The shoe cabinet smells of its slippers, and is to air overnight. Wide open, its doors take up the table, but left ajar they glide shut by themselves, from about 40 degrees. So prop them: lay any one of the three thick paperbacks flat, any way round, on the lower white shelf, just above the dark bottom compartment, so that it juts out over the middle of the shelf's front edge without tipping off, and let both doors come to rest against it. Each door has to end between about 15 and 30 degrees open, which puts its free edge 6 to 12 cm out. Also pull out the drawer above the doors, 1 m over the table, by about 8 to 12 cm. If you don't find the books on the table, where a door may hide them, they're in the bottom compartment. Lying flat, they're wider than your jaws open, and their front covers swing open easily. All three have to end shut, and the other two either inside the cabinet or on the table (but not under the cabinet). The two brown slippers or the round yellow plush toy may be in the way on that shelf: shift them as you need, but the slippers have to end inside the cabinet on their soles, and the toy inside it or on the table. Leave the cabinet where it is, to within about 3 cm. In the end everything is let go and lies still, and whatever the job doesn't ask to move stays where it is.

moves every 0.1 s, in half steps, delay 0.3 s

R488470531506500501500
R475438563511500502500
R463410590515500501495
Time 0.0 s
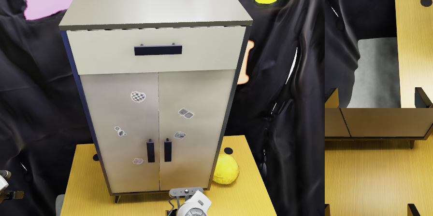C543 R521757364498588548600499506088e509742221 L338753380495587550600502507089e365711230

R453396604513498503495
R451390613511498504493
R450390617511498506500
R451390621511500506495
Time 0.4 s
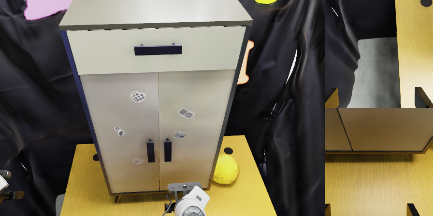C543 R518748373498583556600498506083e511736224 L338753380495587550600502507089e365711230

R451390621511500504500
R451390621511500504495
R449390624513500503500
R461420593507500505500
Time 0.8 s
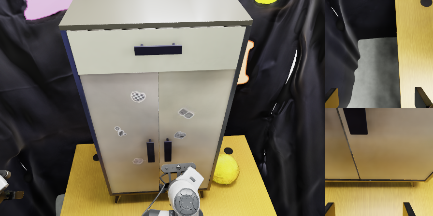C543 R512732388497578563600498507077e513720232 L338753380495587550600502507089e365711230

R473450561
R483474534
R488484519
R488486511
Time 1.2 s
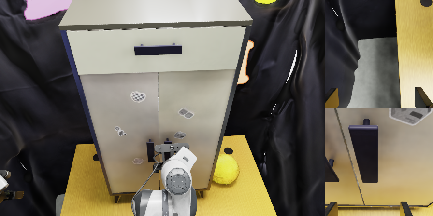C543 R507721400497575567600498507074e513709240 L338753380495587550600502507089e365711230

R490488508
R490490508
R493494508
R497498507
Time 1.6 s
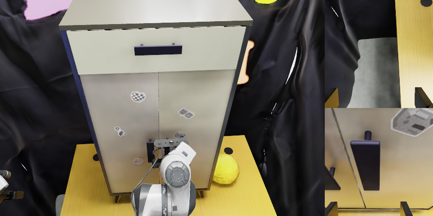C543 R506719402496575566600499507074e513706243 L338753380495587550600502507089e365711230

hold
hold
hold
hold
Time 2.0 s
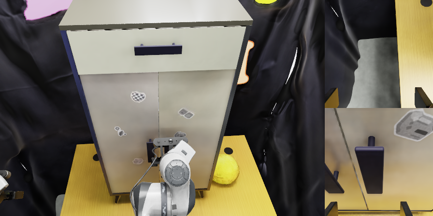C543 R506718403496574567600500507074e513705244 L338753380495587550600502507089e365711230

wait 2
R499506525
R499510551
R498512566
R497512570
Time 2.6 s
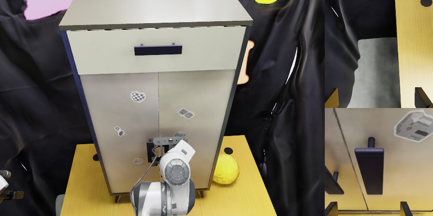C543 R506718404495574567600500507074e513704245 L338753380495587550600502507089e365711230

R497506568
R496500564
R495498544500498500460
R498498527500498500460
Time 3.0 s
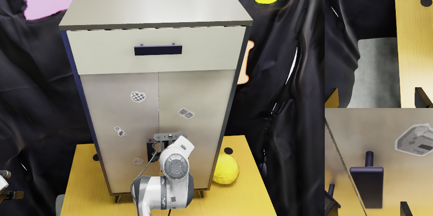C543 R505720412496574567600500506074e513699251 L338753380495587550600502507089e365711230

R498498511500498500460
R498496502500498500460
R498496500500498500460
R500498498500498500460
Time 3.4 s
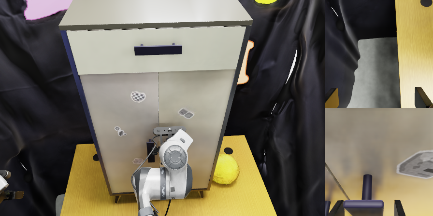C543 R505720418496574567600500506052e513696256 L338753380495587550600502507089e365711230

R498500498500498500468
R498500498500498500468
R498500498500498500468
hold
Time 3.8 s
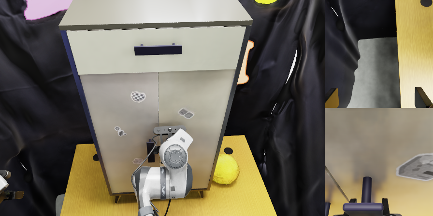C543 R505720418496574567600500506033e513695256 L338753380495587550600502507089e365711230

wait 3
R502500481500488500490 L530494506495508495500
R508500463500478500490 L559490509490516492500
R513500446500470500490 L589484515485522487500
R515500446500472498490 L583480516487522487500
R519500438500472498490 L590474519485524487500
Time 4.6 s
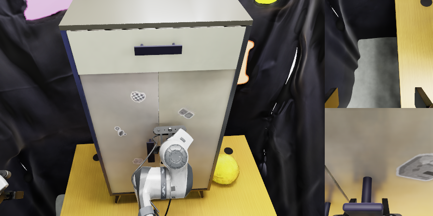C543 R505720417493574567600500509033e515696255 L340754380496587549600501506089e364710231

R525500435502470498490 L594474518482526485500
R528500430502466498490 L604472518482528483500
R526500441502472498490 L587474516485524487500
R530498442502472498490 L588474518483526487500
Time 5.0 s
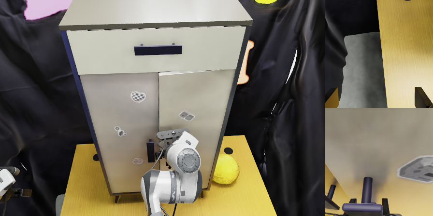C543 R507720411484574565597501523033e521700252 L351752382506590544600495496089e359706234

R534498441502472498490 L592474517482526485500
R538498438502468498490 L602472518480530484500
R533498448502474498490 L585474516485524487500
R540498448502472498490 L588472518485524489500
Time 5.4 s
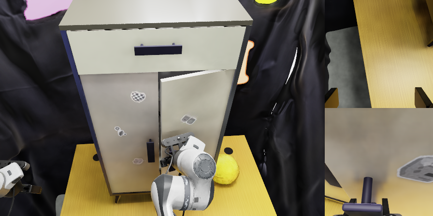C543 R509720405476574562594501535033e527704248 L362750384515591538599489487089e354702239

R544498449502472498490 L592472517485522489500
R550498446502468498490 L603468514485524489500
R543498456502474498490 L587472512486520491500
R546498457500474498490 L587470512489518494500
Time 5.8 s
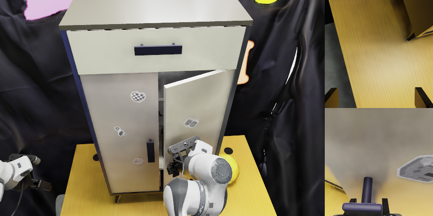C543 R513720397466574558587501550033e533709244 L375748386524593529596482478089e351696247

R550500458499472496490 L591468513489516496500
R556500455499470496490 L601464513489516496500
R550500465499476496490 L586468510489512498500
R552500466499476496490 L588468509490508500500
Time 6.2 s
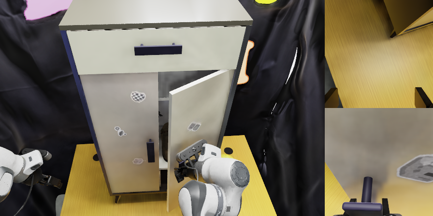C543 R518720391457573553579501562033e538713243 L387745388529593522593478471089e350692254

R558500467499474496490 L592466510490504502500
R564500463499470494490 L602462508493502504500
R557500471501476494490 L585466506493500504500
R560500475501476494490 L587464505496496509500
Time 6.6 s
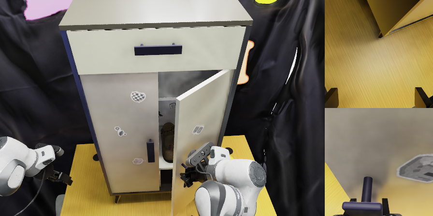C543 R523720386450573547569502572033e543715243 L398742390529594518592478466089e351689261

R562500476501474494490 L587464505497492513500
R570500474501470494490 L593460506500490516500
R563500480501476494490 L575466506500492516500
R566500483500474492490 L574464508502488520500
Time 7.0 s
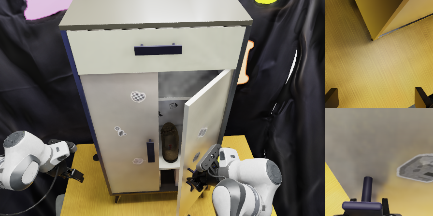C543 R528720382444573540560502580033e548716245 L409739391526595517592481466089e354687265

R568500485500474492490 L574462510503484524500
R577500485500470492490 L583458513506482527500
R565500490500476492490 L568464510505484521500
R570500493500476490490 L569466516508484519500
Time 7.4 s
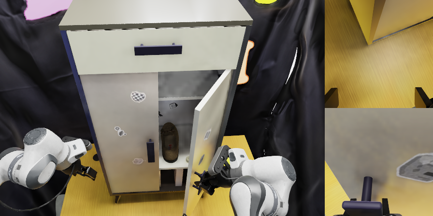C543 R536720378438572531547502588033e554718249 L422735392517596521595490470089e358685271

R572500494502474489490 L569466517510482518500
R579500495502470489490 L578462520513480520500
R569500499502476489490 L569466514509484514500
R572500503502474489490 L573468517512484510500
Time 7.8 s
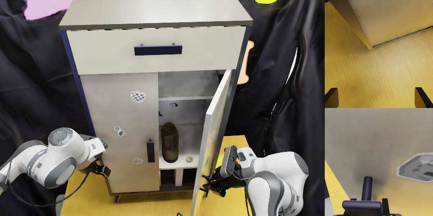C543 R542720375434571523534502594033e560718255 L433731392505596526597501476089e362684277

R575502506502474489490 L576468520516484507500
R581502507502470489490 L585466522518482508500
R572502509502476489490 L571472517515486505500
R572502513502474489490 L577474516516488500491
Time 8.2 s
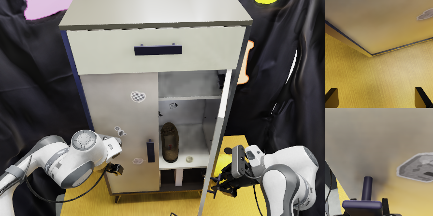C543 R550720373431571513521502598033e566718262 L445728394498594533598509483089e367683283

R575502516504474489490 L580474519520488498491
R582502519504470489490 L591472523525486494493
R570502519504476489490 L578476520521490493500
R553502519504486491490 L587478522524492489496
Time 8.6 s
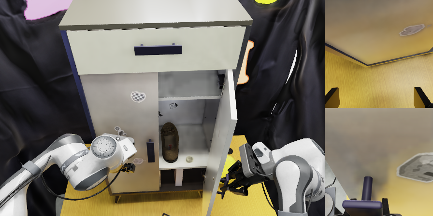C543 R557720373430571503507502600033e571718271 L455726395493591542599512489079e370684289

R537502519504494491490 L592478527530492485500
R527502519504500491490 L598478526531492483500
R522502518504502491490 L582482517523494485500
R520502518504502491490 L575484514521496485495
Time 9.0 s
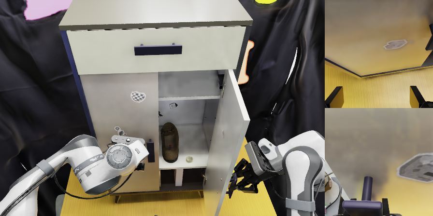C543 R563720373430571496495501600033e574717279 L466724397493585552599511495075e373684294

R520502518504504491490 L567482516520496487495
R520502518504504491490 L563482515518496488500
R520502518504504491490 L560484511516498488500
R520502518504504491490 L554486511514498489500
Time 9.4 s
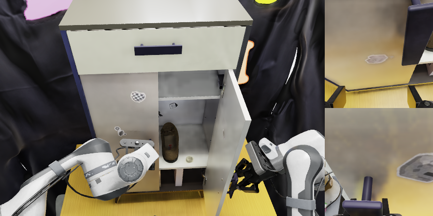C543 R563720373430571496495501600033e574717280 L475723399496579561600507498070e375685298

R520502518504504491490 L547486510512498489500
R520502518504504491490 L543486509510498490500
R520502518504504491490 L541484507510500492500
R520502518504504491490 L541484507510500492500
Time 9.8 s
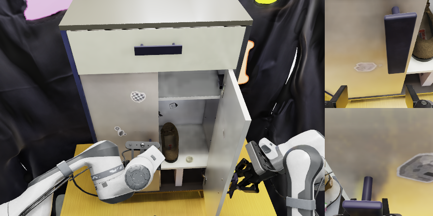C543 R563720373430571496495501600033e574717280 L481722400497575566600505499070e377685301

R520502518504504491490 L538484506508500492500
R520502518504504491490 L534486505507500492500
R520502518504504491490 L528488504505498493500
R520502518504504491490 L521488504505498493500
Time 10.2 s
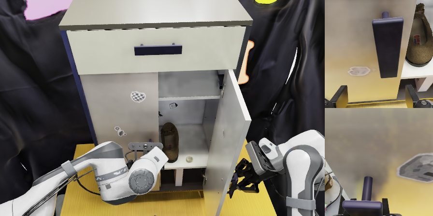C543 R563720373430571496495501600033e574717280 L484722401498572569600503500070e378686303

R520502518504504491490 L517488502503498493500
R520502518504504491490 L516488500503500495500
R520502518504504491490 L515486501503500495500
R520502518504504491490 L515490501
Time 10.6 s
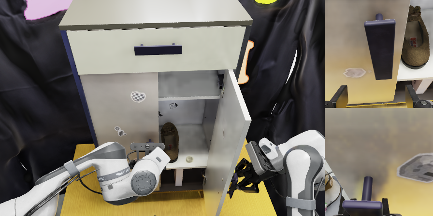C543 R563720373430571496495501600033e574717280 L485722401498572570600502500070e378686304

R520502518504504491490 L510494500
R520502518504504491490 L506498501
R520502518504504491490
R520502518504504491490
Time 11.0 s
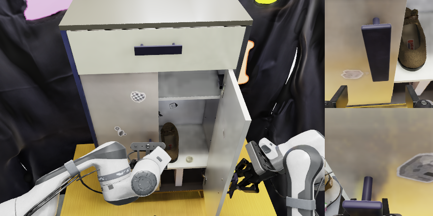C543 R563720373430571496495501600033e574717280 L487720401500571571600500500070e379686305

R520502518504504491490
R520502518504504491490
R520502518504504491490
R520502518504504491490 L497494523
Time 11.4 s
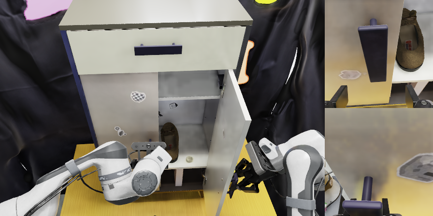C543 R563720373430571496495501600033e574717280 L488720402500571570600500500070e379687306

R520502518504504491490 L496490548
R520502518504504491490 L497492560
R520502518504504491490 L494496567
R520502518504504491490 L494502565
R520502518504504491490 L495500561
R520502518504504491528 L495498542497506503460
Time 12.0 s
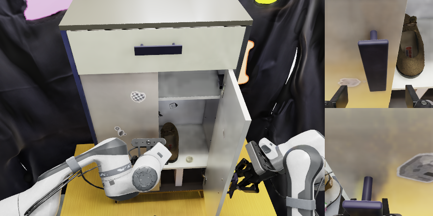C543 R563720373430571496495501600033e574717280 L487719408500570571600499501070e380688309

R520502518504504491528 L495496526499506504460
R520502518504504491528 L497494513499506504460
R521504512500504490520 L497494507501506504460
R520506506498504492511 L497494505501506504460
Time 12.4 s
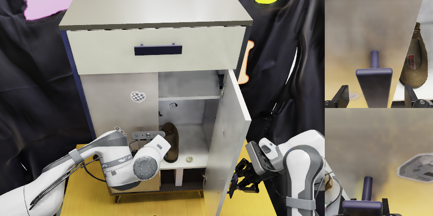C543 R563720374430571496495500600041e574717280 L487720414500571571600498502058e381689313

R515504501499504494500 L495496505499506504460
R510504498 L497496505501506504468
R505504495 L497496505501506504468
R503504495 L497496505501506504468
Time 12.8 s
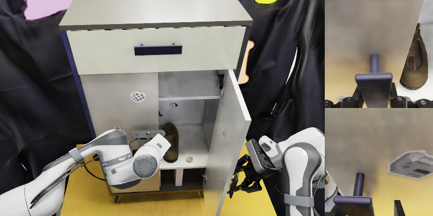C543 R565720376433574498496499600061e574716281 L487719415500571571600498502032e381689314

R501502494 L497496505
R499502494 L497496505
R499500494 L497496505
R497500495 L497496505
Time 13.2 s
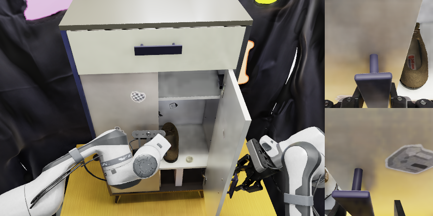C543 R566720376433574498497500600061e573715281 L487719415500571571600500501033e381689314

R523498485500502500500 L495496485500512500490
R552496474502506500500 L492496463500524500490
R571494468502508502500 L488496447502530500490
R563496443504516501494 L483496432503534497490
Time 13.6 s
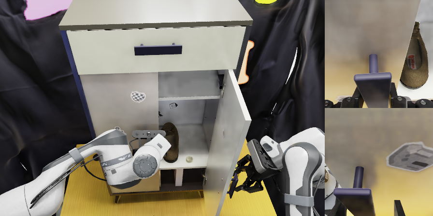C543 R567720376433574498497500600061e573716281 L487719415500571570600500499033e380689312

R547500424507522503494 L479496423503532497490
R531506407509526502500 L476496417505534497490
R514506423509520502500 L478496435506522499490
R486508429510524500500 L473494432505526497490
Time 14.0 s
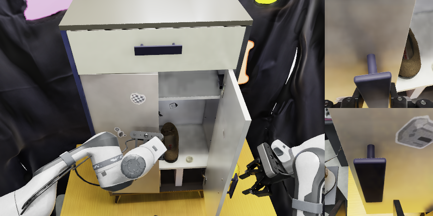C543 R575720371434575504504498600057e572716278 L487719410511573568599500484033e377686305

R463510436512530497500 L465494426505528497490
R455510446510532498500 L466494428503528497490
R433508449507534496500 L459494425503528497490
R414506455507536494500 L455494426503530497490
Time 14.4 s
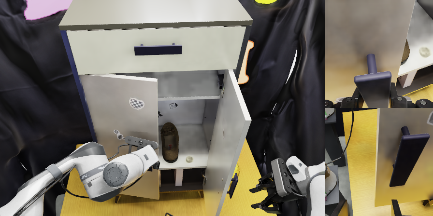C543 R580720357436575515517495598055e566719262 L485719401523572565594500466033e371684290

R402506462507536492500 L453494426503530497490
R389504471508536492500 L448494430503530497490
R382502477508534492500 L446494432503530497490
R377500482509534494500 L442494433503530497490
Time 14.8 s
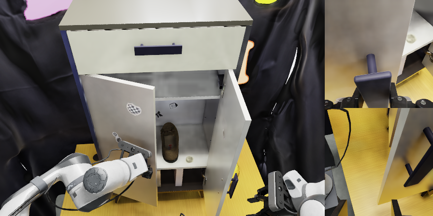C543 R572721349443578526531492595055e556722247 L481719392534572560587500451033e365684280

R401498487508526498500 L451494447502522498490
R401500497508526500500 L448496450502522498490
R397498504506528501500 L444496451502522498490
R385496509506532499500 L437496446502526498490
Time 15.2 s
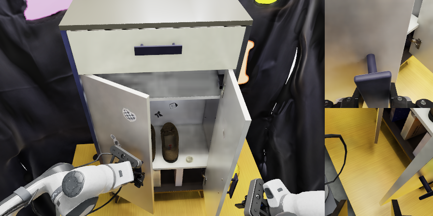C543 R559722345454582534543487589055e544726236 L476719385544572554577500436033e357685273

R405496507506526499500 L445496457502520498490
R408500518506530499500 L441496458501520496490
R411502532506532501500e432522470 L438496458501522496490
R401502544507536503500e429516475 L431496456499526496490
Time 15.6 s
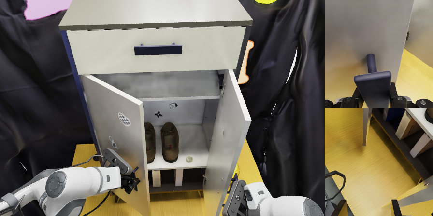C543 R549722346460584538551486585055e537729231 L472719380550572548569501428033e350686271

R419502534505530503500 L441496466500520498490
R427506543503530503495 L437496467498520498490
R432504554503532505495 L432496468498522498490
R427504569503534505500 L425496465496526499490
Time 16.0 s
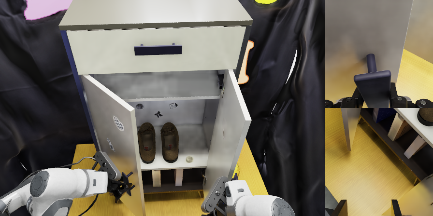C543 R537723352469585543562483577055e528730228 L465719374558571541557501418033e340688269

R439502557503528505500 L434496471496520499490
R444504562501528506500 L431496476496522499490
R448504571502530508500 L430496479496522499490
R446504581502534508500 L423496478496526499490
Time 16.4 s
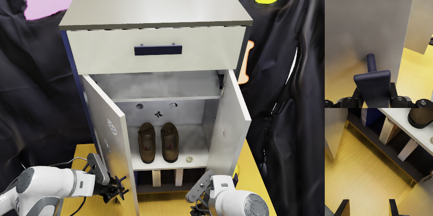C543 R530724359474585547569483570049e523728228 L460719371562571534547501412033e332690269

R455504565499528506500 L435496484498518498490
R458504569499528506500 L433496486498520498490
R461504574500528508500 L430496489496520499490
R458502587500530510500 L424496490496524499490
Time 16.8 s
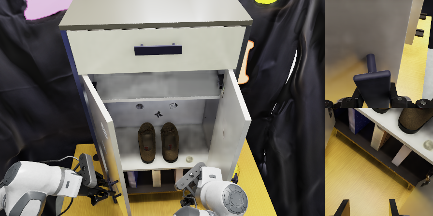C543 R524726370480585549578483561049e519722231 L452719367566571523531502405033e323694269

R464502567500526508500 L437496493496518499490
R465502573500526508500 L436496496496518499490
R466502577502528510500 L434496500494520499490
R462500588502530510500 L428496499494524499490
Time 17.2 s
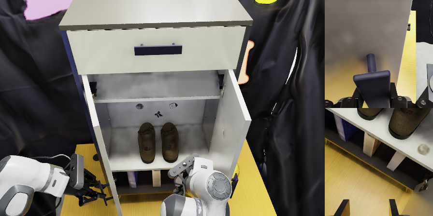C543 R520728381483585550584485553049e517715236 L444719365569571514518502402033e317697271

R468498568502524510500 L441496503494516501490
R467498573500524510500 L440496505494518501490
R466494579500526510500 L439496509494518501490
R464490590502528510500 L433496511495524503490
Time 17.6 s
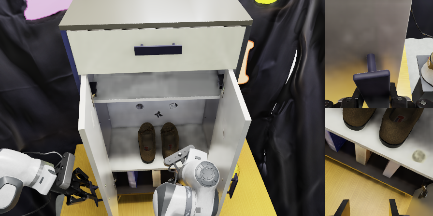C543 R517731392487585551589487545049e515707242 L436719364571570504504502400033e311700272

R467488573502524508500 L447496510495516503490
R466490577502524510500 L463496510495508505490
R465490583502526510500 L479496509495498505490
R463490592503528512500 L489496506495494507490
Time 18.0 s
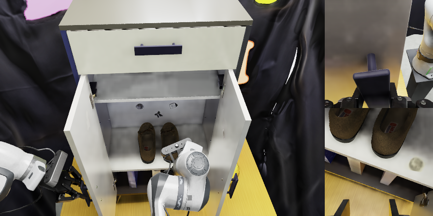C543 R514733403490585551592489536049e513700250 L428719364572569495490502401033e308702275

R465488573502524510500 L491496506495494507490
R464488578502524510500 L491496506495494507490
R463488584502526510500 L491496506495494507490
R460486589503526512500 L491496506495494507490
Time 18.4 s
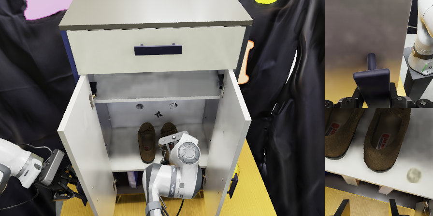C543 R512735414493585552596491528049e510693260 L426719365572569493488502401033e307702276

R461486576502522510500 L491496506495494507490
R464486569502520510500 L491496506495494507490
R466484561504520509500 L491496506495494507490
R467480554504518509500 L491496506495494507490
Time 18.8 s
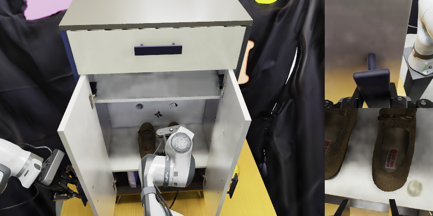C543 R510737425496586551598493519049e508688270 L426719365572569493488502401033e307702276

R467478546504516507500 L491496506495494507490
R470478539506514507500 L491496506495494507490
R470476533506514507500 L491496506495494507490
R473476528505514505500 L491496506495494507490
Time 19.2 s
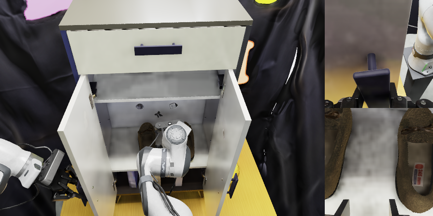C543 R508738432497586550599495513049e507686279 L426719365572569493488502401033e307702276

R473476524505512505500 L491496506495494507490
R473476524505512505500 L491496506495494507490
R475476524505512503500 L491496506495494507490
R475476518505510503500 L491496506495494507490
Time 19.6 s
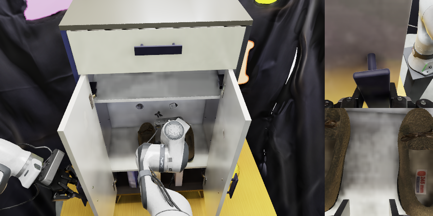C543 R507739436497586550599497510049e507684283 L426719365572569493488502401033e307702276

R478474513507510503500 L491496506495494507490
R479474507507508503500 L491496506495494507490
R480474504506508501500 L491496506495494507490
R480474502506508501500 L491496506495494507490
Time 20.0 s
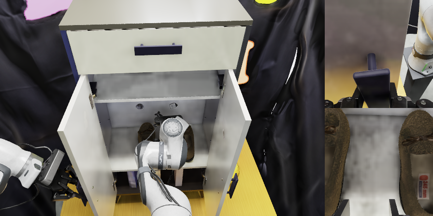C543 R506739439497587550600498508049e507684286 L426719365572569493488502401033e307702276

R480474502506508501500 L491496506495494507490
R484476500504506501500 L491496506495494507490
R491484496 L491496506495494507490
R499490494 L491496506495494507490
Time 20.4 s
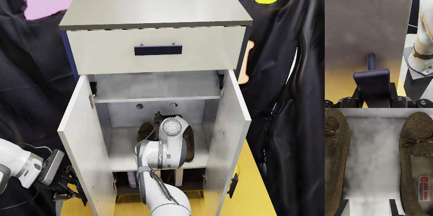C543 R505738440498586551600498507049e506684286 L426719365572569493488502401033e307702276

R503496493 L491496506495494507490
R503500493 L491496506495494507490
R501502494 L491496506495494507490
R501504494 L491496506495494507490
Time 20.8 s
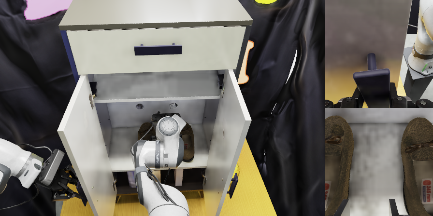C543 R503736440498585552600499505049e506684286 L426719365572569493488502401033e307702276

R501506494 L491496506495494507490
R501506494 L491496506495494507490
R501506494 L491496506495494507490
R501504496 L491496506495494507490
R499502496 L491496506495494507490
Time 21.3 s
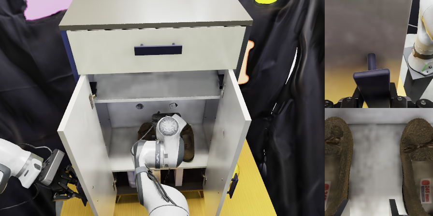C543 R504735440499585553600499505049e506684285 L426719365572569493488502401033e307702276

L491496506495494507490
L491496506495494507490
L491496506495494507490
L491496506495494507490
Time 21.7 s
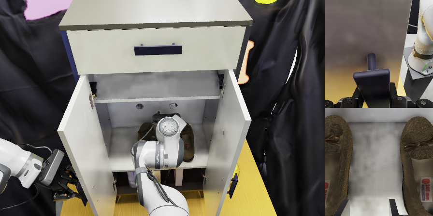C543 R504736439499585552600499505049e506684285 L426719365572569493488502401033e307702276

L491496506495494507490
R470508505498504500500 L491496506495494507490
R443514511498508500500 L491496506495494507490
R425518514497512503500 L491496506495494507490
R424536527497512503500 L491496506495494507490
R433550539497512503500 L491496506495494507490
R449550548497512503500 L491496506495494507490
R471560562500508502500 L491496506495494507490
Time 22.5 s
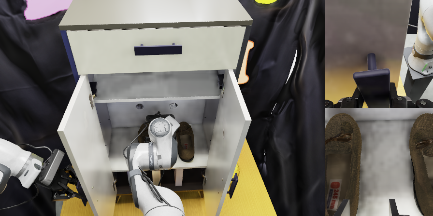C543 R494738439500586551600499501049e504684286 L426719365572569493488502401033e307702276

R485566573503504503500 L491496506495494507490
R494550565503502503500 L491496506495494507490
R497548560 L491496506495494507490
R496540554505502503500 L491496506495494507490
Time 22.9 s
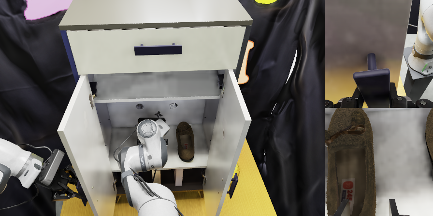C543 R488747442503587549600498497049e503683291 L426719365572569493488502401033e307702276

R494538555505502503500 L491496506495494507490
R493540553505502503500 L491496506495494507490
R493530544505502503460 L491496506495494507490
R494518538505500503460 L491496506495494507490
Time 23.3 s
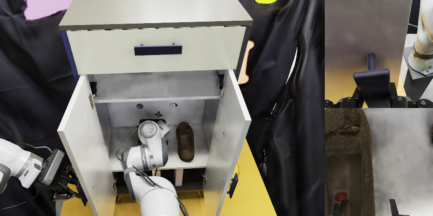C543 R489754447503588548600498497049e504683298 L426719365572569493488503401033e307702276

R493506532507500505460 L491496506495494507490
R492498528507500503464 L491496506495494507490
R493496524507500503474 L491496506495494507490
R493498524505500503483 L491496506495494507490
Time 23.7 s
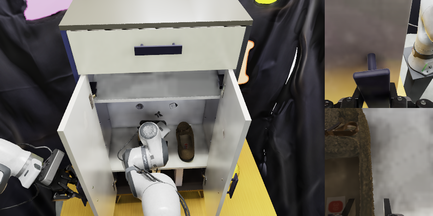C543 R489759450503588548600498497027e504683302 L426719365572569493488503401033e307702276

R495498522505502503487 L491496506495494507490
R496498517503502503487 L491496506495494507490
R497498513502500502488 L491496506495494507490
R497498507 L491496506495494507490
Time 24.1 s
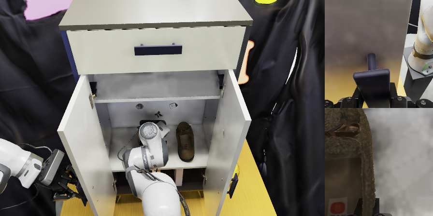C543 R488758451502587549600499497013e504683303 L426719365572569493488503401033e307702276

L491496506495494507490
L491496506495494507490
L491496506495494507490
R473482498500496500490 L491496506495494507490
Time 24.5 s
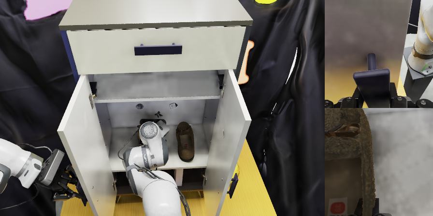C543 R488758453502587550600500497013e505683304 L426719365572569493488503401033e307702276

R446466496500492500490 L491496506495494507490
R419466495500488500490 L491496506495494507490
R403470495498484500490 L491496506495494507490
R405480494498486500490 L491496506495494507490
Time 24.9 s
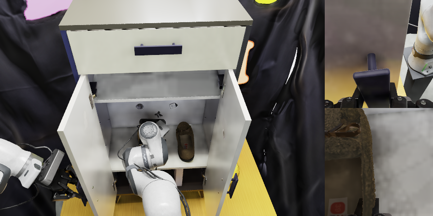C543 R486758453501586550600500498012e504683304 L426719365572569493488503401033e307702276

R417490494496488501490 L491496506495494507490
R435500494496490499490 L491496506495494507490
R449502493494492499490 L491496506495494507490
R460502495496494499490 L491496506495494507490
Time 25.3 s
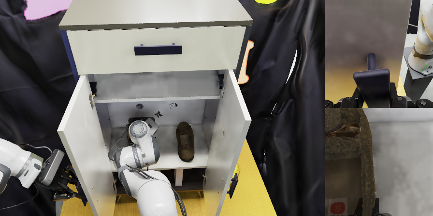C543 R472754453497585552600500506012e503683305 L426719365572569493488503401033e307702276

R466500493496494499490 L491496506495494507490
R472498492496496499490 L491496506495494507490
R480498492 L491496506495494507490
R488502492 L491496506495494507490
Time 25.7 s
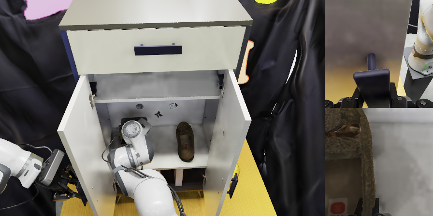C543 R465755453495586551600500510012e503683307 L426719365572569493488503401033e307702276

R492508492 L491496506495494507490
R494512493 L491496506495494507490
R494516493 L491496506495494507490
R494512493 L491496506495494507490
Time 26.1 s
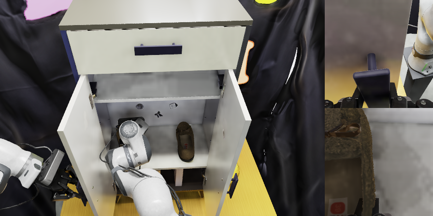C543 R463756453494586551599500511012e503683308 L426719365572569493488503401033e307702276

R496506493498500500532 L491496506495494507490
R496502493498498500532 L493496506495494507490
R496498493500498500531 L493496506495494507490
R496500491498500500521 L493496506495494507490
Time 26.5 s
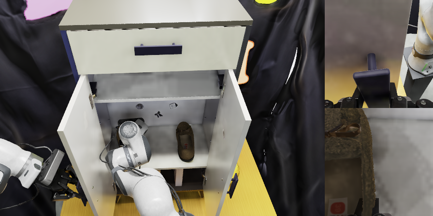C543 R462758453495586550599500511013e503683309 L426719365572569493488503401033e307702276

R498502490498500498512 L491496506495494507490
R498502490 L491496506495494507490
R502502491 L493496506495494507490
R505502493 L493496506495494507490
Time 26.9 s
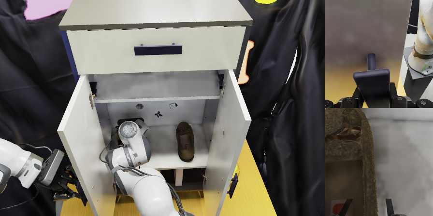C543 R462758453494586550599500511044e503683309 L426719365572569493488503401033e307702276

R507502492 L493496506495494507490
R507502492 L493496506495494507490
R505502493 L493496506495494507490
R505500493 L493496506495494507490
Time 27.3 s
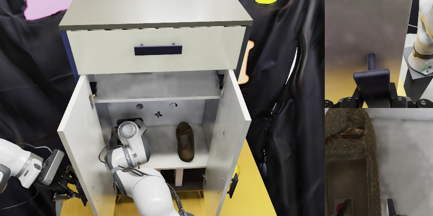C543 R461758453494586550599500511044e503683309 L426719365572569493488503401033e307702276

R503500495 L493496506495494507490
R502498498 L493496506495494507490
L493496506495494507490
L493496506495494507490
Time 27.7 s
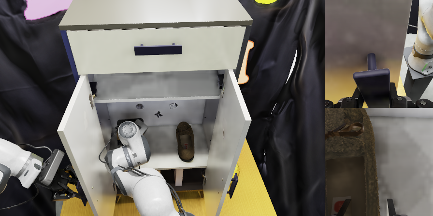C543 R462758453495587549599500511044e503683309 L426719365572569493488503401033e307702276

L493496506495494507490
L493496506495494507490
L493496506495494507490
L493496506495494507490
L493496506495494507490
R504458479 L493496506495494507490
R507414457 L493496506495494507490
R528390432499496488500 L493496506495494507490
R547382414499492478500 L493496506495494507490
R558406411497486470507 L493496506495494507490
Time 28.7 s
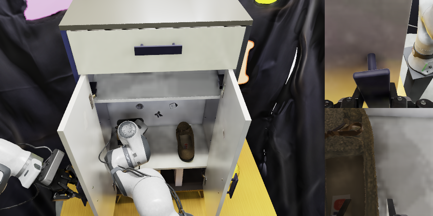C543 R463755451496587549599499510044e503683305 L426719365572569493488503401033e307702276

R566432418496484464507 L493496506495494507490
R566456430496484464505 L493496506495494507490
R566470436494484462500 L493496506495494507490
R566474438494484462500 L493496506495494507490
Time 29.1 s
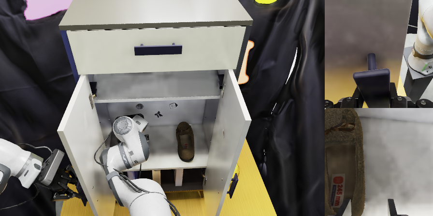C543 R469740440505587549599488511049e502683294 L426719365572569493488503401033e307702276

R563474441494484462500 L493496506495494507490
R564470439496484462508 L493496506495494507490
R563470435496484462508 L493496506495494507490
R560472436496484464506 L493496506495494507490
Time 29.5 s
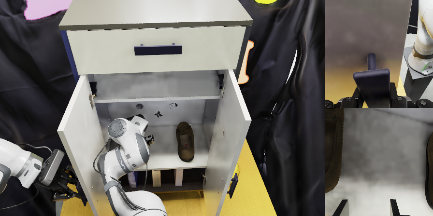C543 R480733429521586547593469517052e502685283 L426719365572569493488503401033e307702276

R559476432496482462505 L493496506495494507490
R558478428495480460505 L493496506495494507490
R552484429496480462500 L493496506495494507490
R544490423496480462500 L493496506495494507490
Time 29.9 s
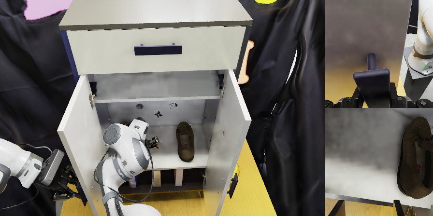C543 R489728420534582547586452521061e501688274 L426719365572569493488503401033e307702276

R539498416496478462500 L493496506495494507490
R531502419496480464500 L493496506495494507490
R520514416498476464500 L493496506495494507490
R511524412498472462500 L493496506495494507490
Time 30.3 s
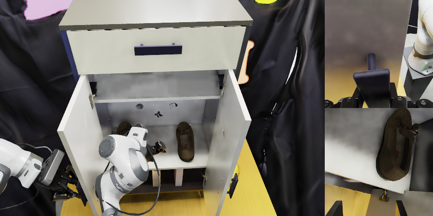C543 R497725409546575548574438526065e502693262 L426719365572569493488503401033e307702276

R502530418499472466500 L493496506495494507490
R500530426496466464500 L493496506495494507490
R500526436496460462500 L493496506495494507490
R500520453493452461500 L493496506495494507490
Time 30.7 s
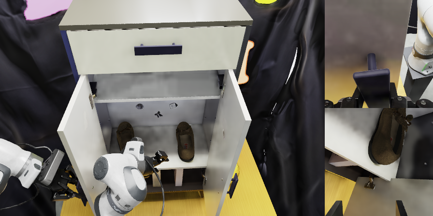C543 R500726397552567553560427532065e505700250 L426719365572569493488503401033e307702276

R499518466491448461500 L493496506495494507490
R498512480490446463500 L493496506495494507490
R498510490490444465500 L493496506495494507490
R495506497489442468500 L493496506495494507490
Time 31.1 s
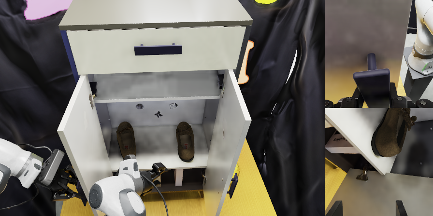C543 R501729388555559560540419543065e512710239 L426719365572569493488503401033e307702276

R494506501489442468500 L493496506495494507490
R493504504489442468500 L493496506495494507490
R491502506488442466500 L493496506495494507490
R490502508488440466500 L493496506495494507490
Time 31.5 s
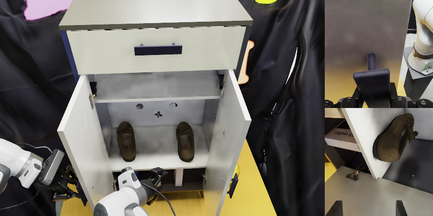C543 R502730385549554569516417554065e523718234 L426719365572569493488503401033e307702276

R488502509488440466500 L493496506495494507490
R487504513489440468500 L493496506495494507490
R485506516491442467500 L493496506495494507490
R484510520490442465500e579538515 L493496506495494507490
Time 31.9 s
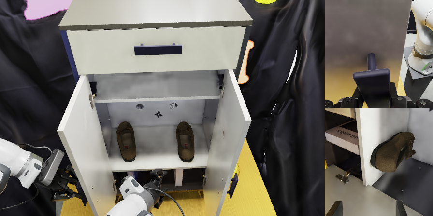C543 R504730385540552576489421560065e534724233 L426719365572569493488503401033e307702276

R483514524492442465500e577532522 L493496506495494507490
R477522534492442465500 L493496506495494507490
R473526543492442465500 L493496506495494507490
R470536558492446465500 L493496506495494507490
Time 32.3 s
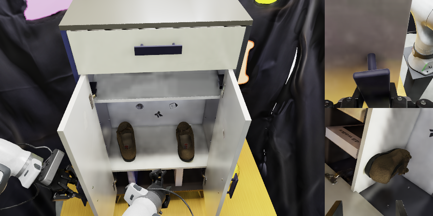C543 R505731387530551581463428559065e544729235 L426719365572569493488503401033e307702276

R468544570494450464500 L493496506495494507490
R469542564495460470500 L493496506495494507490
R464550569495466470500 L493496506495494507490
R459554575495468470500e478398558 L493496506495494507490
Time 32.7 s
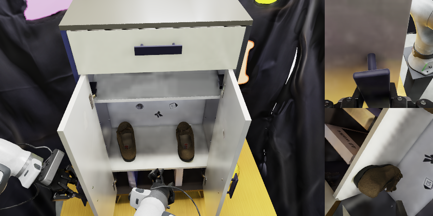C543 R503736394518550585439438550065e551729239 L426719365572569493488503401033e307702276

R458560581495468470500e466382571 L493496506495494507490
R466550567493476479500 L493496506495494507490
R454556559493476479500 L493496506495494507490
R445554555497476478500 L493496506495494507490
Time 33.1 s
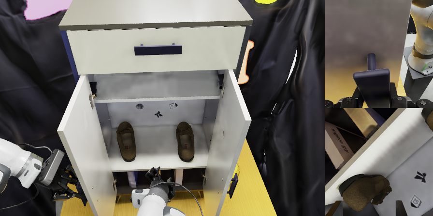C543 R500743402513548587425448540065e551722244 L426719365572569493488503401033e307702276

R439562557499472476500 L493496506495494507490
R430570546496472474500 L493496506495494507490
R426576537496474474500 L493496506495494507490
R420576528496474474500 L493496506495494507490
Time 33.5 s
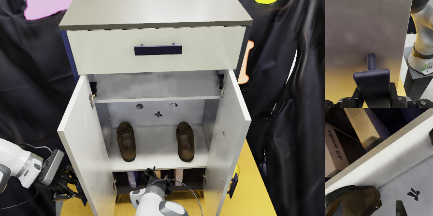C543 R495751408510546588415458532065e548711251 L426719365572569493488503401033e307702276

R429558522496480480500 L493496506495494507490
R422558517498480482500 L493496506495494507490
R418560516500478482500 L493496506495494507490
R411570515504476479500 L493496506495494507490
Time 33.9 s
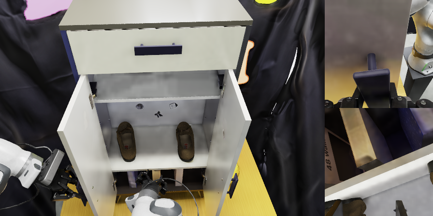C543 R488761411508545589407471523065e543701260 L426719365572569493488503401033e307702276

R425562514500482482500 L493496506495494507490
R428566518504484481500 L493496506495494507490
R427570520508484480500 L493496506495494507490
R423576521512484479500 L493496506495494507490
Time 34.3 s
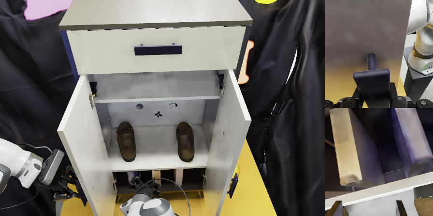C543 R479769412504542591403480514065e539694269 L426719365572569493488503401033e307702276

R430572517508486482500 L493496506495494507490
R434568519507488484500 L493496506495494507490
R443562519505488487500e414466583 L493496506495494507490
R451558517505490487500e416472574 L493496506495494507490
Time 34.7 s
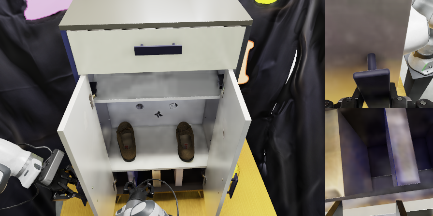C543 R471777413502534594401489506065e533689280 L426719365572569493488503401033e307702276

R456556514504492489500 L493496506495494507490
R464552512502494491500 L493496506495494507490
R469546509500494492500 L493496506495494507490
R473542508498494492500 L493496506495494507490
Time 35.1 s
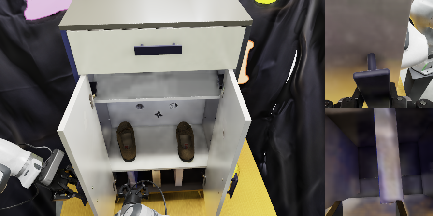C543 R465782415499528596400495501065e525685289 L426719365572569493488503401033e307702276

R475540506499496494500 L493496506495494507490
R475538506499496494500 L493496506495494507490
R474540504499496494500 L493496506495494507490
R478536503497496495500 L493496506495494507490
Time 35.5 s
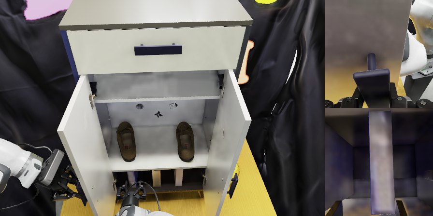C543 R463786416498526597400498499065e519683294 L426719365572569493488503401033e307702276

R482532502495496497500 L493496506495494507490
R486528501495498497500 L493496506495494507490
R490524500 L493496506495494507490
R492524500 L493496506495494507490
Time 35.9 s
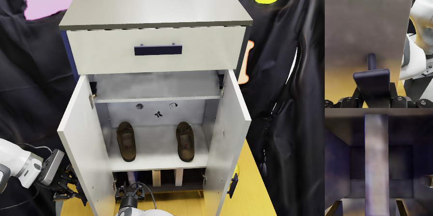C543 R461787417498524597400499498065e516683297 L426719365572569493488503401033e307702276

R491524498495498497500 L493496506495494507490
R492522500 L493496506495494507490
R494516501 L493496506495494507490
R498510502 L493496506495494507490
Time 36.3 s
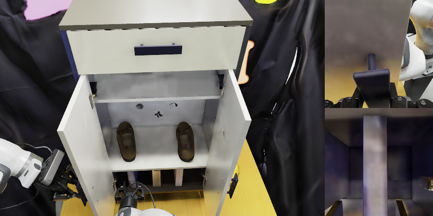C543 R460788417497524597400500497065e515683298 L426719365572569493488503401033e307702276

L493496506495494507490
L493496506495494507490
R504498499 L493496506495494507490
R504496499 L493496506495494507490
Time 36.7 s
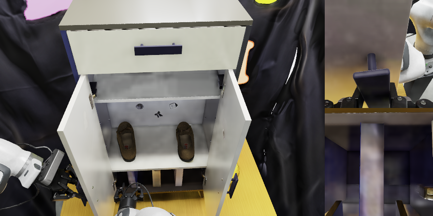C543 R459791417497525597400501497065e513683300 L426719365572569493488503401033e307702276

R504496499 L493496506495494507490
R502496498 L493496506495494507490
L493496506495494507490
R500498498 L493496506495494507490
L493496506495494507490
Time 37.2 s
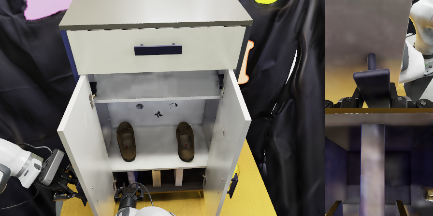C543 R459791417497525597400501497065e513683300 L426719365572569493488503401033e307702276

L493496506495494507490
L493496506495494507490
L493496506495494507490
L493496506495494507490
L493496506495494507490
L493496506495494507490
L493496506495494507490
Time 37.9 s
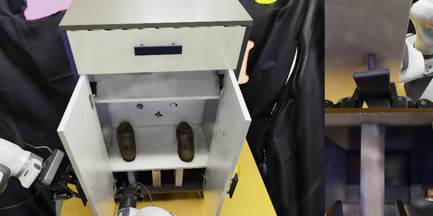C543 R459791417497526597400501497065e513683300 L426719365572569493488503401033e307702276

L493496506495494507490
R500500527 L493496506495494507490
R496500558 L493496506495494507490
R496502556 L493496506495494507490
R495510571 L493496506495494507490
R492518575 L493496506495494507490
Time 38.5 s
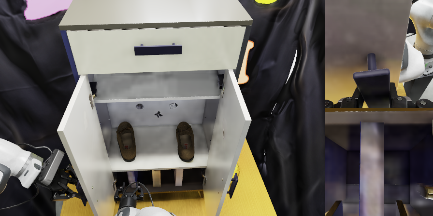C543 R459790418496525597400501496065e513683300 L426719365572569493488503401033e307702276

R491520582 L493496506495494507490
R492522584 L493496506495494507490
R492522577 L493496506495494507490
R491522570 L493496506495494507490
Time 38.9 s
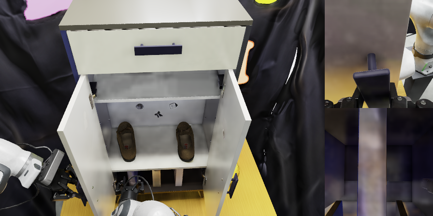C543 R459788427496524597400501496065e510683304 L426719365572569493488503401033e307702276

R491522551496502501460 L493496506495494507490
R491522535496502501460 L493496506495494507490
R490520521497502503460 L493496506495494507490
R493518514498500502460 L493496506495494507490
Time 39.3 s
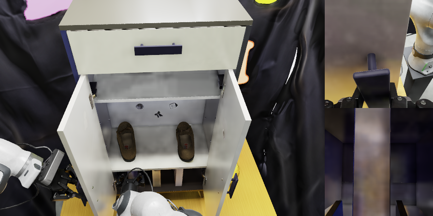C543 R459788436497525597400501497061e507683310 L426719365572569493488503401033e307702276

R494516511498500502460 L493496506495494507490
R494516511498500500462 L493496506495494507490
R494516511498500500462 L493496506495494507490
R494516510498500500462 L493496506495494507490
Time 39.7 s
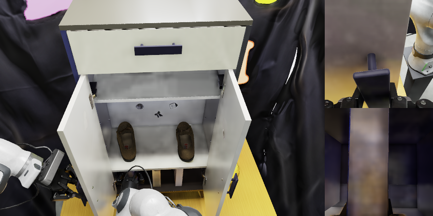C543 R459789437497525597400501497039e505684312 L426719365572569493488503401033e307702276

R495516507 L493496506495494507490
R497516505 L493496506495494507490
R498516502 L493496506495494507490
R500516500 L493496506495494507490
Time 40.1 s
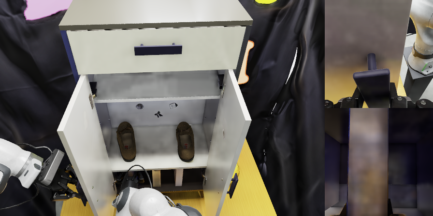C543 R458789438497525597400501496039e505684312 L426719365572569493488503401033e307702276

R502514481499498486490 L493496506495494507490
R502512463499494469490 L493496506495494507490
R502514436500492455490 L493496506495494507490
R507514410502490444490 L493496506495494507490
R515516384501492440490 L493496506495494507490
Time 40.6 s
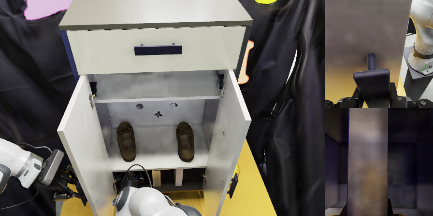C543 R458789438496525597400502496039e505684312 L426719365572569493488503401033e307702276

R527518363501492440490 L493496506495494507490
R533516351497494441490 L493496506495494507490
R536512349496496444490 L493496506495494507490
R538506356491496449490 L493496506495494507490
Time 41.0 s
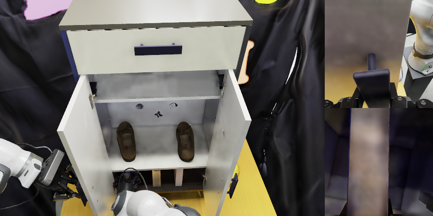C543 R454788432495524597404525489039e506683309 L426719365572569493488503401033e307702276

R538498367487498452490 L493496506495494507490
R538486383484498456490 L493496506495494507490
R537474398483498459490 L493496506495494507490
R534460415484498465490e586524379 L493496506495494507490
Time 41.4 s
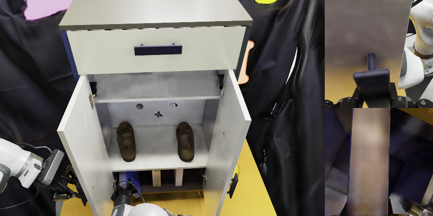C543 R453790416497528596413546484039e511683300 L426719365572569493488503401033e307702276

R529448428485496469490e584528381 L493496506495494507490
R525442445488496474490 L493496506495494507490
R527440457489496476490 L493496506495494507490
R528444469489496480490 L493496506495494507490
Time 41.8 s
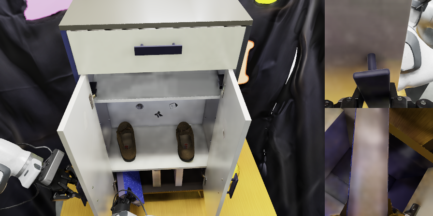C543 R454790404501539592421557476039e519684291 L426719365572569493488503401033e307702276

R529444475488498482490 L493496506495494507490
R530446477488498484490 L493496506495494507490
R530446479489498486490 L493496506495494507490
R529446473487498488490 L493496506495494507490
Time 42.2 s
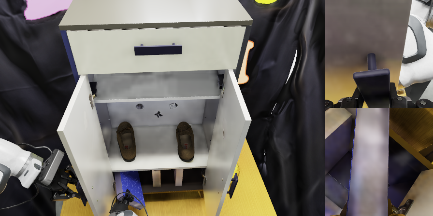C543 R454787401502546589426560470039e524685284 L426719365572569493488503401033e307702276

R529446465486500491490 L493496506495494507490
R526446449484500493490 L493496506495494507490
R524446433482498494490 L493496506495494507490
R527446416482498494490 L493496506495494507490
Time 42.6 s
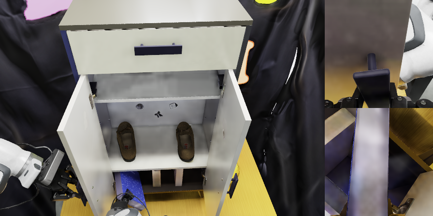C543 R455783399504554584428560465039e529688279 L426719365572569493488503401033e307702276

R532446403484500491490 L493496506495494507490
R540446395487500488490 L493496506495494507490
R548444391489502488490 L493496506495494507490
R545452414494500489490 L493496506495494507490
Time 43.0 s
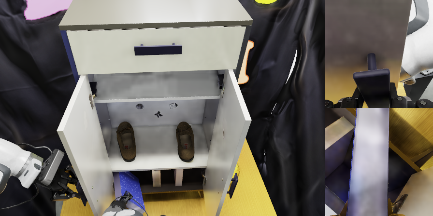C543 R455778390505564577428555459039e539693274 L426719365572569493488503401033e307702276

R550452421499500488490 L493496506495494507490
R556452430503500485490 L493496506495494507490
R561452433503502485490e589582476 L493496506495494507490
R554458449503500487490e576570483 L493496506495494507490
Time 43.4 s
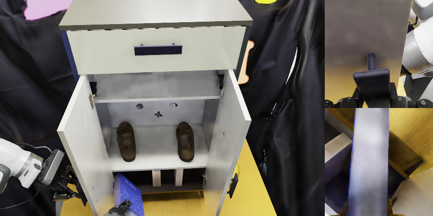C543 R456774379507568573428554456039e551699272 L426719365572569493488503401033e307702276

R561448443507502484490 L493496506495494507490
R572440435512504479490 L493496506495494507490
R566446445510502481490 L493496506495494507490
R555456461509500484490 L493496506495494507490
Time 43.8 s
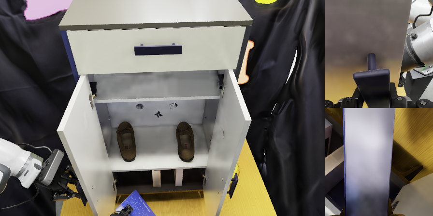C543 R460770371511568572429556458039e560706271 L426719365572569493488503401033e307702276

R544470478504498489490 L493496506495494507490
R542480487501500487490 L493496506495494507490
R538486487501500487490 L493496506493494508490
R538486487501500487490 L493496506493494508490
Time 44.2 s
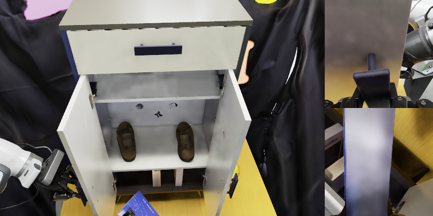C543 R463765366514565575430560462039e565710271 L426719365572569493488503401033e307702276

R532484489502498489490 L493496506495494507490
R523484495501498494490 L493496506495494507490
R514488499 L495496505493494506490
R506492501 L497496505493492504490
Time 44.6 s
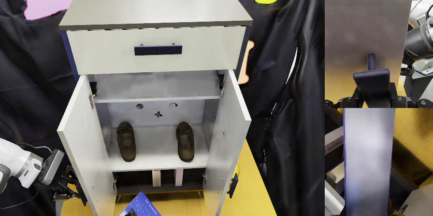C543 R466765365517564575431562462039e566712270 L426719365572569493488503401033e307702276

L499496506493492504490
L499496506495492503490
L501496506495492503490
L501496506495492503490
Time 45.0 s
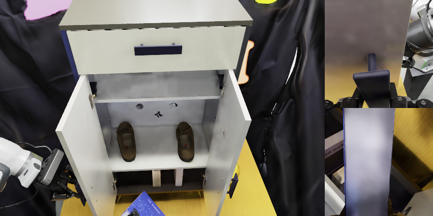C543 R468763364517564575433563462039e568716268 L425719365571570493487503401033e307702276

L501496506495492503490
R494484499506500490490 L501496506495492503490
R487464497510498481490 L501496506495492503490
R483446498516498472490 L501496506495492503490
R479432498519498465490 L501496506495492503490
R479430507524498460490e442430523 L501496506495492503490
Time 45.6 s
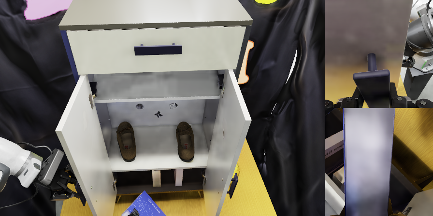C543 R469762364518562577435566462039e567715268 L425719365571570493487503401033e307702276

R477430515527498457490e436426526 L501496506495492503490
R477436528531496454490 L501496506495492503490
R477444534533496454490 L501496506495492503490
R479448546535496453490 L501496506495492503490
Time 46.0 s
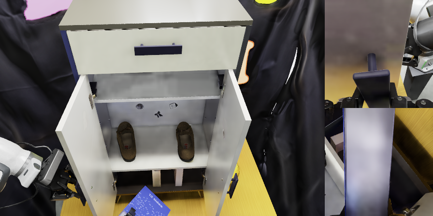C543 R467754363526550582447579468039e562710268 L425719365571570493487503401033e307702276

R483448555535496455490 L501496506495492503490
R488444568536494457490e438452514 L501496506495492503490
R491440578534492460490e448460516 L501496506495492503490
R495432587531490464490 L501496506495492503490
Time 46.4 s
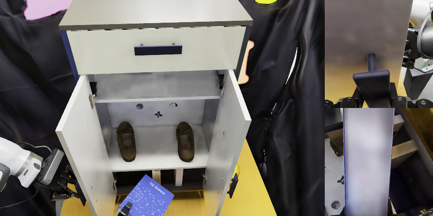C543 R465748368532532589466592480039e555703269 L425719365571570493487503401033e307702276

R498428595528486469490 L501496506495492503490
R502426602523482476490 L501496506495492503490
R503428606518478480490 L501496506495492503490
R507444605513476485490 L501496506495492503490
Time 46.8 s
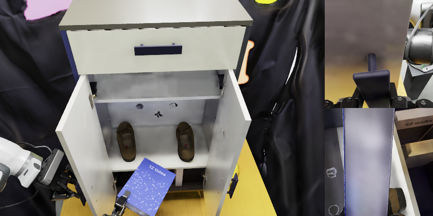C543 R465739379534512593482598494039e548699269 L425719365571570493487503401033e307702276

R512456600511474485490 L501496506495492503490
R508472572508478490490 L501496506495492503490
R513496567506476490490 L501496506495492503490
R513516567504476491490 L501496506495492503490
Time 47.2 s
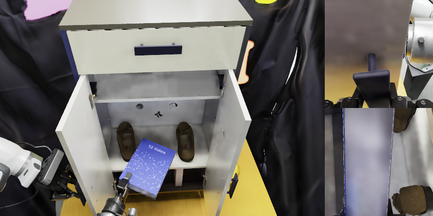C543 R467730395527503596490600500039e547698269 L425719365571570493487503401033e307702276

R508520556502478491490e497504488 L501496506495492503490
R512538553501478494490e486496493 L501496506495492503490
R509552551501478496490 L501496506495492503490
R506558548502478498490 L501496506495492503490
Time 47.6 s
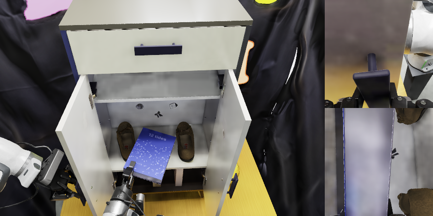C543 R471730405520500598496600501039e547699268 L425719365571570493487503401033e307702276

R506574548500480500490 L501496506495492503490
R504584544498480500490 L501496506495492503490
R498580539498482500490 L501496506495492503490
R497588531496482501490e457466538 L501496506495492503490
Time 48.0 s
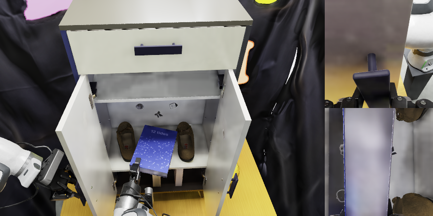C543 R475736413514499599500600501039e544697268 L425719365571570493487503401033e307702276

R493586526497484503490e455466539 L501496506495492503490
R492578518497484503490 L501496506495492503490
R490572512498486502490 L501496506495492503490
R487562507499486504490 L501496506495492503490
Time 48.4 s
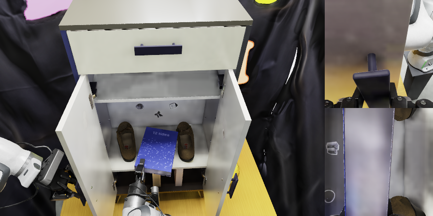C543 R478747418509499600502600501039e540693272 L425719365571570493487503401033e307702276

R488554503499488506490 L501496506495492503490
R492544500501488506490 L501496506495492503490
R493530497503490505490 L501496506495492503490
R493524497503490505490e486494509 L501496506495492503490
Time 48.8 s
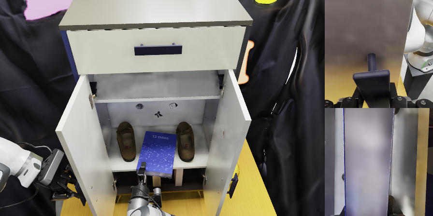C543 R478757420505501600503600499039e535690276 L425719365571570493487503401033e307702276

R495522495503490505490e485494505 L501496506495492503490
R495522495503490505490 L501496506495492503490
R492524493503490505490 L501496506495492503490
R488524492503488505490 L501496506495492503490
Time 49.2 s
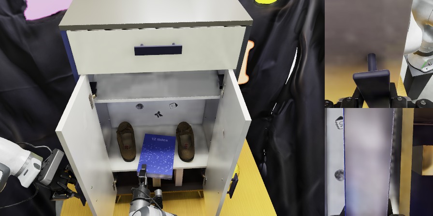C543 R479760420503501600503600499039e533689278 L425719365571570493487503401033e307702276

R486520493503488505490 L501496506495492503490
R488514492503490505490 L501496506495492503490
R488510492503492505490 L501496506495492503490
R490508492504494507490 L501496506495492503490
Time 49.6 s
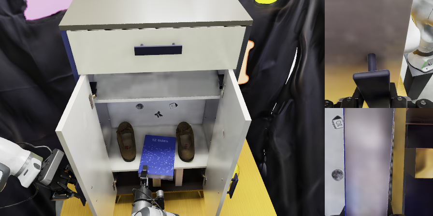C543 R479763420501501600503600499039e532688279 L425719365571570493487503401033e307702276

R490508492502494508490 L501496506495492503490
R490508492502494508490 L501496506495492503490
R490508492501494506490 L501496506495492503490
R492508493501496504490 L501496506495492503490
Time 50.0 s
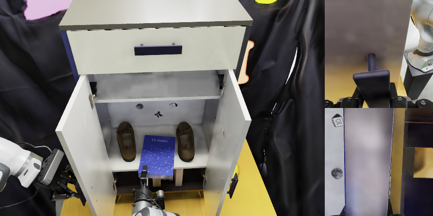C543 R479763420501501600503600499039e531688279 L425719365571570493487503401033e307702276

R495508495 L501496506495492503490
R495506495 L501496506495492503490
R495506497 L501496506495492503490
R495506497 L501496506495492503490
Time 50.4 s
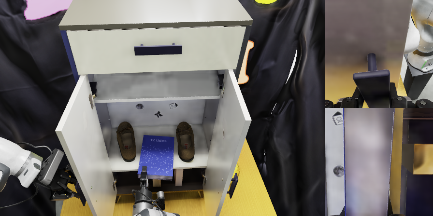C543 R478763420499499600501600501039e531688279 L425719365571570493487503401033e307702276

R498506498 L501496506495492503490
R498506498 L501496506495492503490
R500506498 L501496506495492503490
R500506498 L501496506495492503490
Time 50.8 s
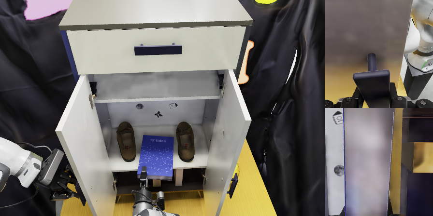C543 R478763419498499600501600501039e531688280 L425719365571570493487503401033e307702276

R500506498498500500540 L501496506495492503490
R500506498498500500540 L501496506495492503490
R500506498498500500540 L501496506495492503490
R502504500498500500540 L501496506495492503490
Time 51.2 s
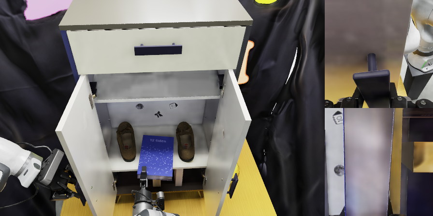C543 R478763419498499600501600501039e531688280 L425719365571570493487503401033e307702276

R504504501498500500532 L501496506495492503490
R506504501498502500523 L501496506495492503490
R506504501498502500514 L501496506495492503490
R506504501498502500505 L501496506495492503490
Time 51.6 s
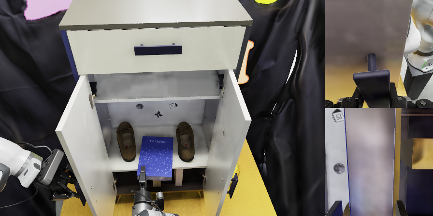C543 R477764419497499600501600501074e532688280 L425719365571570493487503401033e307702276

R506504501 L501496506495492503490
R506504501 L501496506495492503490
R506504501 L501496506495492503490
R504504501 L501496506495492503490
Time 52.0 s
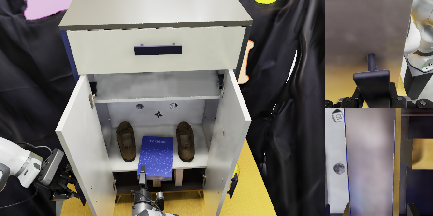C543 R477764419498499600500600501088e532688280 L425719365571570493487503401033e307702276

R504504501 L501496506495492503490
L501496506495492503490
L501496506495492503490
R480504494496500517500 L501496506495492503490
R463506490493500532500 L501496506495492503490
R442504486493498544500 L501496506495492503490
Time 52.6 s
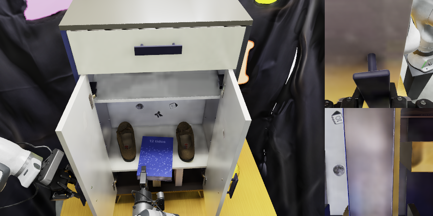C543 R478764419498499600500600501088e532688280 L425719365571570493487503401033e307702276

R427502485493496551500 L501496506495492503490
R425498486493496553500 L501496506495492503490
R428496487493498553500e487492525 L501496506495492503490
R446462489496500554500e509504494 L501496506495492503490
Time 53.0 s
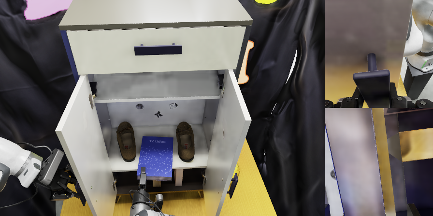C543 R475765418499503600484599497088e533688281 L425719365571570493487503401033e307702276

R465428489498502554500 L501496506495492503490
R481396490498502554500 L501496506495492503490
R491374486500502555500 L501496506495492503490
R497362478500502557500 L501496506495492503490
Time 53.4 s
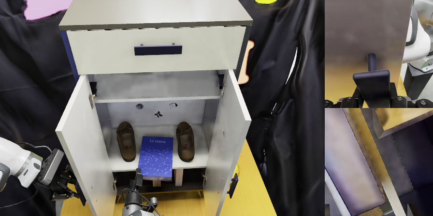C543 R466762416498506600455589494088e535689281 L425719365571570493487503401033e307702276

R503364477500502557500e566556428 L501496506495492503490
R507368476500502557500e556554437 L501496506495492503490
R510372479500504555500 L501496506495492503490
R510376481498504556500 L501496506495492503490
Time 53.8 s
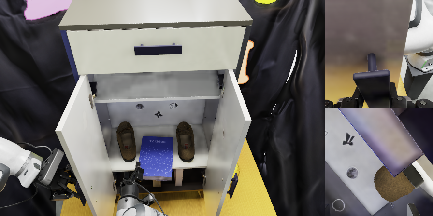C543 R465744415498506600432573494088e542694273 L425719365571570493487503401033e307702276

R511378483498504556500 L501496506495492503490
R509382484498504556500 L501496506495492503490
R509386486498504554500 L501496506495492503490
R507392486496504554500 L501496506495492503490
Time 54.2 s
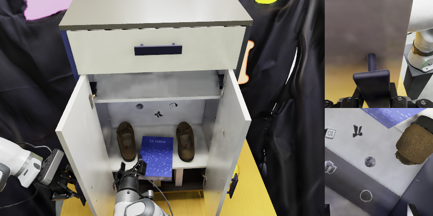C543 R467724412498506600414550496088e550701266 L425719365571570493487503401033e307702276

R505398487496502554500e517516494 L501496506495492503490
R503400487496500554500e514512497 L501496506495492503490
R505402487496500554500 L501496506495492503490
R505394485494500555500 L501496506495492503490
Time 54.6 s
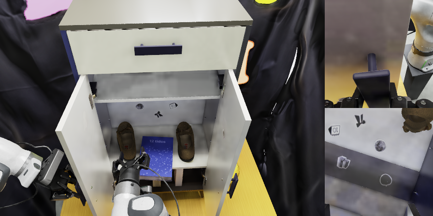C543 R469707410499507600403524497088e553706263 L425719365571570493487503401033e307702276

R502386481492500555500 L501496506495492503490
R498376480492498555500 L501496506495492503490
R497368478492498555500 L501496506495492503490
R504372483491500553500 L501496506495492503490
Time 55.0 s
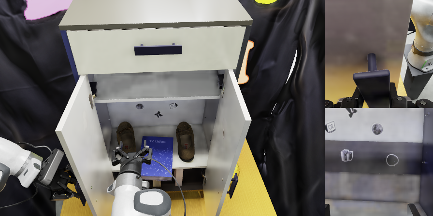C543 R472690407497508600400496497088e556708262 L425719365571570493487503401033e307702276

R512378487491502553500 L501496506495492503490
R519386492493504553500 L501496506495492503490
R522394497493506553500 L501496506495492503490
R523400501491506553500 L501496506495492503490
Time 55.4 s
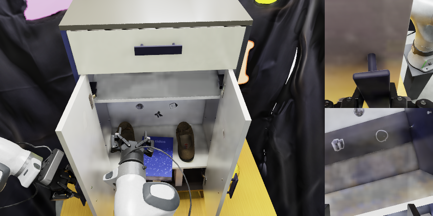C543 R474668403491508599406467494088e558709263 L425719365571570493487503401033e307702276

R524404505491506553500 L501496506495492503490
R520404508489506554500e477466524 L501496506495492503490
R521406512489506554500e471462525 L501496506495492503490
R522408516489508552500 L501496506495492503490
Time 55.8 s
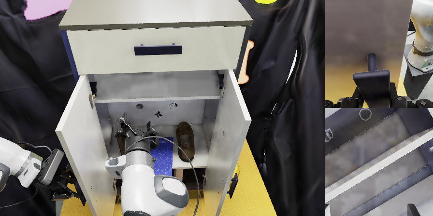C543 R479650399490504599419442494088e559709265 L425719365571570493487503401033e307702276

R524408517491508551500 L501496506495492503490
R525408519491510551500 L501496506495492503490
R525408521489510554500 L501496506495492503490
R525408521489510554496 L501496506495492503490
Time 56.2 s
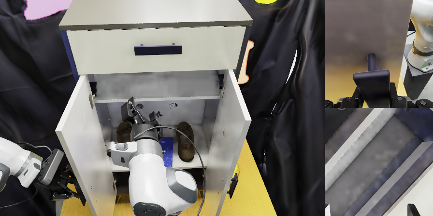C543 R485633397488502599439421494088e557706266 L425719365571570493487503401033e307702276

R525406521489510554500 L501496506495492503490
R525406521489510552495 L501496506495492503490
R526404523489510552500 L501496506495492503490
R526402523489508554500 L501496506495492503490
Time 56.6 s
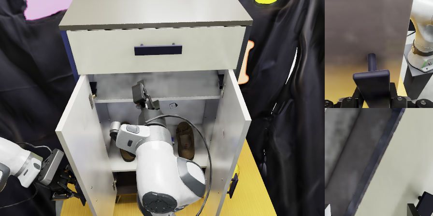C543 R491617396489498599464407495084e554703268 L425719365571570493487503401033e307702276

R526398523489508554500 L501496506495492503490
R512432526490508537500 L501496506495492503490
R498466529488508521500 L501496506495492503490
R486496532487506507500 L501496506495492503490
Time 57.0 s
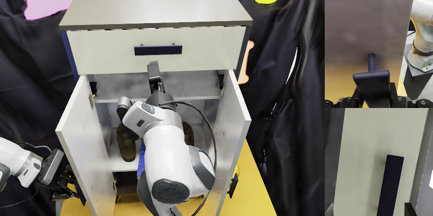C543 R498601394491496600491401495083e549698272 L425719365571570493487503401033e307702276

R483510533488506503500 L501496506495492503490
R484516528488504501500 L501496506495492503490
R485518526489504498500 L501496506495492503490
R488514521491504498500 L501496506495492503490
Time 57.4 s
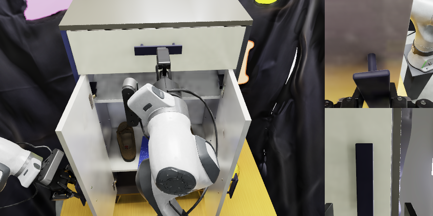C543 R499594395492495600500400495083e546695275 L425719365571570493487503401033e307702276

R491508514494502499500 L501496506495492503490
R495504505 L501496506495492503490
L501496506495492503490
R503500495 L501496506495492503490
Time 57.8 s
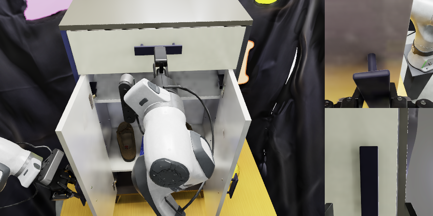C543 R498596398494499600500400499083e544694276 L425719365571570493487503401033e307702276

R503500493 L501496506495492503490
R501502494 L501496506495492503490
R499504496 L501496506495492503490
R499504496 L501496506495492503490
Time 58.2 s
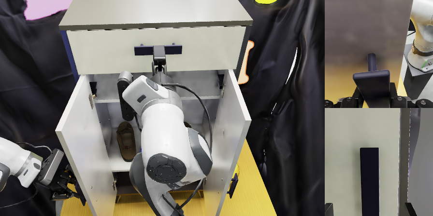C543 R497596398494500600501400500083e543693277 L425719365571570493487503401033e307702276

R499504496 L501496506495492503490
R501504496 L501496506495492503490
R500504527 L501496506495492503490
R496504558 L501496506495492503490
R496504558 L501496506495492503490
R491498578 L501496506495492503490
R487488589 L501496506495492503490
R485482573506496499500 L501496506495492503490
R485478561506496499500 L501496506494492501490
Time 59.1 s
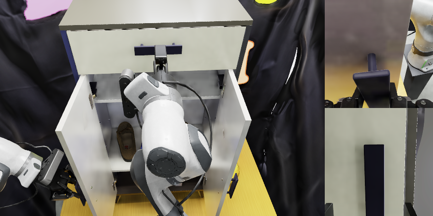C543 R498599404496503600500400503083e542692279 L425719365571570493487503401033e307702276

R482476547508496498500 L501496506495492503490
R485476532508494498460 L501496506494492501490
R487476523508494498460 L501496506495492503490
R489478515506494499460 L501496506495492503490
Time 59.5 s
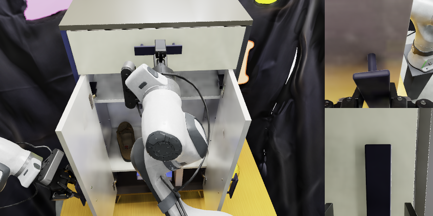C543 R498599412497503600500400503083e540690282 L425719365571570493487503401033e307702276

R488480511506494499460 L501496506494492501490
R488480511506494499460 L501496506494492501490
R487482513506494499460 L501496506494492501490
R488486513503496497460 L501496506494492501490
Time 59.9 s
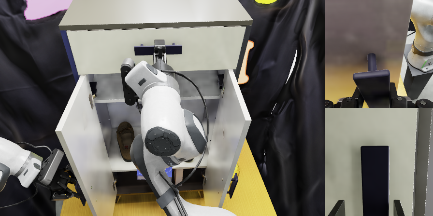C543 R498599414497502600501400502050e539689284 L425719365571570493487503401033e307702276

R488496513502496498470 L501496506495492503490
R490498512502498498470 L501496506494492501490
R490498512502498498470 L501496506494492501490
R490498512 L501496506494492501490
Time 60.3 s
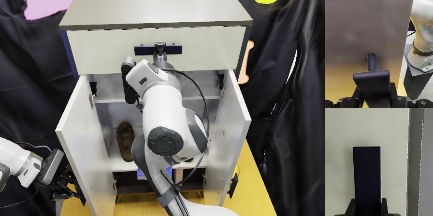C543 R498597414495501600501400501030e539690284 L425719365571570493487503401033e307702276

R490498512 L501496506494492501490
R490498512 L501496506494492501490
R490498512 L501496506494492501490
R490498494 L501496506494492501490
R491498477 L501496506494492501490
R494498446 L501496506494492501490
R494498419 L501496506494492501490
R496498400 L501496506494492501490
R495498405 L501496506494492501490
R496498407 L501496506494492501490
R496498415 L501496506494492501490
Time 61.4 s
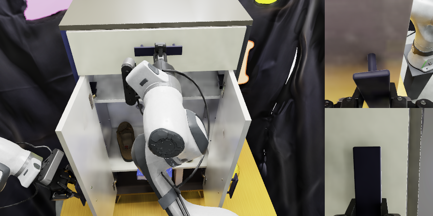C543 R498597410495501600501400501030e541690283 L425719365571570493487503401033e307702276

R495496423 L501496506494492501490
R495496429 L501496506494492501490
R494496436 L501496506494492501490
R493496442 L501496506494492501490
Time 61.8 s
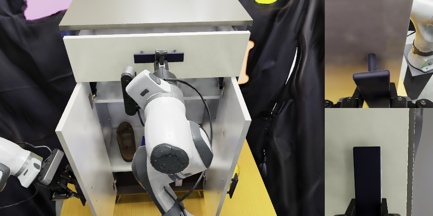C543 R498597402494501600501400502030e543692279 L425719365571570493487503401033e307702276

R494496444 L501496506494492501490
R494496446 L501496506494492501490
R494496446 L501496506494492501490
R493496448 L501496506494492501490
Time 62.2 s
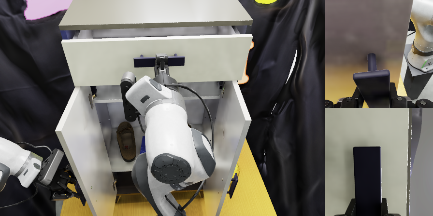C543 R499597398494502600501400502030e544694277 L425719365571570493487503401033e307702276

R492496455e495510470 L501496506494492501490
R493496461 L501496506494492501490
R492496465 L501496506494492501490
R493496467 L501496506494492501490
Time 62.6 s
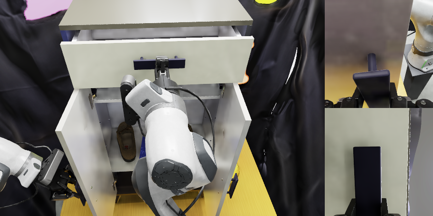C543 R499597395493502600501400502030e545694275 L425719365571570493487503401033e307702276

R491496469 L501496506494492501490
R492496471 L501496506494492501490
R491496477 L501496506494492501490
R490496484 L501496506494492501490
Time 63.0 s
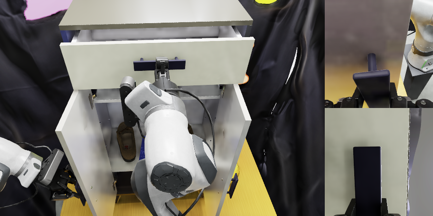C543 R499597393494501600501400501030e544695274 L425719365571570493487503401033e307702276

R491496488 L501496506494492501490
R492496490 L501496506494492501490
R492496490 L501496506494492501490
R490496492 L501496506494492501490
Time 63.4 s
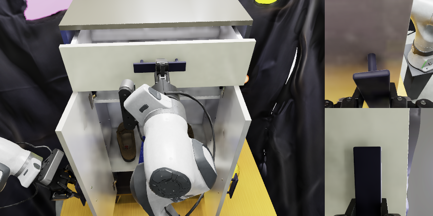C543 R499597392495501600500400501030e544695273 L425719365571570493487503401033e307702276

R490496492 L501496506494492501490
R490496492 L501496506494492501490
R490496492502500500530 L529496504494478501490
R490496492502500500530 L558494502494462501490
R490496492502500500530 L587494503494448501490
R500500498500500500522 L606494507494438499490
R522506481498502500511 L601494513496440499490
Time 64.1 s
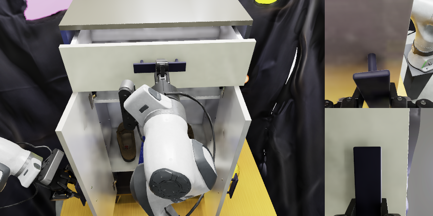C543 R498596391494500600500400500038e544695272 L427719365571571494490502401033e309702275

R535508455497500503500 L592494519495444497490
R542510429494498501500 L582494521497450495490
R534514439492498502500 L559494518496462493490
R551522462486494501489 L554494521496464493490
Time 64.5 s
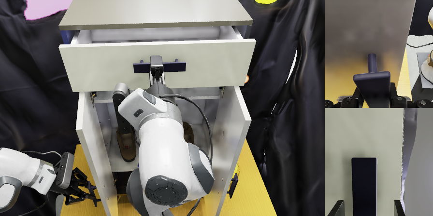C543 R497595387493499600500400499058e545696271 L440719364568572511514502401033e314699271

R570526491480488502489 L554494523496464493490
R590526507476484503492 L561492527496460493490
R576520512480484502500 L553492525496466493490
R577516514480482502490 L554492529497464495490
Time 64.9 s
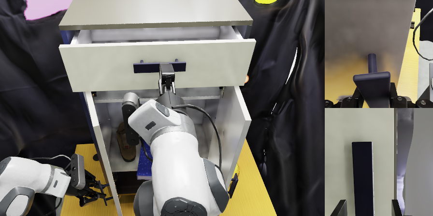C543 R503595378491501600502400501047e548699269 L447719366566572521528502404033e321695269

R577518514478480503490 L554492531497462495490
R585518514476478503493 L559492536497460495490
R569514514480482502500 L550492532497464495490
R572512513482482504492 L549492534497464495490
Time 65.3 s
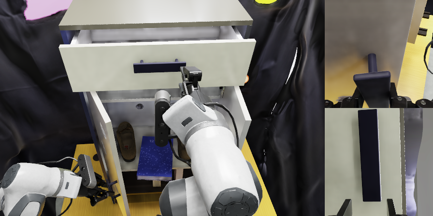C543 R516597379484509598504401510037e553701272 L454719368563572530541502409033e327693267

R575514514484484503492 L549492538497462495490
R585516514484482503494 L553492544499460494490
R569514516486486501500 L545492537499466494490
R571516515488486503493e506492538 L544492542499464494490
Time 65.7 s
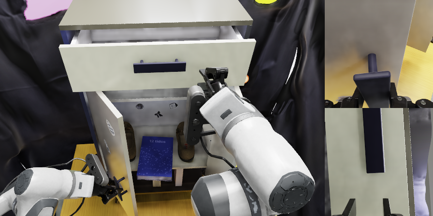C543 R528598379476515596506402517029e556701276 L461719372558572538553502415033e335690267

R573516515488486503493 L544492543499464494490
R585518514488486503495 L548492549499460494490
R569516514490488502500 L538492543499466494490
R569518516493488504494 L537492545499466494490
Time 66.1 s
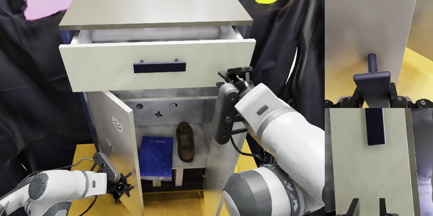C543 R540599379470518594507402521022e558701280 L467719376553572546564502423033e344688267

R571522515493488504494 L537492547499464494490
R581528515493486504495 L541492555499462494490
R567526514493488504500 L533492546499466494490
R562540511493482506493 L526492541499470496490
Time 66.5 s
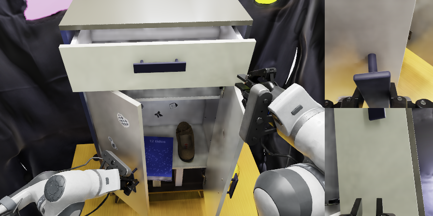C543 R552600379466518592509403522016e560702283 L472719381546572553574502433033e353686269

R557554510493480508493 L520494536499474496490
R563570509493476508494 L518494535497476497490
R549562510493478508500 L515494530497480497490
R533578509493474508500 L509494521497484497490
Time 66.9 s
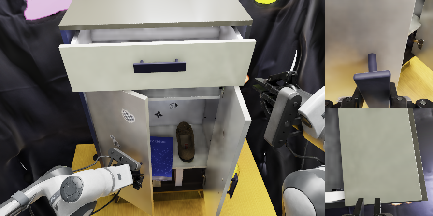C543 R563603378461518590511403524008e563704286 L477719386539571559582502443033e359685272

R516590509492472508500 L503494516497488497490
R508608508492470508500 L503494512497490497490
R502596510493474506500 L500494510497492497490
R493604508493472506492 L500494508499492496523
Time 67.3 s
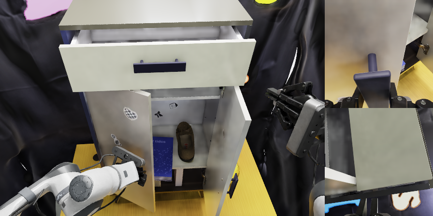C543 R571610377452516586514404525009e570710286 L478719388536571560585501447033e363685274

R485610505493470508492 L500494508499492496523
R480620504493468508495 L497494505500494498523
R481604506493472508500 L498506498498496500516
R453588508495480505500 L500526490495498503523
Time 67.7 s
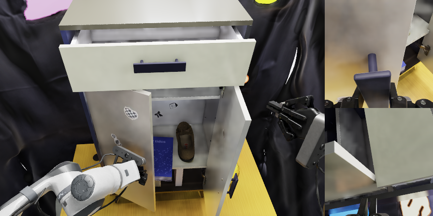C543 R574621376442515580515405528001e577719285 L479718390536570561586501449039e363684274

R424574511495486505500 L501534485495500503515
R415558513497492503499 L497528488495500503514
R400544512495500503499e506544452 L494520493497500503505
R394532511495506503499e495530442 L493512495
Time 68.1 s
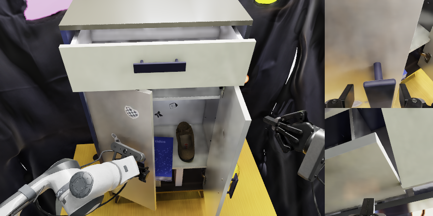C543 R572633375434513574515406530002e582730282 L479716391536570562587499450065e364684275

R400528510495508503499 L495504495
R399528516493512504499 L489500476
R394528519493512504499 L480498457
R398526522493512504499 L474498448
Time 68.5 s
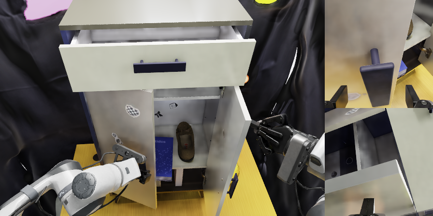C543 R559635375435512575516406529002e583734277 L479719390535571561587500450070e364685274

R398526531495514503499e480496457 L464492430500500498506
R400526538494518501499 L455488418500500498506
R411524542494518501499 L453486418500500498505
R415524550492520502499 L448482413500500498512
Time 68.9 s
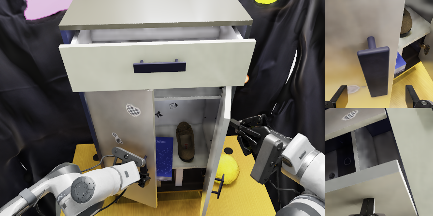C543 R546635376439512579518406529002e580734270 L477719385534571561587501450072e362685270

R421520558494522499499 L447480409499500496512
R424518564494522499499 L445480408499500496510
R441518556494518499499 L455484426
R442518564494520499499 L467490452
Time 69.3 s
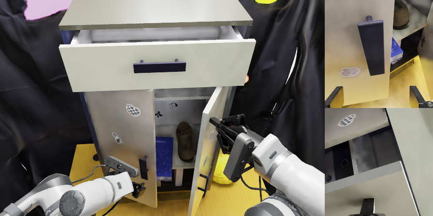C543 R534636380445511583521406527002e577732265 L472717374534571562587502451087e357688261

R442516570494522501499 L480498474
R438514579494524501499 L491502488
R435514586494526499499 L496504493495504497500
R452514570496520499499 L501502494495504497500
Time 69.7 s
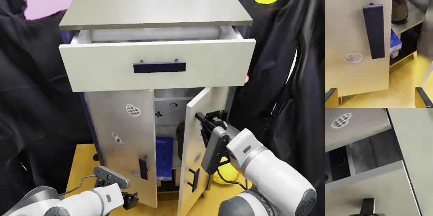C543 R525636386451512586523406526002e573727263 L467714366533570563587502452089e352692254

R470514552496516499499 L501500494495504497500
R511510514496510499519 L503500493
R547504481496508501519 L501500496
R553502472498506500515
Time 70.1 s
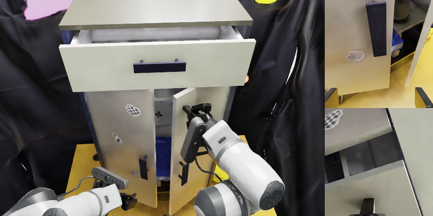C543 R517637394458513590525406525002e569721262 L466715365534571562588501452089e351692253

R563506460496504501540
R558512458495502497540
R555514461495502495540
R540516475495500495540
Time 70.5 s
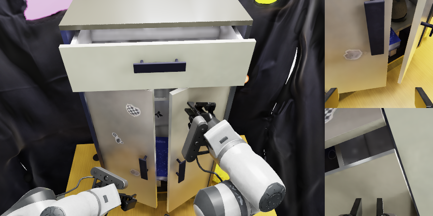C543 R522635391460511591528407523024e568722260 L467715365535571561587499451089e350692254

R533516481493500495540
R526516486493500495537
R524516487492500493528
R522516487492500493519
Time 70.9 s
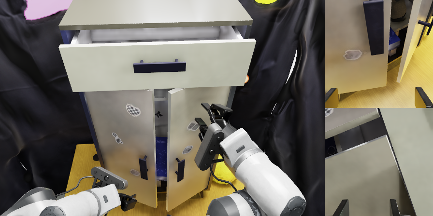C543 R530634385461510591528407523060e569726259 L467715365535571561587500450089e350692254

R520516489495498495511
R519516492495498495500
R517518492493498495500
R517518492493498495500
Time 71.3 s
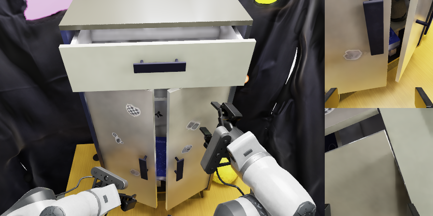C543 R533633382461511592528407523088e570727258 L467715365535571561587500450089e350692254

R513518493493498495500
R508518498493498495500
R504520501493498495500
R501520504493498495500
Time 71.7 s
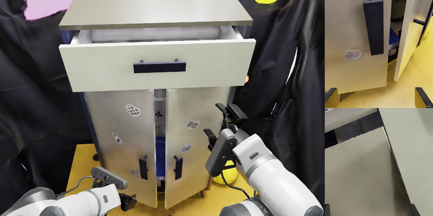C543 R536633380461510592528407522088e570728258 L467715365535571561587500450089e350692254

R499520504493498495500
R499520504493498495500
R499520504493498495500
R501514504495498497500
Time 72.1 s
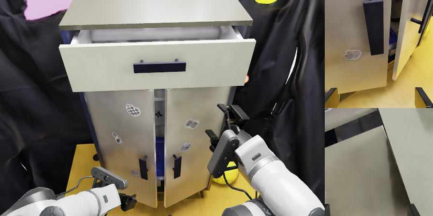C543 R536633380461510592528407522088e570729257 L467715365535571561587500450089e350692254

R501508504
R500504502
hold
hold
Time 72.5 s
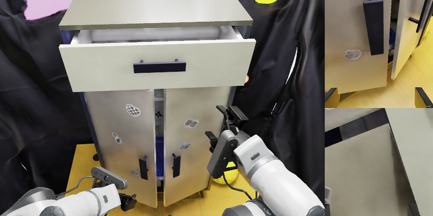C543 R536635380461514591526407525088e570729257 L467715365535571561587500450089e350692254

hold
hold
hold
hold
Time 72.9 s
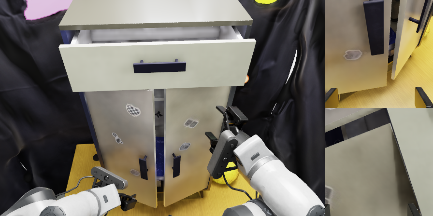C543 R536636380461514591526407525088e570729257 L466715365535571561587500450089e350692254

hold
hold
hold
hold
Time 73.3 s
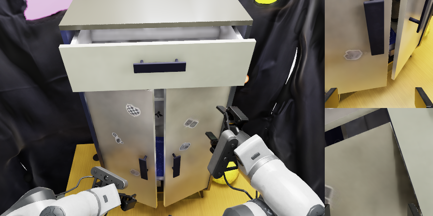C543 R536636380461514591526407526088e570729257 L466715365535571561587500450089e350692254

hold
hold
hold
hold
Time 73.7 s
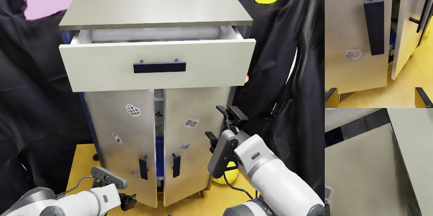C543 R536636380461514591526407526088e571729258 L466715365535571561587500450089e350692254

done
